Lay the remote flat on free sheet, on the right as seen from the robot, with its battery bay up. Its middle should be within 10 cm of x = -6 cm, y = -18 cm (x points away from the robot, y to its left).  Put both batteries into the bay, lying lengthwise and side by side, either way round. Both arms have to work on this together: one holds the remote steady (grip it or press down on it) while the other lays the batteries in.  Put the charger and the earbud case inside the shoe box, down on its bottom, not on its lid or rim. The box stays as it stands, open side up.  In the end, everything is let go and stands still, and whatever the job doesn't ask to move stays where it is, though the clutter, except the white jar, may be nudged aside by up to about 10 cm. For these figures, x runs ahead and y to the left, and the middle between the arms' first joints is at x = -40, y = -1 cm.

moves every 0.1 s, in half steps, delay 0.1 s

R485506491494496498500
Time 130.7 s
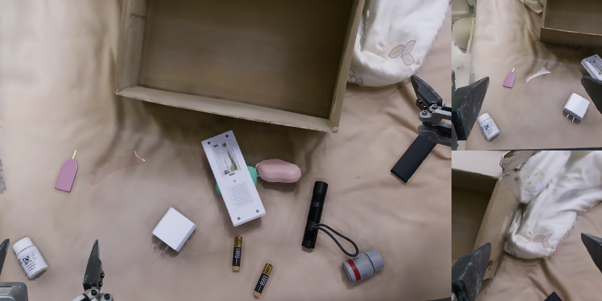C575 R563640312479558578596499526089e612583169 L460641265501558581600500500088e456563120

R473512480490494497500
R452514473486488495495
R442520466481486491495e518506533
R446512471484488493500e520506537
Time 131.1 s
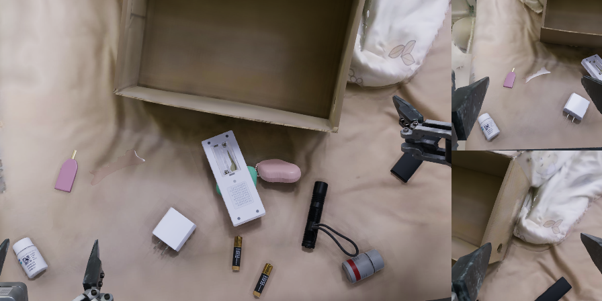C575 R556644306478568570595498532086e615583174 L460641265501558581600500500088e456563120

R444512469484486495495
R442518468484486493500
R442520466483482489500
R438522464481480489495e572468652
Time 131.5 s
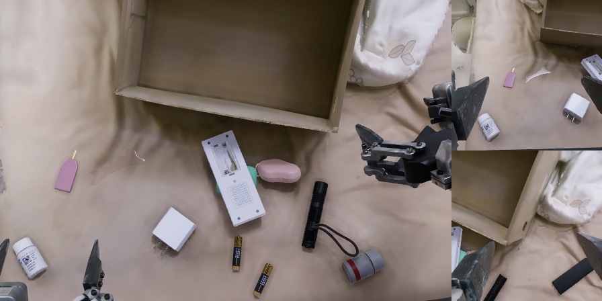C575 R545649298475578557592500540082e626581191 L460641265501558581600500500088e456563120

R440522468483480489500e543472650
R444522471485482489500
R444524471494490494495
R442526472502498498500e472518536
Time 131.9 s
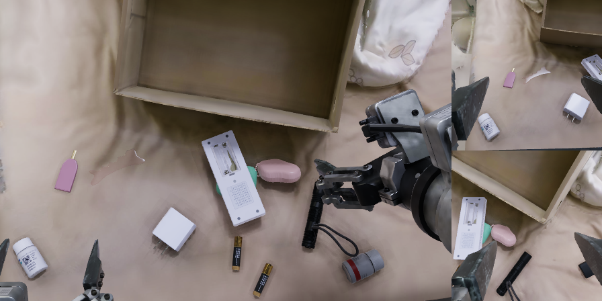C575 R534653292475585547587499549077e632579213 L460641265501558581600500500088e456563120

R437534460502504500500e465522524
R458522473
R458522475502502502495
R454528477508506501495e466522506
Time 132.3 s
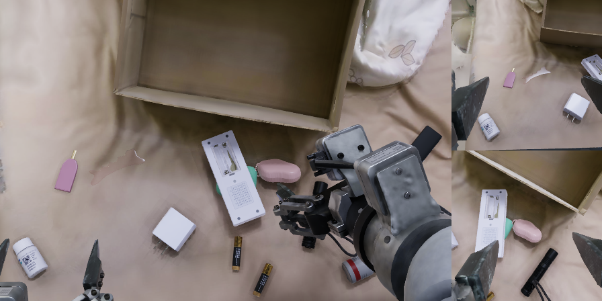C575 R525658288477583550589497546074e626583217 L460641265501558581600500500088e456563120

R439538458506508504500e456528503
R460528470
R464526476504502502500
R469528482508504501500
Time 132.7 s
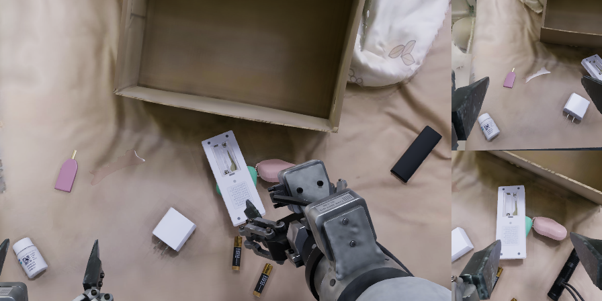C575 R516663283477580555591497542071e619587216 L460641265501558581600500500088e456563120

R466534470504504500500
R474530476502504500500e470516498
R477522483e478512501
R485512491
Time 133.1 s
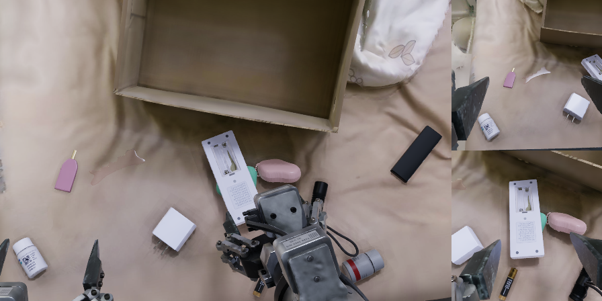C575 R511669279478579557592497539071e614590215 L460641265501558581600500500088e456563120

R492510499502502500500
R498514500504504500500
R500518496
R500518492502502500500
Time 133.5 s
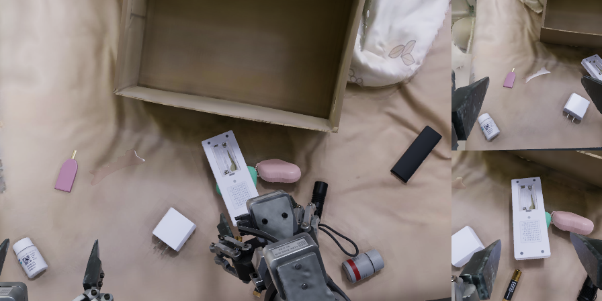C575 R510671279479578559593496538071e612591214 L460641265501558581600500500088e456563120

R498516496
R496518494500502502500
R496510496
R498506494
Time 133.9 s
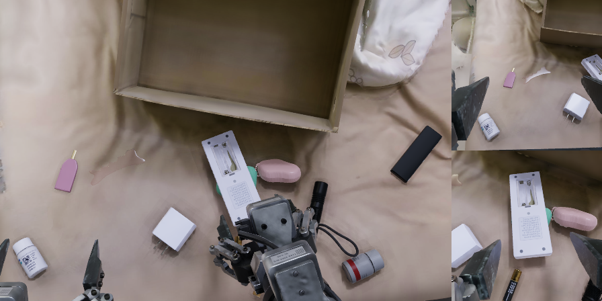C575 R510674278480577561593496536071e611592214 L460641265501558581600500500088e456563120

R498502496
R498500496
R498500496
hold
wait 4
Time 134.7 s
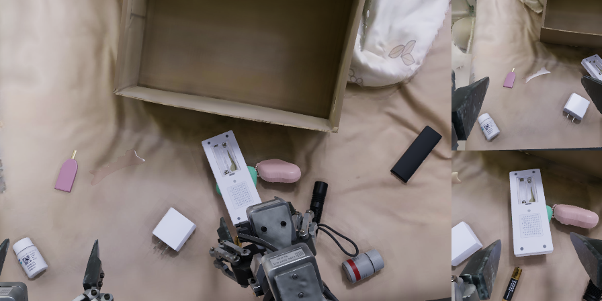C575 R509674278480577560593496536071e610592213 L460641265501558581600500500088e456563120

hold
R498510498502498500493
R496520498502498500493
R500526500500500498495
R500522506
R499518508
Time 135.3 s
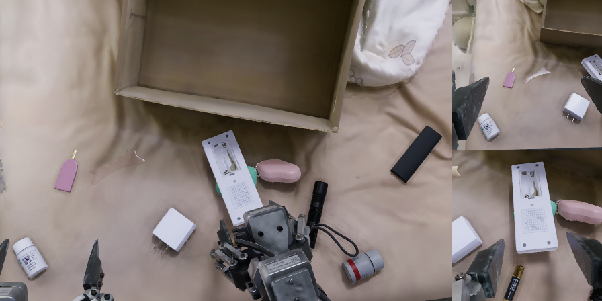C575 R509678278479577561593496537065e609592213 L460641265501558581600500500088e456563120

R500514508
R500512508
R500514508
R499514508
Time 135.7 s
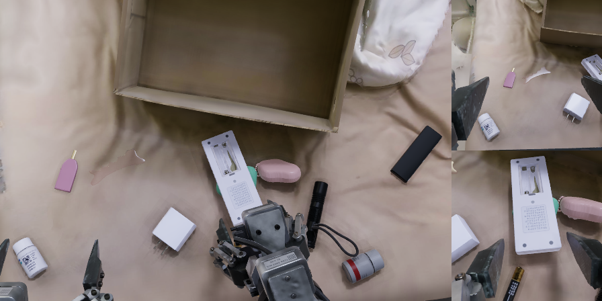C575 R508681278479577561593496537065e608593214 L460641265501558581600500500088e456563120

R500508506
R500502506
R500500506500500500491
R500500504500500500491
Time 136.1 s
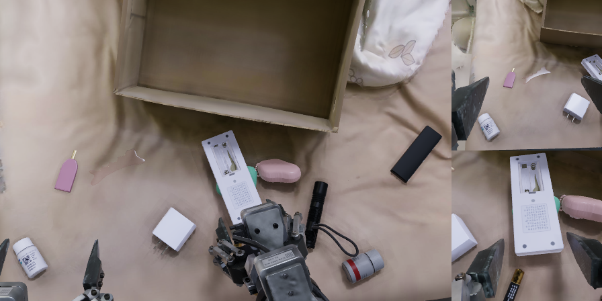C575 R508682279479577561593496537063e607593214 L460641265501558581600500500088e456563120

R502500504500500500482
R502500504500500500482
R502500504500500500482
R502500504500500500482
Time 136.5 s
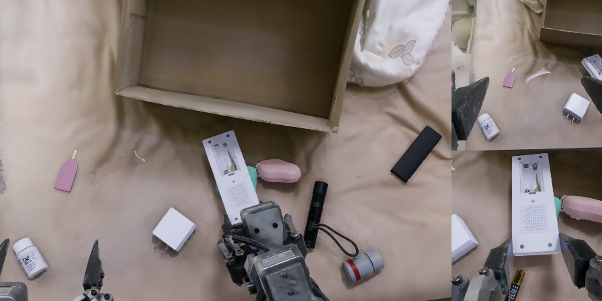C575 R508682279479577561593496537046e607593214 L460641265501558581600500500088e456563120

R502500504500500500482
R502500504500500500491
R502500504500500500491
R502500504500500500491
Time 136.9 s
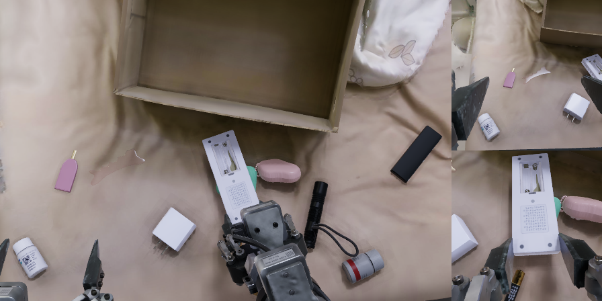C575 R508682279479577561593497537046e608593214 L460641265501558581600500500088e456563120

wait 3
R504486494
R507472486500496500490
R515470477500482500490
R526476474500470500490 Le480496503
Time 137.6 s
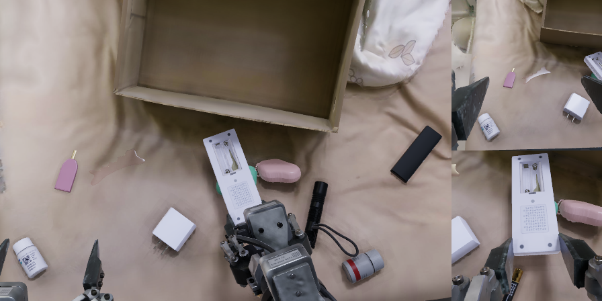C575 R509678278476577560592497540046e612591215 L460641265501558581600500500088e455563120

R551486489500468500490 Le478496503
R568492502500468500490
R559496508502476498490
R559498510502476498490 L512504501494500500500
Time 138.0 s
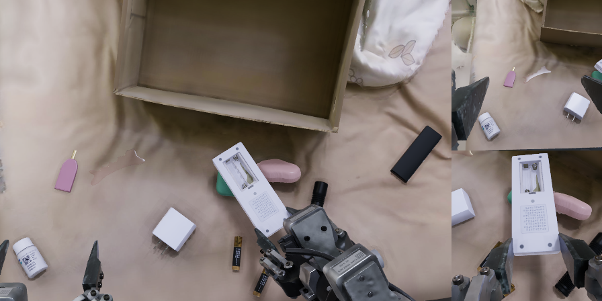C575 R519676275464577552581498559046e628581219 L459641265500558581600500500088e453563121

R558498504500468502490 L522510499488502501500
R555502511500478498490 L518502503494502500500e489508509
R557502512500478498490 L530512502486502501488
R556500505500468502490e547444509 L550526497474504500488
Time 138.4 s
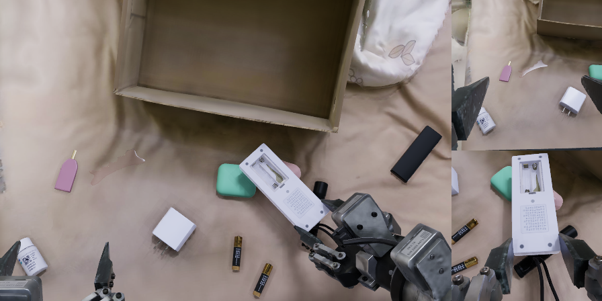C575 R528676275451577542566501575046e640568224 L463645264500567575600501499086e453566123

R559506512502480498490e534458502 L541508507486504499491
R559506514502480498490 L541510507484504501488
R559500506500468502490 L554528497470504502490e468550560
R561506516502480496490 L547512507484502499493e437534558
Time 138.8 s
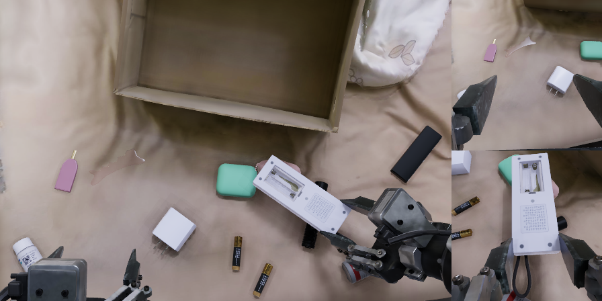C575 R540676276443576531549501587046e646560226 L473650263502579561600500498070e448572132

R559506516502480496490 L545514507484508501488e347522616
R556502503498468502490 L560532496470506500490
R559506514502480498490 L538524500476510505493e362516659
R555506519502484498490 L542528497482508507486e437522618
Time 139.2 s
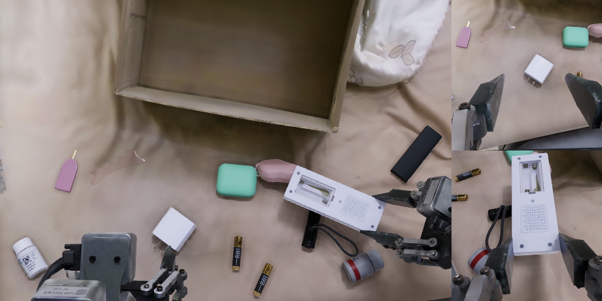C575 R551677279440576523535500594046e650552229 L482653263504587549600498495059e429578152

R546504501498474502490 L552536501486504505487
R559508514502478498490 L558532500488504499491
R555506517502480498490 L550536501494502500483e515526551
R551504507500478498490 L552542503496500502485
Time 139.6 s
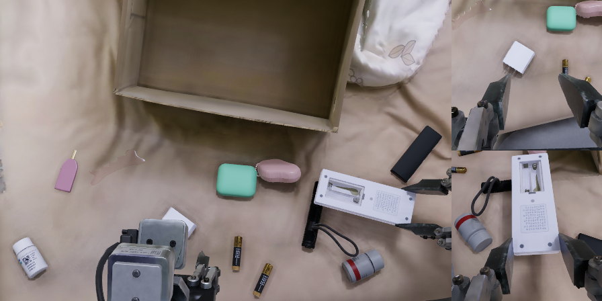C575 R559677278435575510517502598046e651549231 L491660263503590543600500494044e426584168

R557506510500478498490 L562546494494502500490
R545506509500480500490 L554548497494502500486e525524543
R535510510502484498490 L546554497496500500489e515518551
R522510507502488500490e494512500 L538548502498500502492
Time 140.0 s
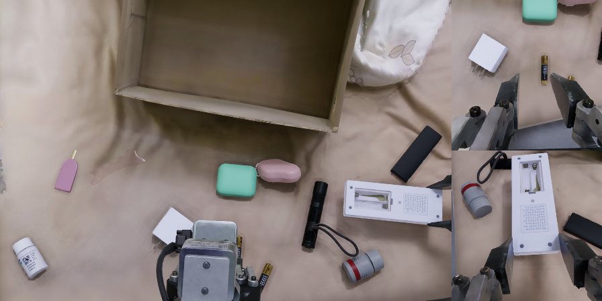C575 R568678279435576502504502600046e650549233 L502668263503592540600499494028e431588174

R514512503500494500490e494514498 L522544499496500502500
R510516503 L506542500e492502539
R504510498 L498528502e477494544
R502514498 L494510502
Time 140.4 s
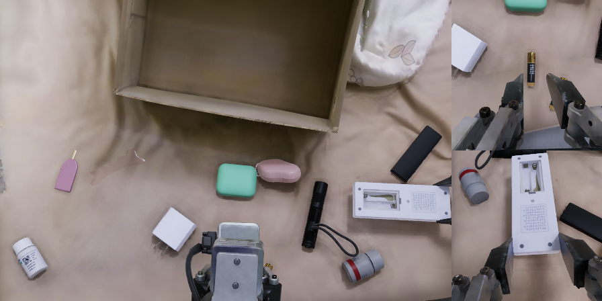C575 R570680280435576499500501600046e649550233 L506676262503592538600499494024e433590181

R502518498
R502522496 Le484492527
R502522494 Le478490535
R500516494 L498498504
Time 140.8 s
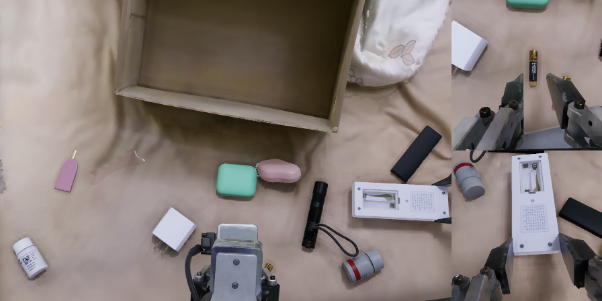C575 R571683280435576500500501600046e648553234 L506677263502592538600500494024e430589186

R500514496
R500516496
R500516496 Le486492527
R500516494 Le484490531
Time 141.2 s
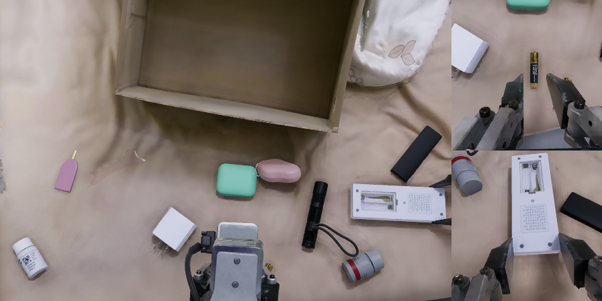C575 R571685280435576499500501600046e647554234 L506677262503593538600499495024e428588189

R500516496 L498498504
R500516496
R500510496
R502506496 Le495496510
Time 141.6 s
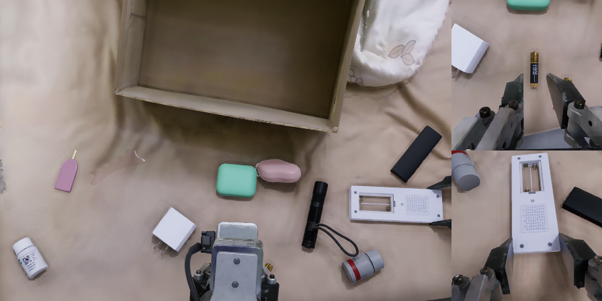C575 R571687280435576499500501600046e646556234 L506677263502592538600500494024e426588192

R502506494 Le495496510
R502506494
R502504496
R502504496
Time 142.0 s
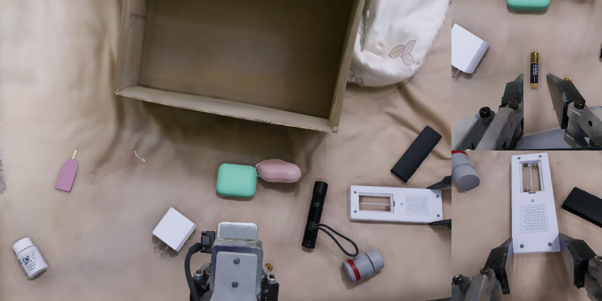C575 R571687281434575499500501600046e645556234 L506677263502592538600500494024e426587193

R502506494
R502506494
R502504496
R502504496
R502506494
R502506494
R502504496
R502504496 L500514502498502500500
R502504494 L502528504
R502504494 L502536506498504500500
R502506496 L502532504
R502506494 L498524506500504500500
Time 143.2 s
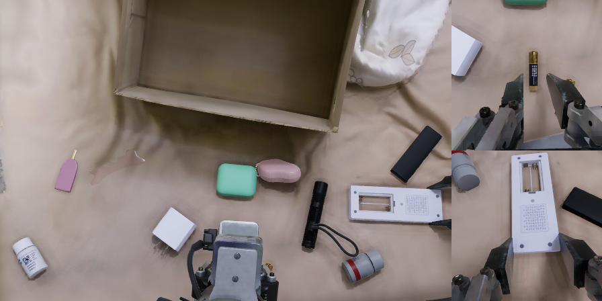C575 R571687281434575499500501600046e645556234 L506683264503593537600500492024e427588195

R502504494 L502518504e499498520
R502504494 L502514504e499498522
R502504494 L500514502
R502506494 L502516502
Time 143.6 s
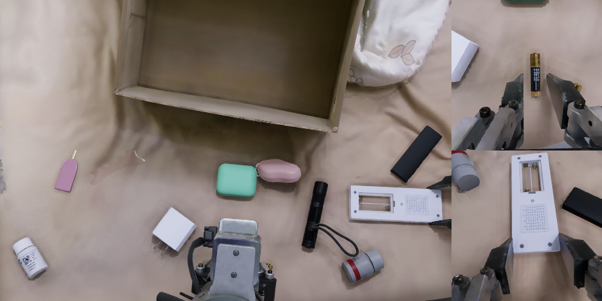C575 R571687281434575499500501600046e645556234 L506686264504593537600500491024e427587197

R502506494 L504516502
R502504496 L502512504
R502504496 L500508502
R502504496
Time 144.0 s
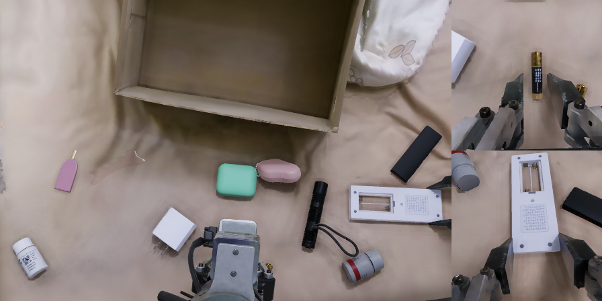C575 R571687281434575500500501600046e645556234 L506688264504593537600500491024e427588198

R502504496 L504500500500500500494
R502504496 L504500500500500500494
R502504496 L504502500500500500488
R502504496 L502502500500500500489
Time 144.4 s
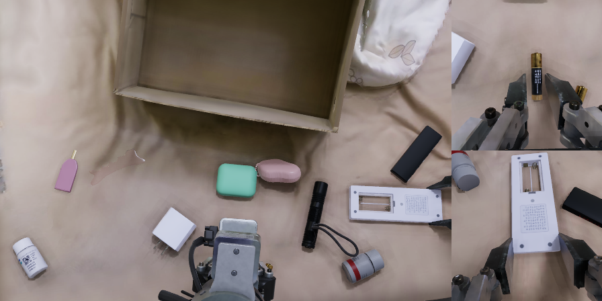C575 R571687281434575500500501600046e645556234 L506688265504593537600500491016e427588198

R502504496 L502500500500500500491
R502504496 L502500500500502500493
R502504496 L502500500500502500494
R502504496 L502500500500500500495
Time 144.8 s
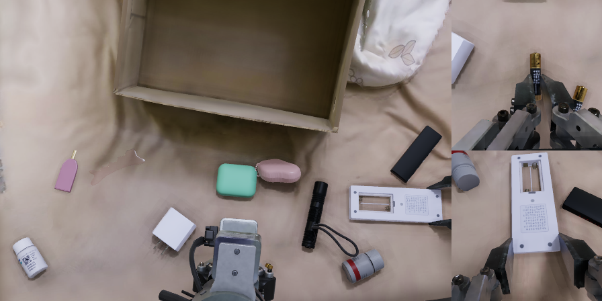C575 R571687281434575500500501600046e645556234 L506688265504593537600500491010e428588198

R502504496 L500500500500500500495
R502504496 L500500500500500500504
R502504496
R502504496
R502504496
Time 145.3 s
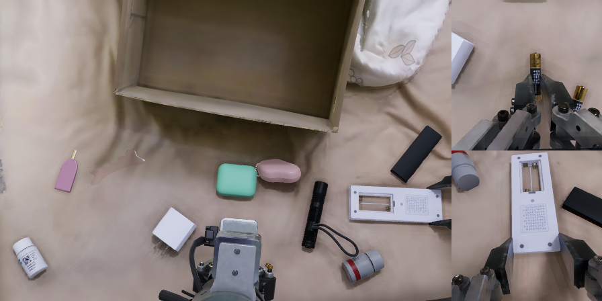C575 R571687281434575500500501600046e645556234 L506688265504593537600500490010e427588198

R502504496
R502504496
R502504496
R502504496
R502504496
R502504496
R502504496
R502504496
R502504496
R502504496 L502482496
R502502496 L501462492
R502504496 L507440492500504500500
R502504496 L514424493500508500500
R502502496 L528444504502522498500
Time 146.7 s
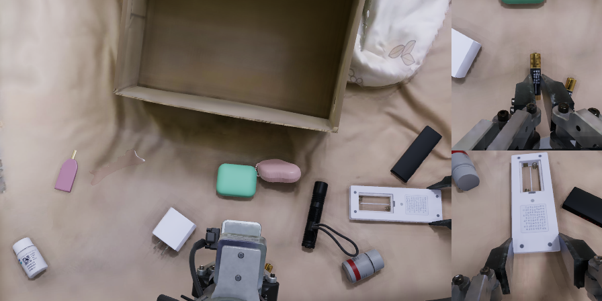C575 R571687281434575500500501600045e645556234 L507678262504593536599501487010e425586199

R502504496 L537470518502534498500
R502504496 L537490520500538500500e485476575
R502502496 L541492521502538500500e488472589
R502504496 L538494524502540502500
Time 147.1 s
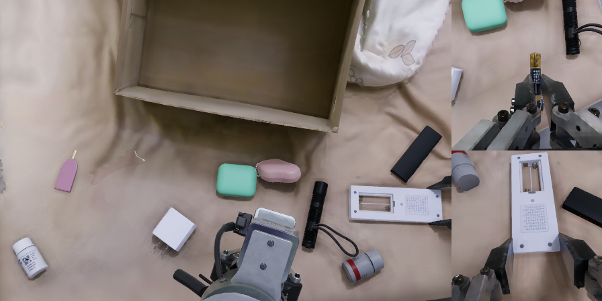C575 R571687281434575500500501600045e645556234 L516673266515593534593499462010e423583208

R502504496 L541496521502540502500
R502502496 L540498526502538502500
R502504496 L539500522500538502500e508460596
R502504496 L538500524500538502500e511450606
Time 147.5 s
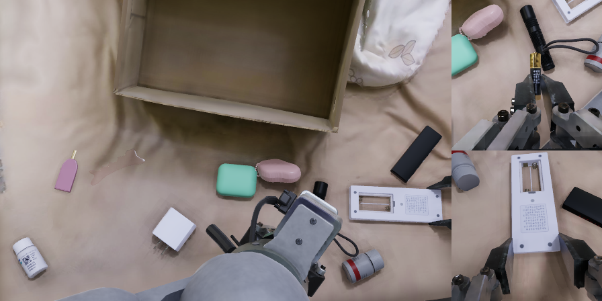C575 R571687281434575500500501600045e645556234 L526673269525593528578498438010e425578223

R502502496 L536498528502540502500
R502502496 L534502526502538502500
R502504496 L536504524502538502500
R502504496 L536504526502538502500e540440594
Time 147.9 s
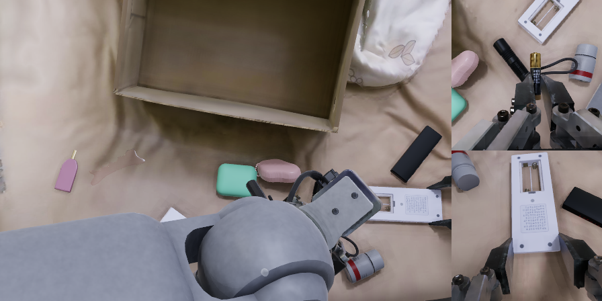C575 R571687281434575500500501600046e645556234 L536672273533592521557498418010e430569241

R502502496 L534506526502538502500e548430599
R502502496 L532506532504538504500
R502504496 L532510530502536504500
R502504496 L521506523502522502500e545458549
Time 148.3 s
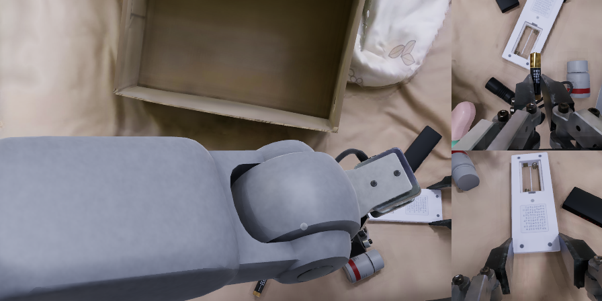C575 R571687281434575500500501600045e645556234 L545673276537592511531498405010e439559256

R502504496 L513510523502520502500e545458545
R502504496 L515514515502526504500
R502502496 L515510519502522504500
R502502496 L511514513500520502500
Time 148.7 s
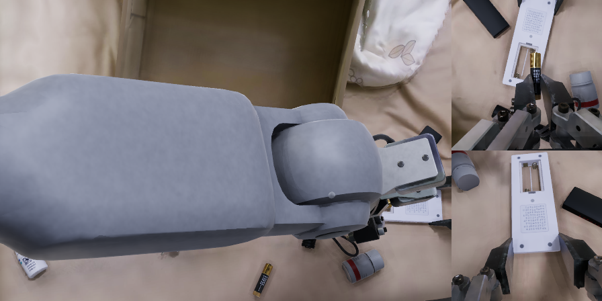C575 R571687281434575500500501600045e645556234 L550674278538592505516499401010e448553264

R502504496 L507516512502520500500
R502504496 L503516510502516502500
R502502496 L500514508500514502500
R502502496 L504512506502514500500
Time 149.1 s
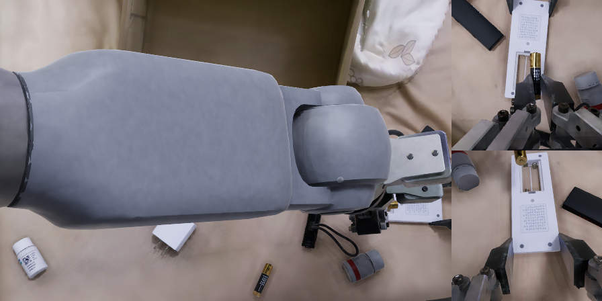C575 R571687281434575500500501600045e645556234 L553677278538592500503499400010e454551266

R502504496 L500514508502512502500
R502504496 L500514504500510502500e508512496
R502502496 L500506508e500512494
R502502496 L498504504
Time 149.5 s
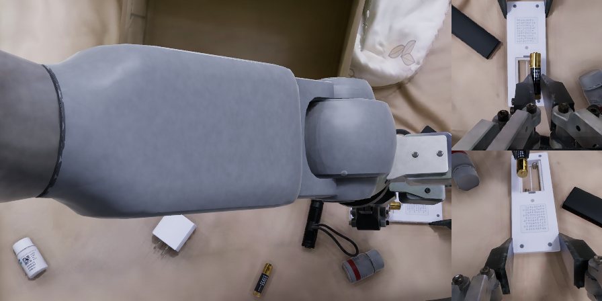C575 R571687281434575500500501600045e645556234 L553679279538593498495500400010e457552267

R502504496
R502504496
R502502496
R502502496
R502504496
R502504496
R502502496
R502502496
R502504496
R502504496
R502502496
R502502496 L500508498
R502504496 L500514498500502502500
R502504496 L500514498
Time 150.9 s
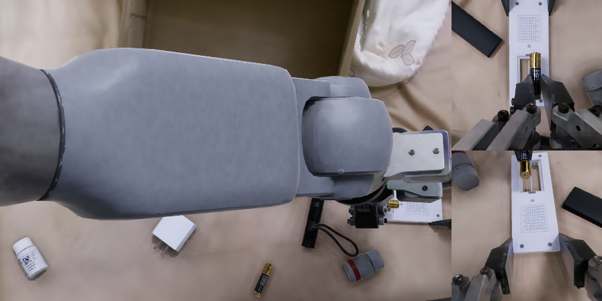C575 R571687281434575500500501600045e645556234 L553680280537593498496499400010e457553266

R502502496 L502514498e501520490
R502502496 L498516498e497524486
R502504496 L500510498
R502504496 L500508502
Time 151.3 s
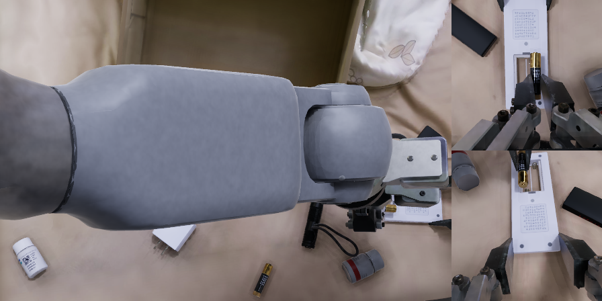C575 R571687281434575500500501600045e645556234 L553683279537593497495499400010e457556264

R502502496 L500510502
R502502496 L502508500
R502504496 Le500510494
R502504496 Le498508494
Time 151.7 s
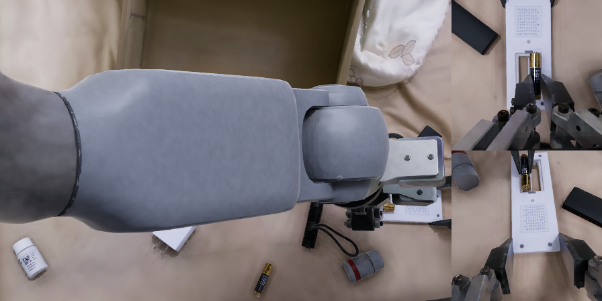C575 R571687281434575500500501600045e645556234 L553684279537593498495500400010e457557264

R502502496
R502502496
R502504496
R502504496
R502502496
R502502496
R502504496
R502504496
R502502496
R502502496
R502504496 L500500500500500502514
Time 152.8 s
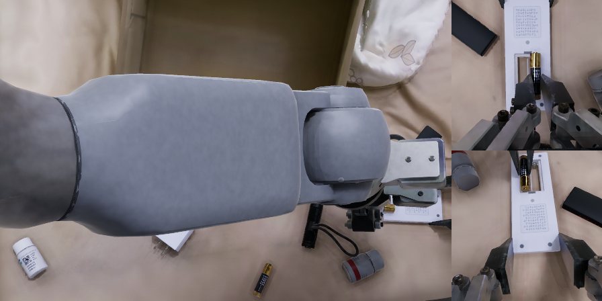C575 R571687281434575500500501600045e645556234 L553684279537593498495499400010e457558263

R502504496 L500500500500500502506
R502502496
R502502496 L504498496
R502504496 L502498496
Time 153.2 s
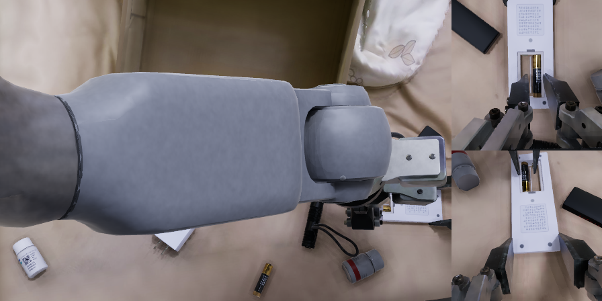C575 R571687281434575500500501600045e645556234 L553684280536593498495500400016e457558263

R502504496 L502500496
R502502496 L500484496500498498500
R502502496 L498470498500494500500
R502504496 L492454502500480500500
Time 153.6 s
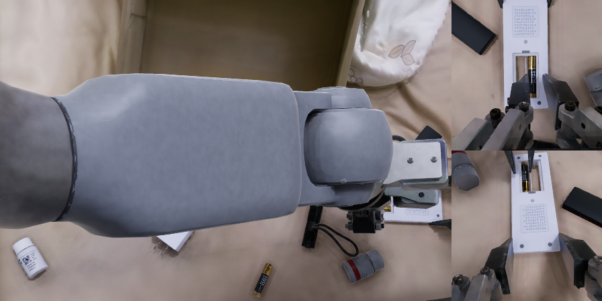C575 R571687281434575500500501600045e645556234 L552683279536593498497499400016e455558263

R502504496 L490442501502470498500
R502502496 L475454484500466496500
R502502496 L468468464500464496500
R502504496 L457484453498462498500
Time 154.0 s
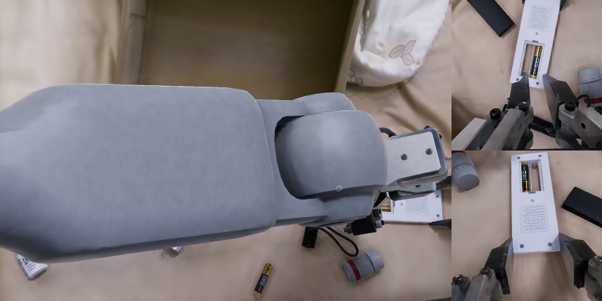C575 R571687281434575500500501600045e645556234 L545674279535593510523501403016e442559258

R502504496 L459490448498464496500e439520454
R502502496 L455492451500464496500e445512457
R502502496 L449494453500464498500
R502504496 L451496447498464498505
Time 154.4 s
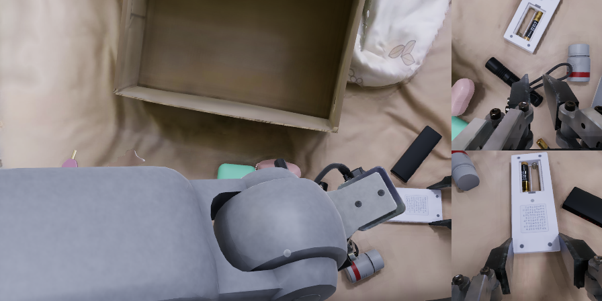C575 R571687281434575500500501600045e645556234 L534673270531593519549501413016e430564247

R502504496 L455492453500464498505e459512452
R502502496 L455492455500462498505e464502462
R502502496 L451494455500464498500
R502504496 L453498453498468498500
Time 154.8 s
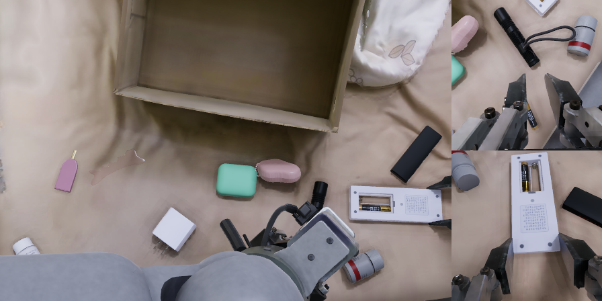C575 R571687281434575500500501600045e645556234 L523672262526593528571501430020e421567237

R502504496 L461498460498474498500
R502502496 L470498472500478498500e483498481
R502502496 L481500481498484500500e492494497
R502504496 L485508487498484500500
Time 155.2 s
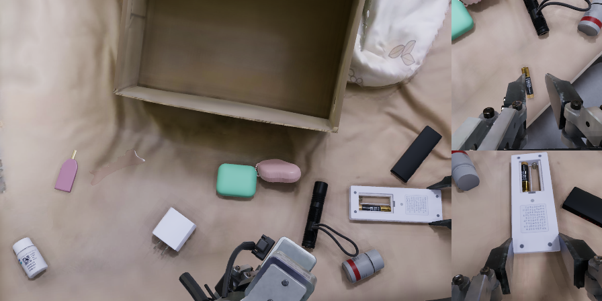C575 R571687281434575500500501600045e645556234 L517672256522593531581500442021e417568230

R502504496 L488512495502480500500
R502502496 L487516489500482500500
R502502496 L491512491498486500500
R502504496 L494512498500488500500
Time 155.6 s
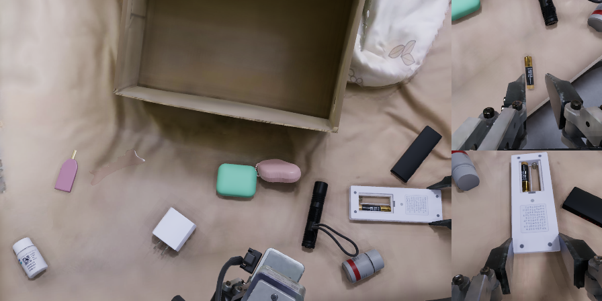C575 R571687281434575500500501600045e645556234 L515674254518593533588500453021e417570227

R502504496 L496514502500490500500
R502502496 L498514500500492500500
R502502496 L500512502500492500500
R502504496 L500508500
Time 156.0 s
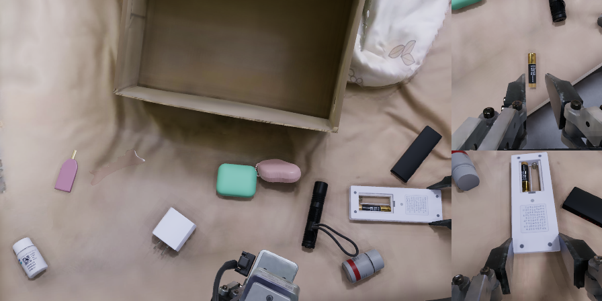C575 R571687281434575500500501600045e645556234 L514677254516593534591499458021e418572226

R502504496
R502502496
R502502496
R502504496
R502504496
R502502496
R502502496
R502504496
R502504496
R502502496
R502502496
R502504496
R502504496 L500514502
R502502496 L502528504500502500500
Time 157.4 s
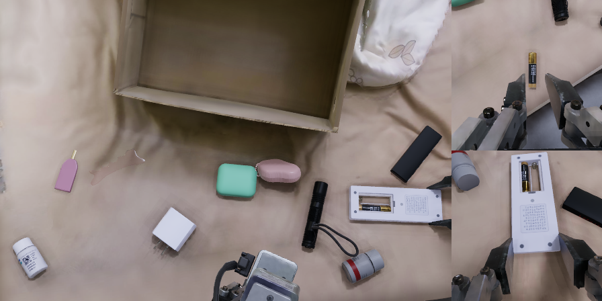C575 R571687281434575500500501600045e645556234 L514678255516593534591499459021e419573226

R502502496 L502534504
R502504496 L500532502500504502500
R502504496 L498526500
R502502496 L498520500
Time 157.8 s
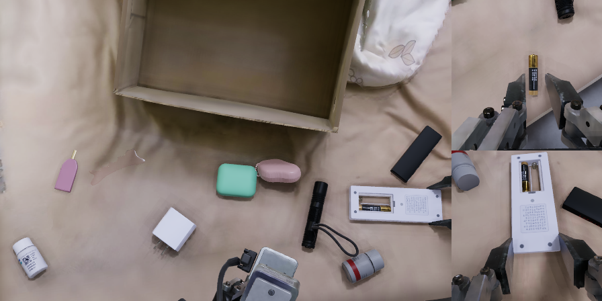C575 R571687281434575500500501600045e645556234 L515684256516593534591500458021e421574226

R502502496 L500516500
R502504496 L502514500
R502504496 L502516498
R502502496 L500516498
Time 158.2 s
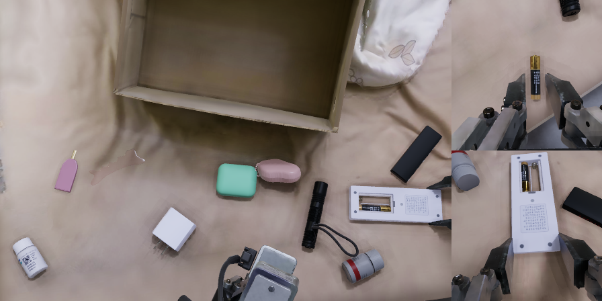C575 R571687281434575500500501600045e645556234 L515686256516593534591500458021e422575226

R502502496 L500514498
R502504496 L500508498e499504490
R502504496 Le497504490
R502502496 L500500498500502500494
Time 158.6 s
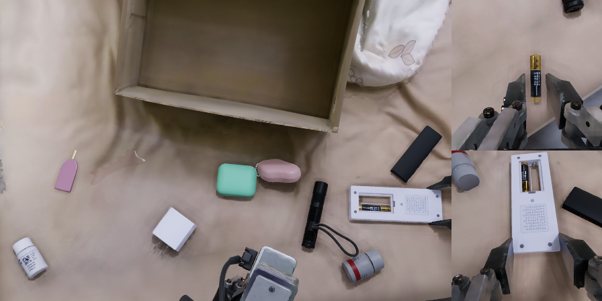C575 R571687281434575500500501600045e645556234 L515688256516593534591500458021e423576226

R502502496 L498500500500502500494
R502504496 L498500500500500500489
R502504496 L498500500500500500491
R502502496 L498500500500500500492
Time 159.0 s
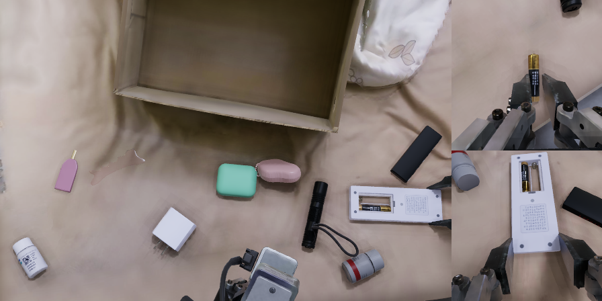C575 R571687281434575500500501600045e645556234 L515688256516593534590500457010e423576225

R502502496 L498500500500500500494
R502504496 L498500500500500500495
R502504496 L498500500500500500495
R502502496 L498500500500500500504
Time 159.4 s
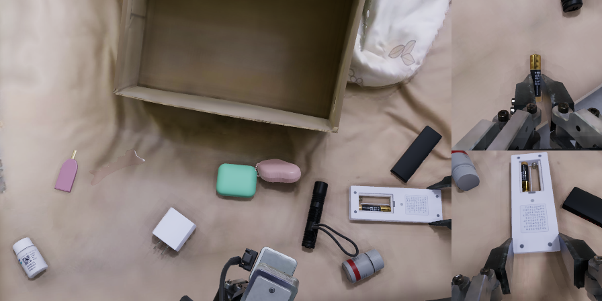C575 R571687281434575500500501600045e645556234 L515688256516593534590500457009e423576225

R502502496
R502504496
R502504496
R502502496
R502502496
R502504496
R502504496
R502502496
R502502496
R502504496
R502504496
R502502496
R502502496 L498482496
R502504496 L498464492
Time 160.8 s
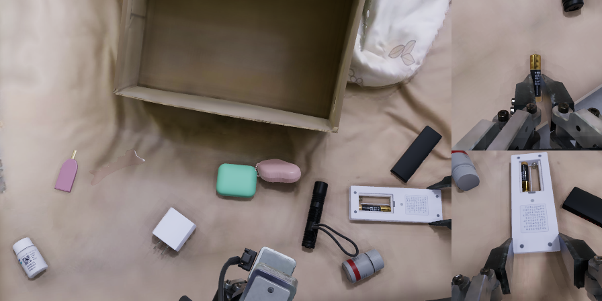C575 R571687281434575500500501600045e645556234 L514687256516593534590500457010e422575225

R502504496 L506438496500504498500
R502502496 L512420499500506498500
R502502496 L527440518502520498500
R502504496 L544468529502534498500e508482540
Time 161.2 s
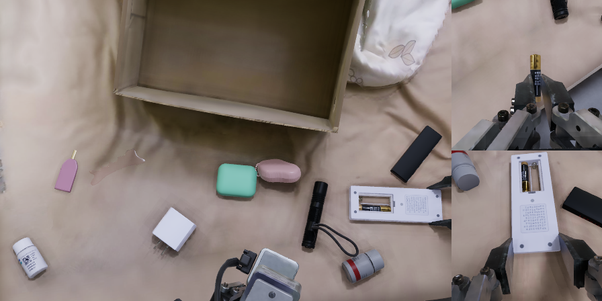C575 R571687281434575500500501600045e645556234 L516675255519593532587499451010e419572228

R502504496 L545486539502538500500e519480555
R502502496 L547490541500536502500
R502502496 L545492545502536502500
R502504496 L545494547502536500500
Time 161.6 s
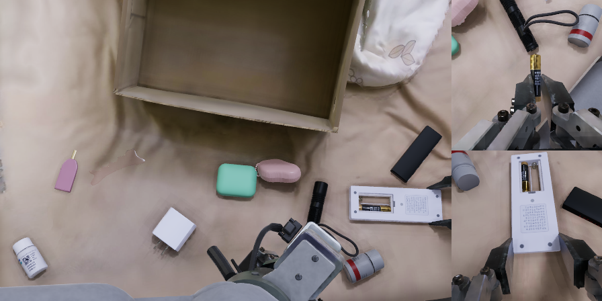C575 R571687281434575500500501600045e645556234 L525673261526593526573499431010e423567237

R502504496 L541500544502536502500e546446589
R502502496 L541498548502538502500e556436597
R502502496 L539500548502540504500
R502504496 L535502552502536504500
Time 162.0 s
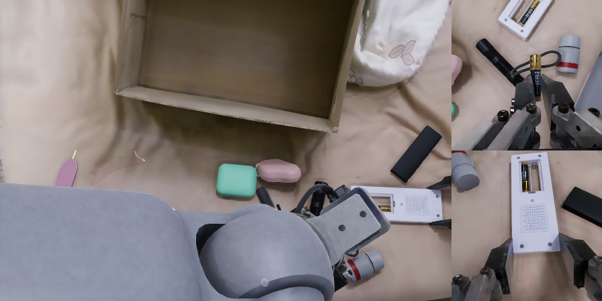C575 R571687281434575500500501600045e645556234 L536672269533593518551498414010e432558253

R502504496 L541504548502536502500
R502502496 L539506550502536502500e572450558
R502502496 L537508546502532502500e571456550
R502502496 L529508544504528504500
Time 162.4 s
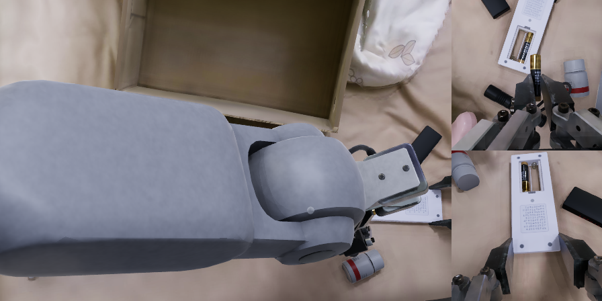C575 R571687281434575500500501600045e645556234 L545673276537593508526498403010e444550264

R502504496 L522510533502522502500
R502504496 L515506521502512502500
R502502496 L509510515502512502500
R502502496 L514514507500518500500
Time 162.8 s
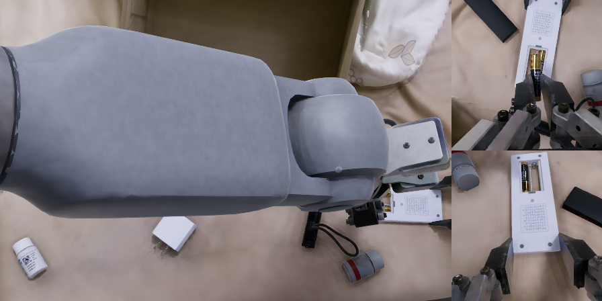C575 R571687281434575500500501600045e645556234 L550674281537593504512500401010e453547268

R502504496 L513514509502516500500e520512499
R502504496 L509512511502514502500e512516495
R502502496 L508508501498506500500
R502502496 L510506503500504500500
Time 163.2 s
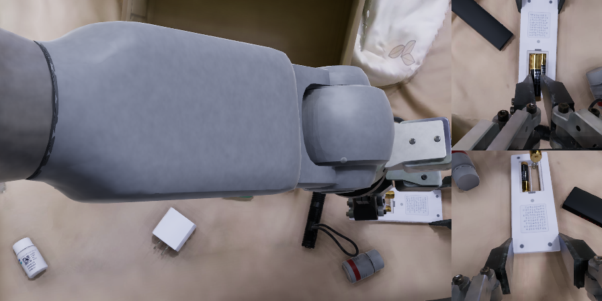C575 R571687281434575500500501600045e645556234 L552677283536593500500500400010e457548269

R502502496 L510510499500508500500
R502502496 L512512497500510500500e509520491
R502504496 L506512498500506500500e499524488
R502504496 L506504498
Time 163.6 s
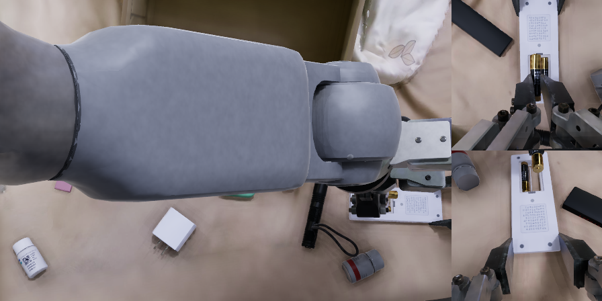C575 R571687281434575500500501600045e645556234 L553679283536593498495500400010e459550268

R502502496 L504500500
R502502496
R502502496
R502502496
R502504496
R502504496
R502502496
R502502496
R502502496
R502502496
R502504496
R502502496
R502502496 L500508500
R502504496 L500516500
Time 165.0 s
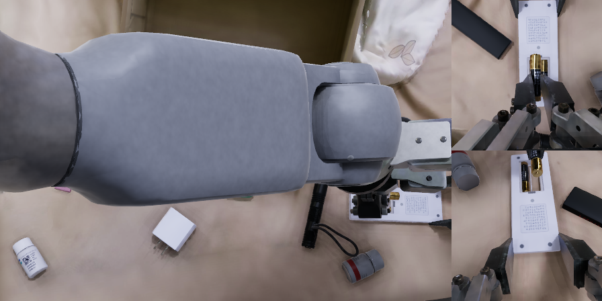C575 R571687281434575500500501600045e645556234 L554679283537593498495500400010e459551267

R502502496 L500516500
R502502496 L496516500e493524486
R502504496 L496516500e489528483
R502502496 L498510498
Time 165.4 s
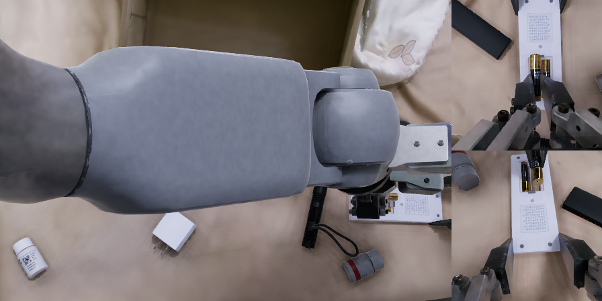C575 R571687281434575500500501600045e645556234 L554683282536593498494500400010e459555266

R502502496 L500510500
R502504496 L498512502
R502502496 L500508500
R502502496 Le494510492
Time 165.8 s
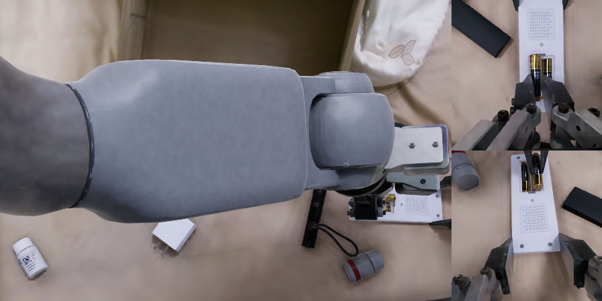C575 R571687281434575500500501600045e645556234 L554684283537593498495500400010e459557264

R502502496 Le492508495
R502502496
R502504496
R502502496
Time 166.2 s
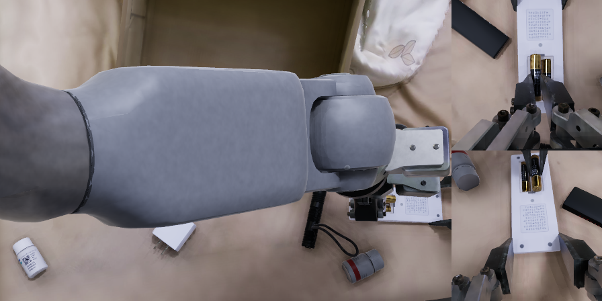C575 R571687281434575500500501600045e645556234 L554684282536593498495500400010e459558263

R502502496
R502502496
R502502496
R502504496
R502502496
R502502496
R502504496
R502502496 L500500500500500498514
R502502496 L500500500500500498506
R502502496
R502502496
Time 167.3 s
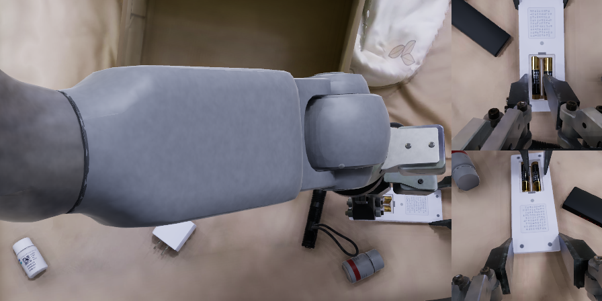C575 R571687281434575500500501600045e645556234 L553684283537593498495500400016e458558263

R502502496
R502502496
R502502496 L498482500500498500500
R502502496 L498466500500496500500
R502502496 L480446503500482500506
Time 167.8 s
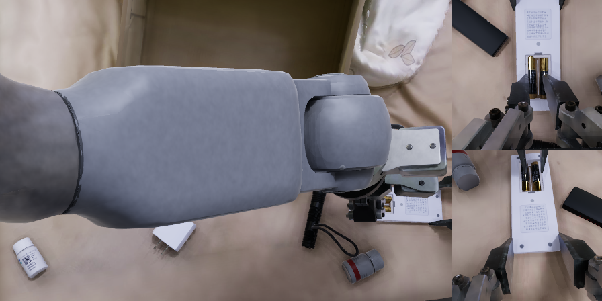C575 R571687281434575500500501600045e645556234 L553681282537593498497499400016e454557263

R502502496 L462436500500472502506
R502502496 L445458489500474500511
R502502496 L445478483500478498509
R502502496 L433494478498476500506
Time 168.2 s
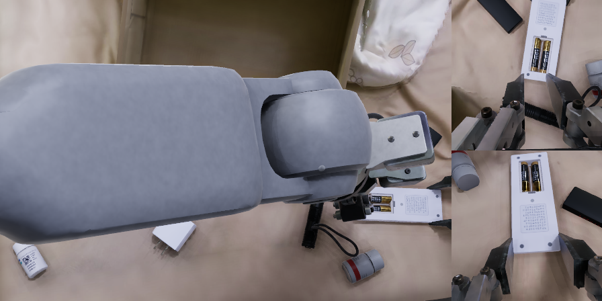C575 R571687281434575500500501600045e645556234 L542673282536593506517500401026e441555260

R502502496 L433494480500476500509
R502502496 L433494480500476500507e440486476
R502502496 L433494480498476500505e447476481
R502502496 L429494484500480502509
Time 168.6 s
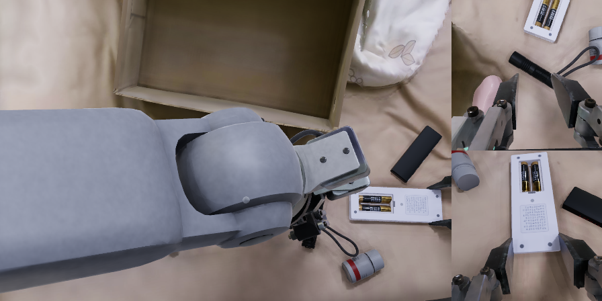C575 R571687281434575500500501600045e645556234 L528672279534593512535500406034e427555252

R502502496 L427496487500478502508
R502502496 L433498482498476500506
R502502496 L465498488498486498500e478476497
R502502496 L461496488500486500508e480468501
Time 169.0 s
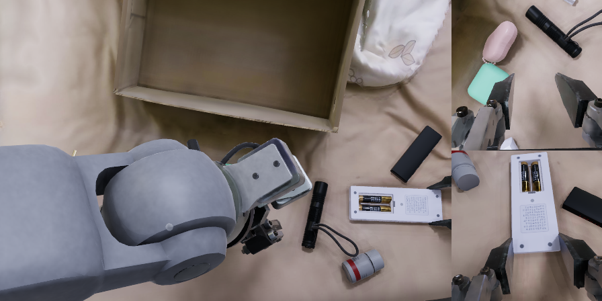C575 R571687281434575500500501600045e645556234 L515672276532593516549498413041e417552246

R502502496 L439494492502482502507
R502502496 L421500483498476502505
R502502496 L457502487498486500500
R502502496 L463498488500486500508e479480491
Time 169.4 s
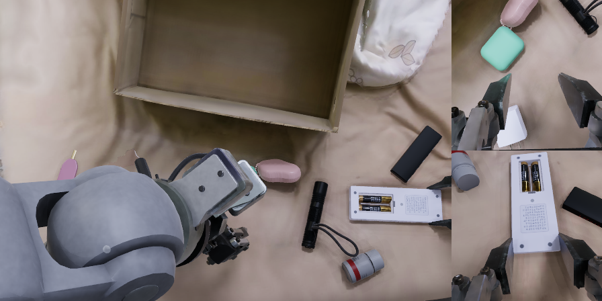C575 R571687281434575500500501600045e645556234 L503672275528594521560500420047e410548242

R502502496 L445494489500480500508e471474482
R502502496 L425498485498480502505
R502502496 L453500491500486502500
R502502496 L467506492500488502505
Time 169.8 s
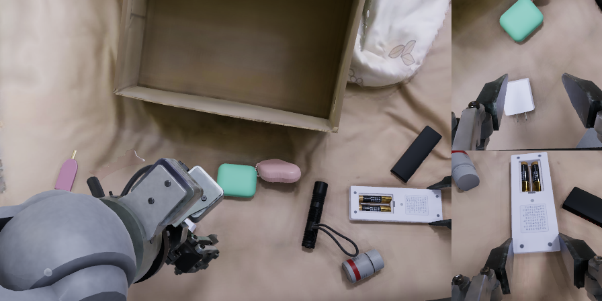C575 R571687281434575500500501600045e645556234 L493671274526594524569500428054e405545237

R502502496 L469510488498486500505
R502502496 L463510492498484500500
R502502496 L472506496500488500500e492492493
R502502496 L478506495500492502500e494492496
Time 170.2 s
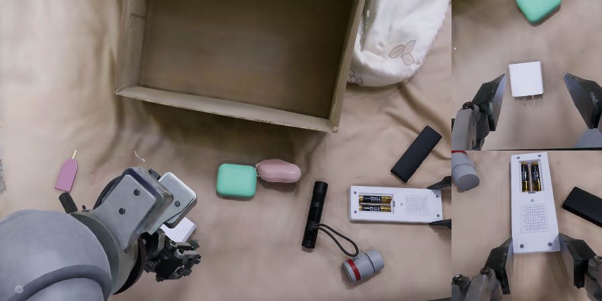C575 R571687281434575500500501600045e645556234 L487673272523594526577499436058e402545233

R502502496 L484510495500494502500
R502502496 L494514498500494500500
R502502496 L496516498500494500500
R502502496 L496516502500494502500
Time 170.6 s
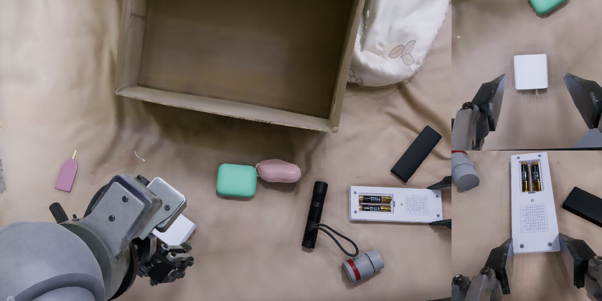C575 R571687281434575500500501600045e645556234 L485675271522594528579500439058e402546233

R502502496 L498516500500494502500
R502502496 L500510502
R502502496 L500506500
R502502496
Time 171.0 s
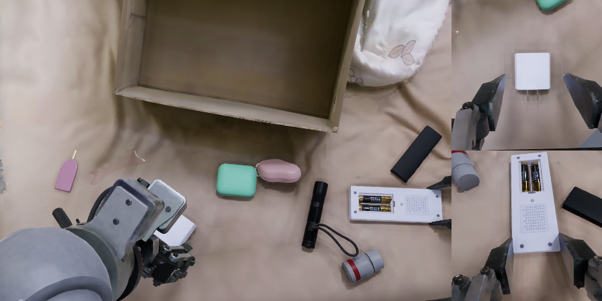C575 R571687281434575500500501600045e645556234 L485677271520594528581500441058e403548233

R502502496
R502502496
R502502496
R502502496
R502502496
R502502496
R502502496
R502502496
R502502496
R502502496
R502502496
R502502496500498500504 L500510502
R502502496 L502522504
R502504496 L502526502
R502504496 L500522502500502500500
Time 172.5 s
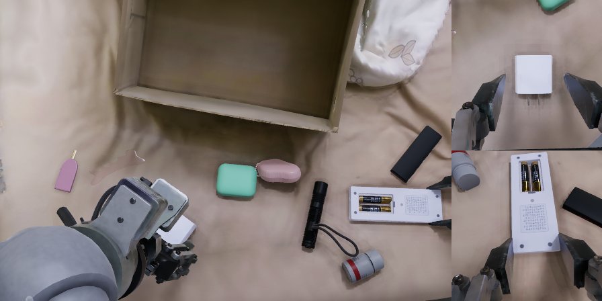C575 R571687280434575499500500600045e645556234 L485680272520594528581500441058e405549234

R502502496 L500518502
R502502496 L500518500
R502502496 L500512498
R502502496 L498512496
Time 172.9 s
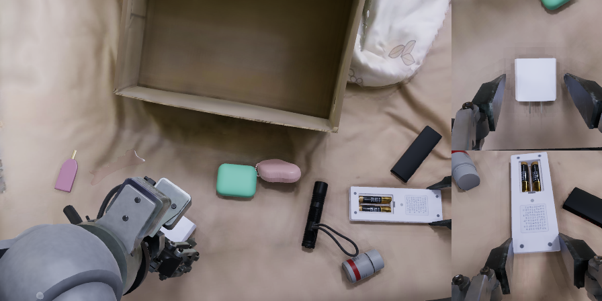C575 R571687280434575499500500600045e645556234 L486683273520594528581500441058e406551235

R502504496 L500514498
R502504496 L502516498
R502502496 L500510498
R502502496 L498504496
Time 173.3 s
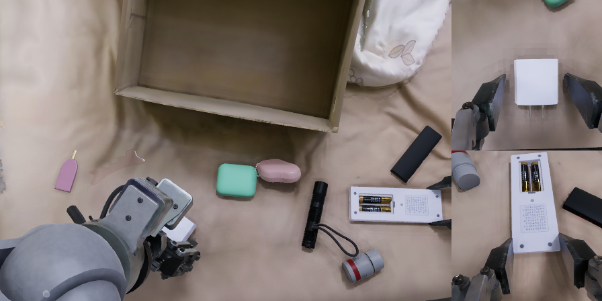C575 R571687280434575499500500600045e645556234 L486685273520594528581500441058e407552235

R502502496498500498514 L500502496498502500494
R502502496498500498514 L500502496498502500494
R498500498500500500511 L498502498500502500488
R496498504 L498500498500502500488
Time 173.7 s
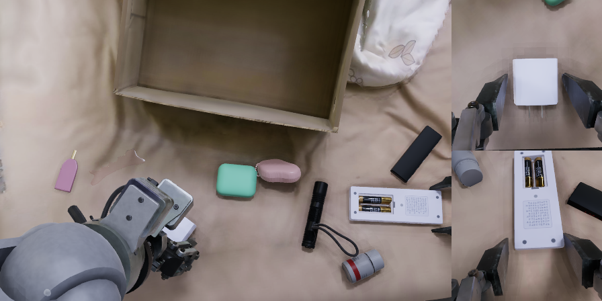C575 R571688279435576498499502600056e645556234 L486685273521594528580500440053e408552235

R496496504 L498500498500500500488
R498496504 L496500498500500500488
R498496504 L496500498500500500488
R498496504 L498500498500500500488
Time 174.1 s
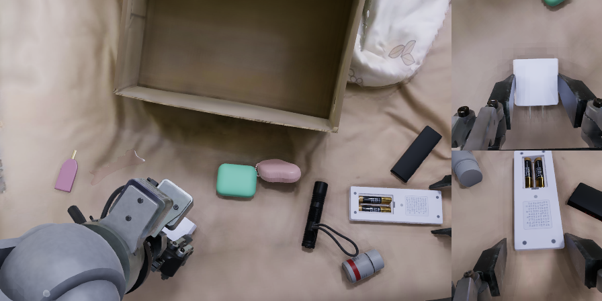C575 R571688279435576499500502600058e645556234 L486685273521594528580500440040e407552235

R498496504 L498500498500502500494
R498496504 L498500498498502500494
R498498504 L498500498498500502494
R496498504 L496500500500500502504
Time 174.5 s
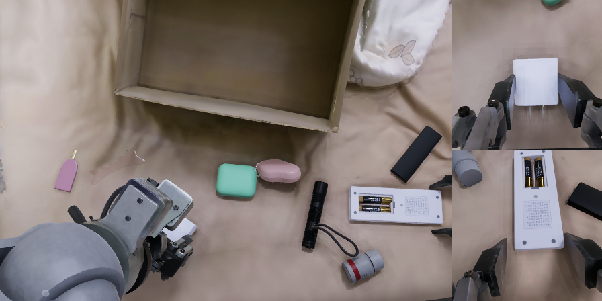C575 R571688279435576499500501600058e645556234 L486685273521594527580500440039e407552235

R498498504
R498498504
R498498502
R498498502
R498498502
R496498502
R496498502
R498498502
R498498502
R498498502
hold
R504480502 L498484496
R510464501 L496466494
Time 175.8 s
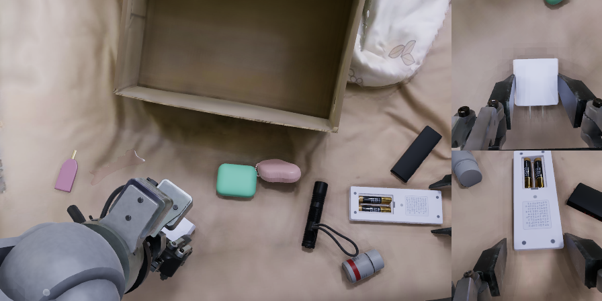C575 R571687279435576499500501600058e647554234 L486685272521594527580500440039e407551235

R516452505498512498500 L501442518502492498500
R514446505498524498500 L508428540504486498500
R496460500498526498500 L516430559506484498500
R478478493496524496500 L518440561506484496500
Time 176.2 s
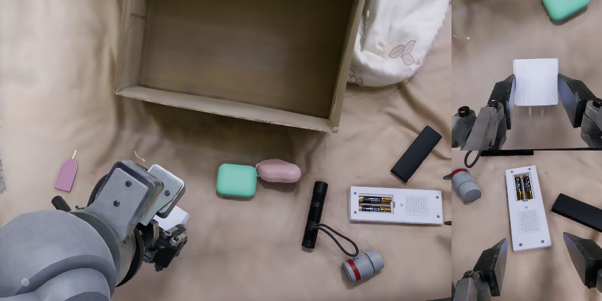C575 R574678281437577507514502599058e651548231 L485673278518594530585500447039e404547234

R466482496496522498500 L514446561506484496500e498498500
R460484498496522498500 L512448561506484498500
R456492501496524496500 L512450561506482498500
R448492499496522498500 L514452561506484498500
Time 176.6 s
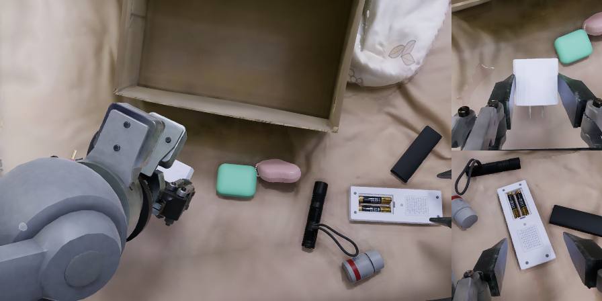C575 R567676282441579517532504595058e653546228 L487663289516592535591500458039e404546235

R446494497496522500500 L512452567508484498500
R450494501498524498500 L508456570506484498500
R450496499498522498500 L506458570506484498500
R446494497496522500500 L505466576508482498500
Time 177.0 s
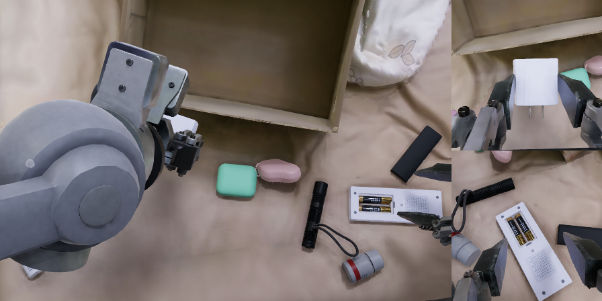C575 R557675283446581525548505587058e651550227 L488655301513591540595501469039e406546238

R446494499496524498500 L505474578508480498500
R448494499496522498500e483540483 L502480572506480498500
R444494499496524498505e477548481 L504510564504488498500
R442494504496530498505 L506538558
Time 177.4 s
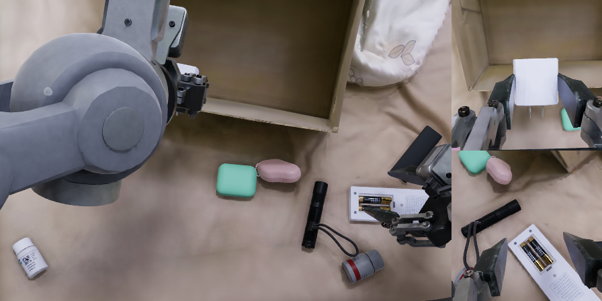C575 R549675284454583532564505577059e648557226 L489653315510589545598500480039e410547242

R448494499498522500500 L502540540
R448494499498520500500 L500548532
R450498501496526496500 L504560530
R446494499496522500500 L501556522
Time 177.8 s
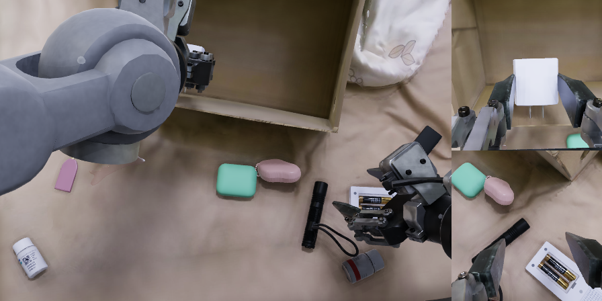C575 R539674285463585539578505563062e641567223 L491662323510589545598499480039e417552246

R440494500496526500500 L499554524e532536504
R440498506496534496500 L502560530e538540504
R420496501494534498500e413574493 L503554524
R424498503494536498500e406568498 L499540520
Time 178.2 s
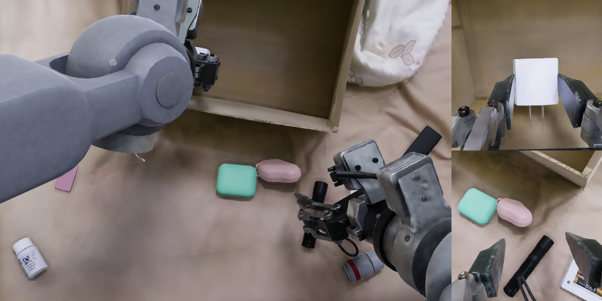C575 R530674285473586543588504547062e630579221 L492672327510589545598500480039e422557247

R424496507496536498500 L499520514
R422496505496536498500 L500508504
R430500504496532498505
R440504502496526498505 L504500500
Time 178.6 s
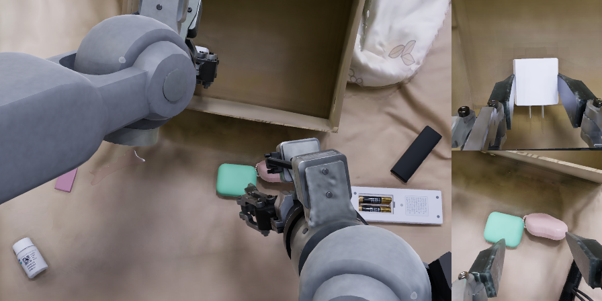C575 R514673287488588546598503519063e608592219 L491676329509589545598500481039e425559248

R456506503496520498500e428520506 L504500500
R470504502498514500500e457510513
R480508507500516498500
R484516503498518496500
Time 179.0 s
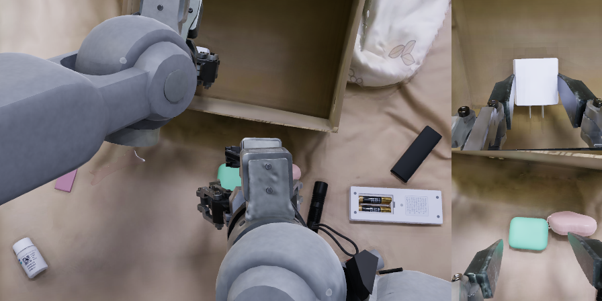C575 R508674287496589546600502506067e595596219 L491676329509589545598500481039e425559248

R484516501496516498500
R490512505498514498500
R496512504500510498500
R498512502500508498500
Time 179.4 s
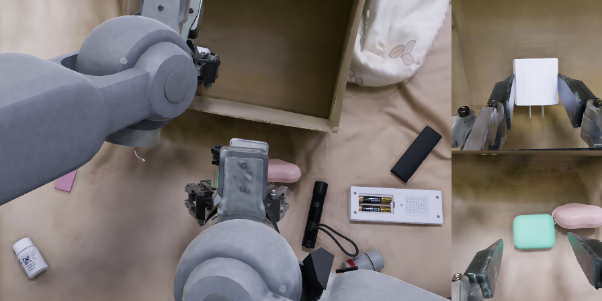C575 R505677287501590544600501496067e588597219 L491676329509589545598500481039e425559248

R502514504500508498500e489498515
R500514504500508500500e493498516
R500506504
hold
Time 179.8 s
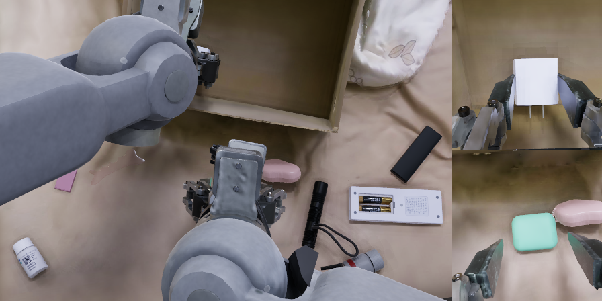C575 R506679287504590544600500491067e586597220 L491676329509589545598500481039e425559248

hold
hold
L500500500500500500514
L500500500500500500514
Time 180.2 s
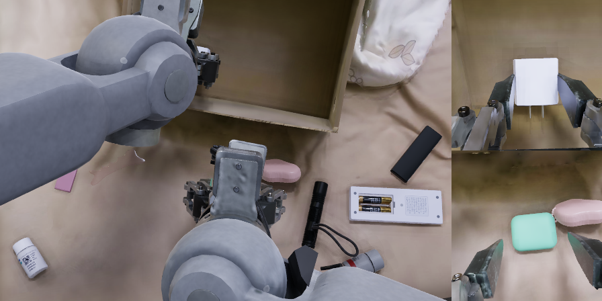C575 R506679287504590544600500491067e586597220 L491676329509589545598500481041e425559248

L500500500500500500511
hold
hold
hold
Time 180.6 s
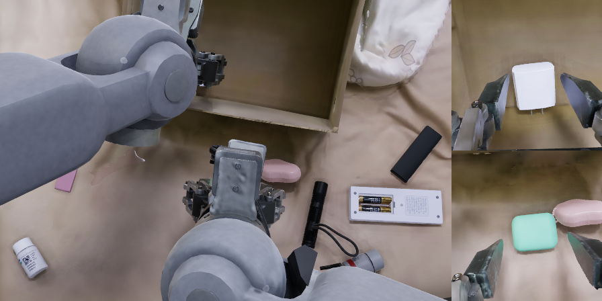C575 R506679287504590544600500491067e586597220 L491676329509589545598500481052e424559248

hold
R500512504 L498484492
R500524506 L497468482
R502528506 L494448474
R502526506 L496434470
R502522508e497496520 L500436472
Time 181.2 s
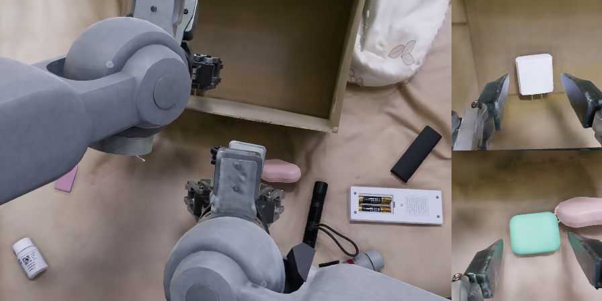C575 R506684288504590544600500491067e585597221 L490667324508589545598500481052e419555245

R500518508e499496524 L500436470
R503514510 L496434466
R502514506 L494432466
R502510502 L501456480
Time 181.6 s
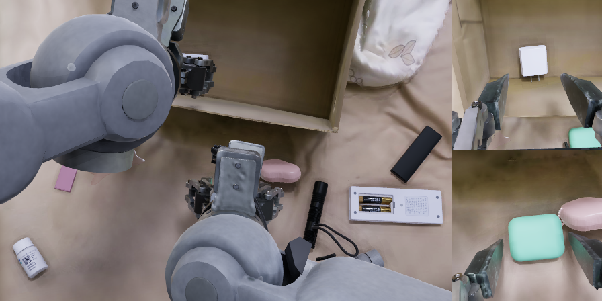C575 R506687289504590544600500491067e585597224 L488656318508589545598500481052e412551242

L492462474502506498500
Re501496518 L476456461504508500500
Re503494522 L467450456506510500500
R502498504 L488468469502508498500
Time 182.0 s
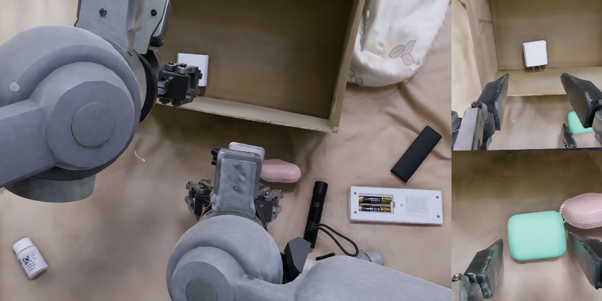C575 R506688289504590543600501490067e585596225 L485647313511588547597500478052e405545237

R502500502500500498494 L484470467502508498500
R502500500500500498494 L473460460504512498500
R502500500500500500488 L463456450504512500500
R502500500500500500488e505494516 L482472469502508500500
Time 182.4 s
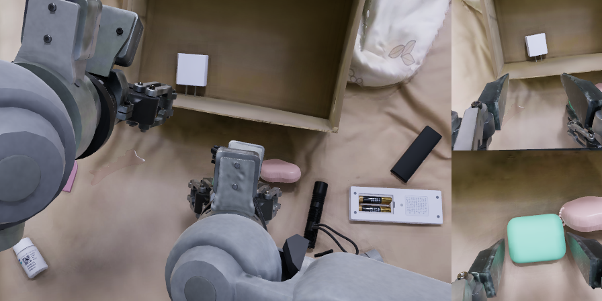C575 R506688289504590544600500491060e585596227 L479639305515586549595500470052e396539227

R500500500500500500488e505494520 L488476471502508498500
R502498506500500498488 L480470469504508500500
R502500502500500498488 L474472468502506500500
R502500502500500500488 L488478473502506498500
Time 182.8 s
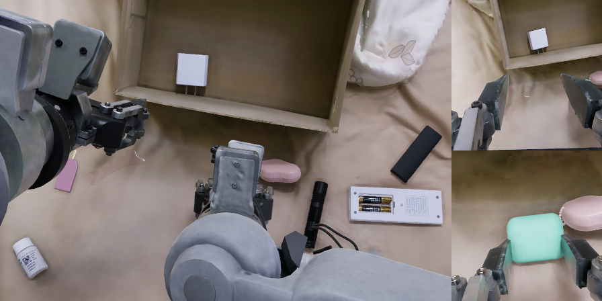C575 R506688289505590543600500490047e585595229 L475633299519585550594499465052e391533219

R502500500500500500488 L487482479502504500500
R500500500500500500494 L493490484e491478491
R500500500500500500494e505494516 L493490488500504500500e494478494
R502500500500500500494e507494518 L493492488
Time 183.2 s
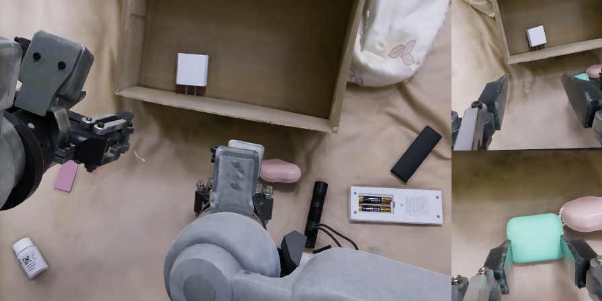C575 R505688289504590543599500490047e585595230 L474630297521584550593499463052e389529215

R504500502502498500504 L489492489
L493492488500502500500
L491490489
L491492487500504500500
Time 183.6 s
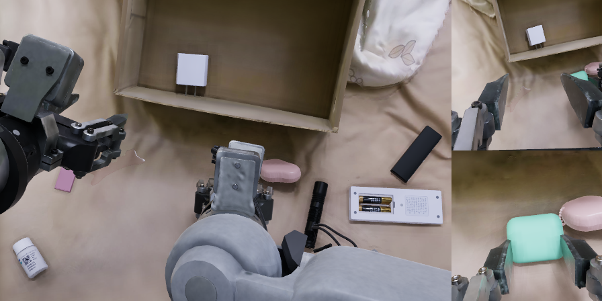C575 R506688289504590544600500490047e586594231 L472629295521584551593500462052e388527213

L496496492
Re501496510 L496500496
Re501496510
hold
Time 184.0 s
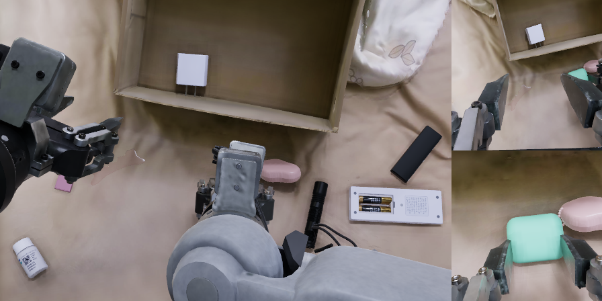C575 R506688289504590544600500490047e587594232 L472628294522584551592500461052e387526211

hold
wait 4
R500484496
R500466492
R496436496500502500500
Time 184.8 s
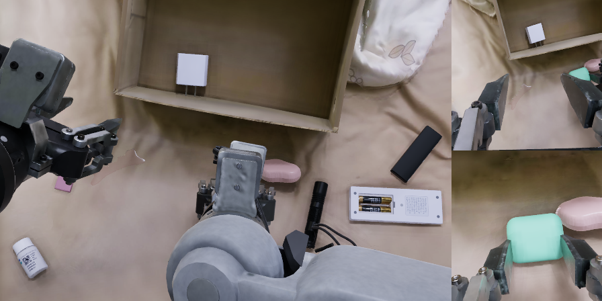C575 R506686289505590544600500490047e587594233 L471628294522584550592500461052e387526211

R498416500
R497398514502504502500
R502392526502508502500
R507402550502508504500
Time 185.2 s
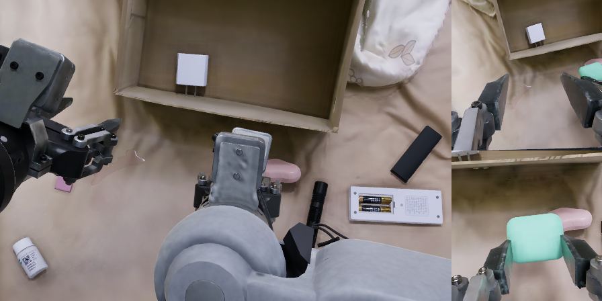C575 R508667289508590543599498486047e588594232 L471628294522584550592500461052e387526211

R514414571504508504500
R523446581504508500500
R522482559496512502500e457520455
R519498549496510502500
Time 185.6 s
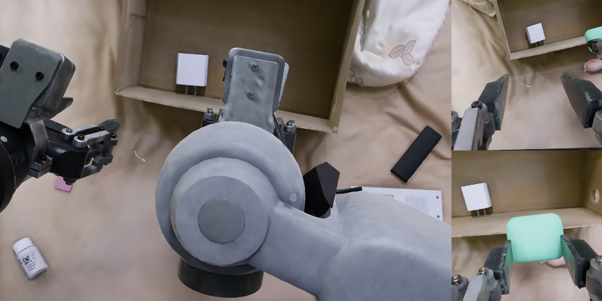C575 R510655302508589545599499484047e585595229 L471628294522584550592500461052e387526211

R519522553
R513546549
R514544533
R514546531e508490530
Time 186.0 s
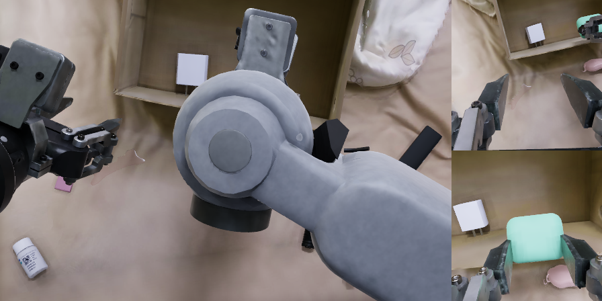C575 R513662311509590543598500481047e584595231 L471628294522584550592500461052e387526211

R508552532e506488532
R514550529
R509542521
R507534520
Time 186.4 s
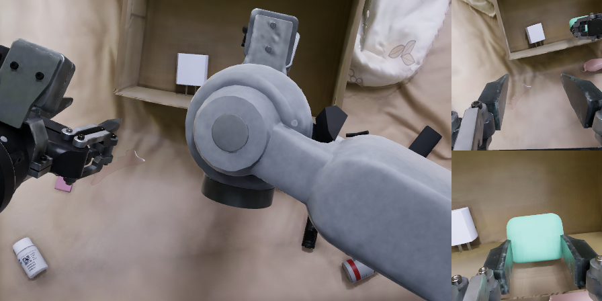C575 R514671316509590544598500480047e584593235 L471628294522584550592500461052e387526211

R503528516
R503522514e503490524
R501516510e506488526
R505510514
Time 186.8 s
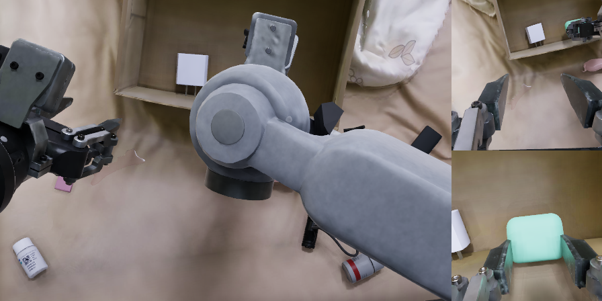C575 R515676318509590543598500480047e583592237 L471628294522584550592500461052e387526211

R503510512
R503512510
R500512508
R499512508e503490520
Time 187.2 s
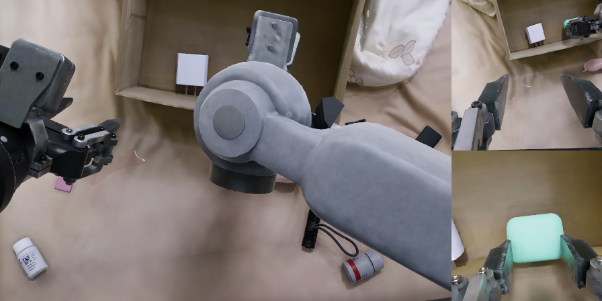C575 R516679320509590544598500480047e584591240 L471628294522584550592500461052e387526211

R498506506e505490520
R502498508
hold
hold
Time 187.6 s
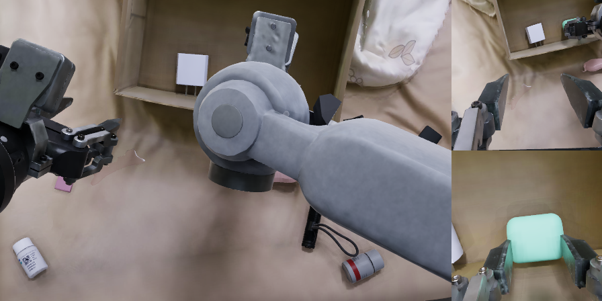C575 R515680321509589544598500480047e584590242 L471628294522584550592500461052e387526211

hold
R500500502502500500519
R500500502502500500519
R500500500500500500515
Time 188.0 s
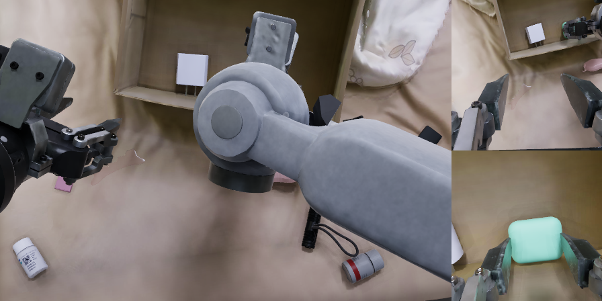C575 R515680321509589544598500480060e584590242 L471628294522584550592500461052e387526211

R500500500500500500506
hold
hold
hold
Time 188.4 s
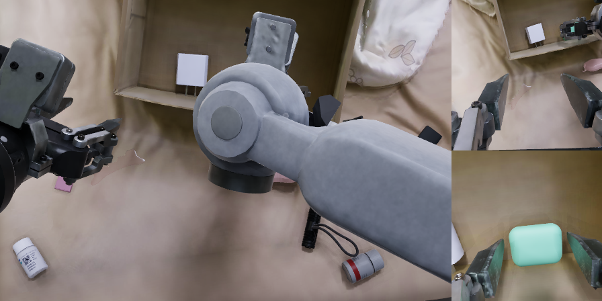C575 R515680321509589544598500480065e584590242 L471628294522584550592500461052e387526211

hold
R500484492
R497468484
R492442470
R489422459
R487406455
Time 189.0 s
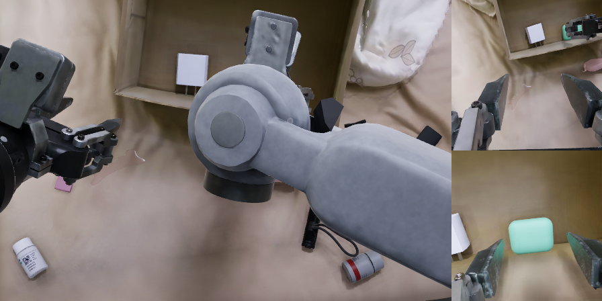C575 R515669316510589544598499480065e588590241 L471628294522584550592500461052e387526211

R489402451e524498497
R517408457506488502500e558492492
R542414463510478501500
R568426466512476499500
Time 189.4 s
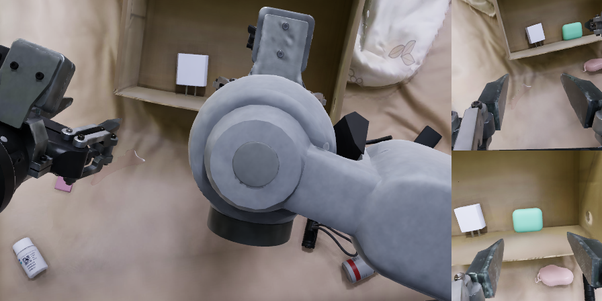C575 R517652308507588547599500485065e595589239 L471628294522584550592500461052e387526211

R568432468512476499500
R555452475508482500500
R537466482506486500500
R517484489504492500500e527494482
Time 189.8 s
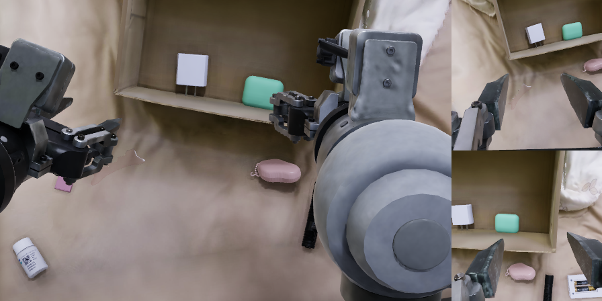C575 R530640303500584554600500500065e614584235 L471628294522584550592500461052e387526211

R506496496e505502486
R498502496
R498498500
hold
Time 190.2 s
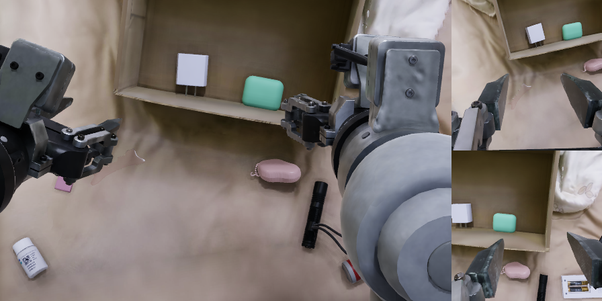C575 R531639302500584555600500501065e617584233 L471628294522584550592500461052e387526211

hold
hold
hold
hold
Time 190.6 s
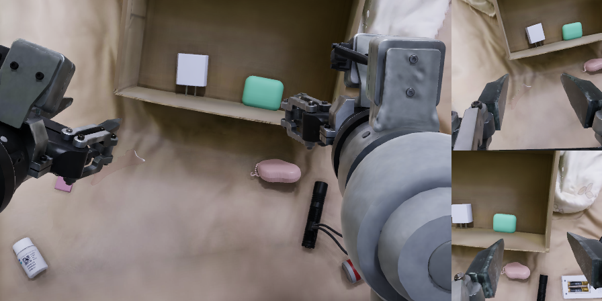C575 R531639302500584555600500501065e617584233 L471628294522584550592500461052e387526211

hold
hold
hold
hold
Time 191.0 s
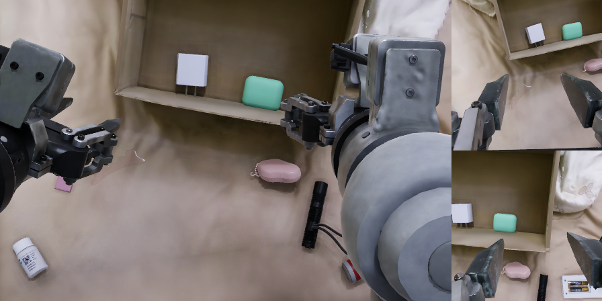C575 R530639302499584555600500501065e617584233 L471628294522584550592500461052e387526211

hold
hold
hold
hold
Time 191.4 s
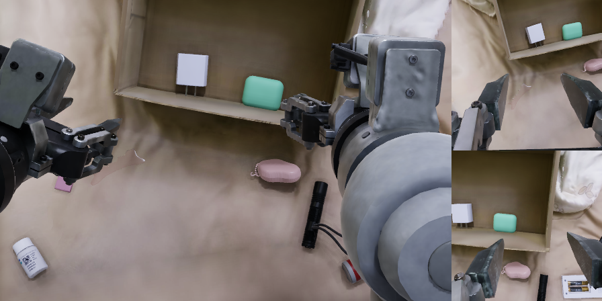C575 R530639302499584555600500501065e617584233 L471628294522584550592500461052e387526211

done
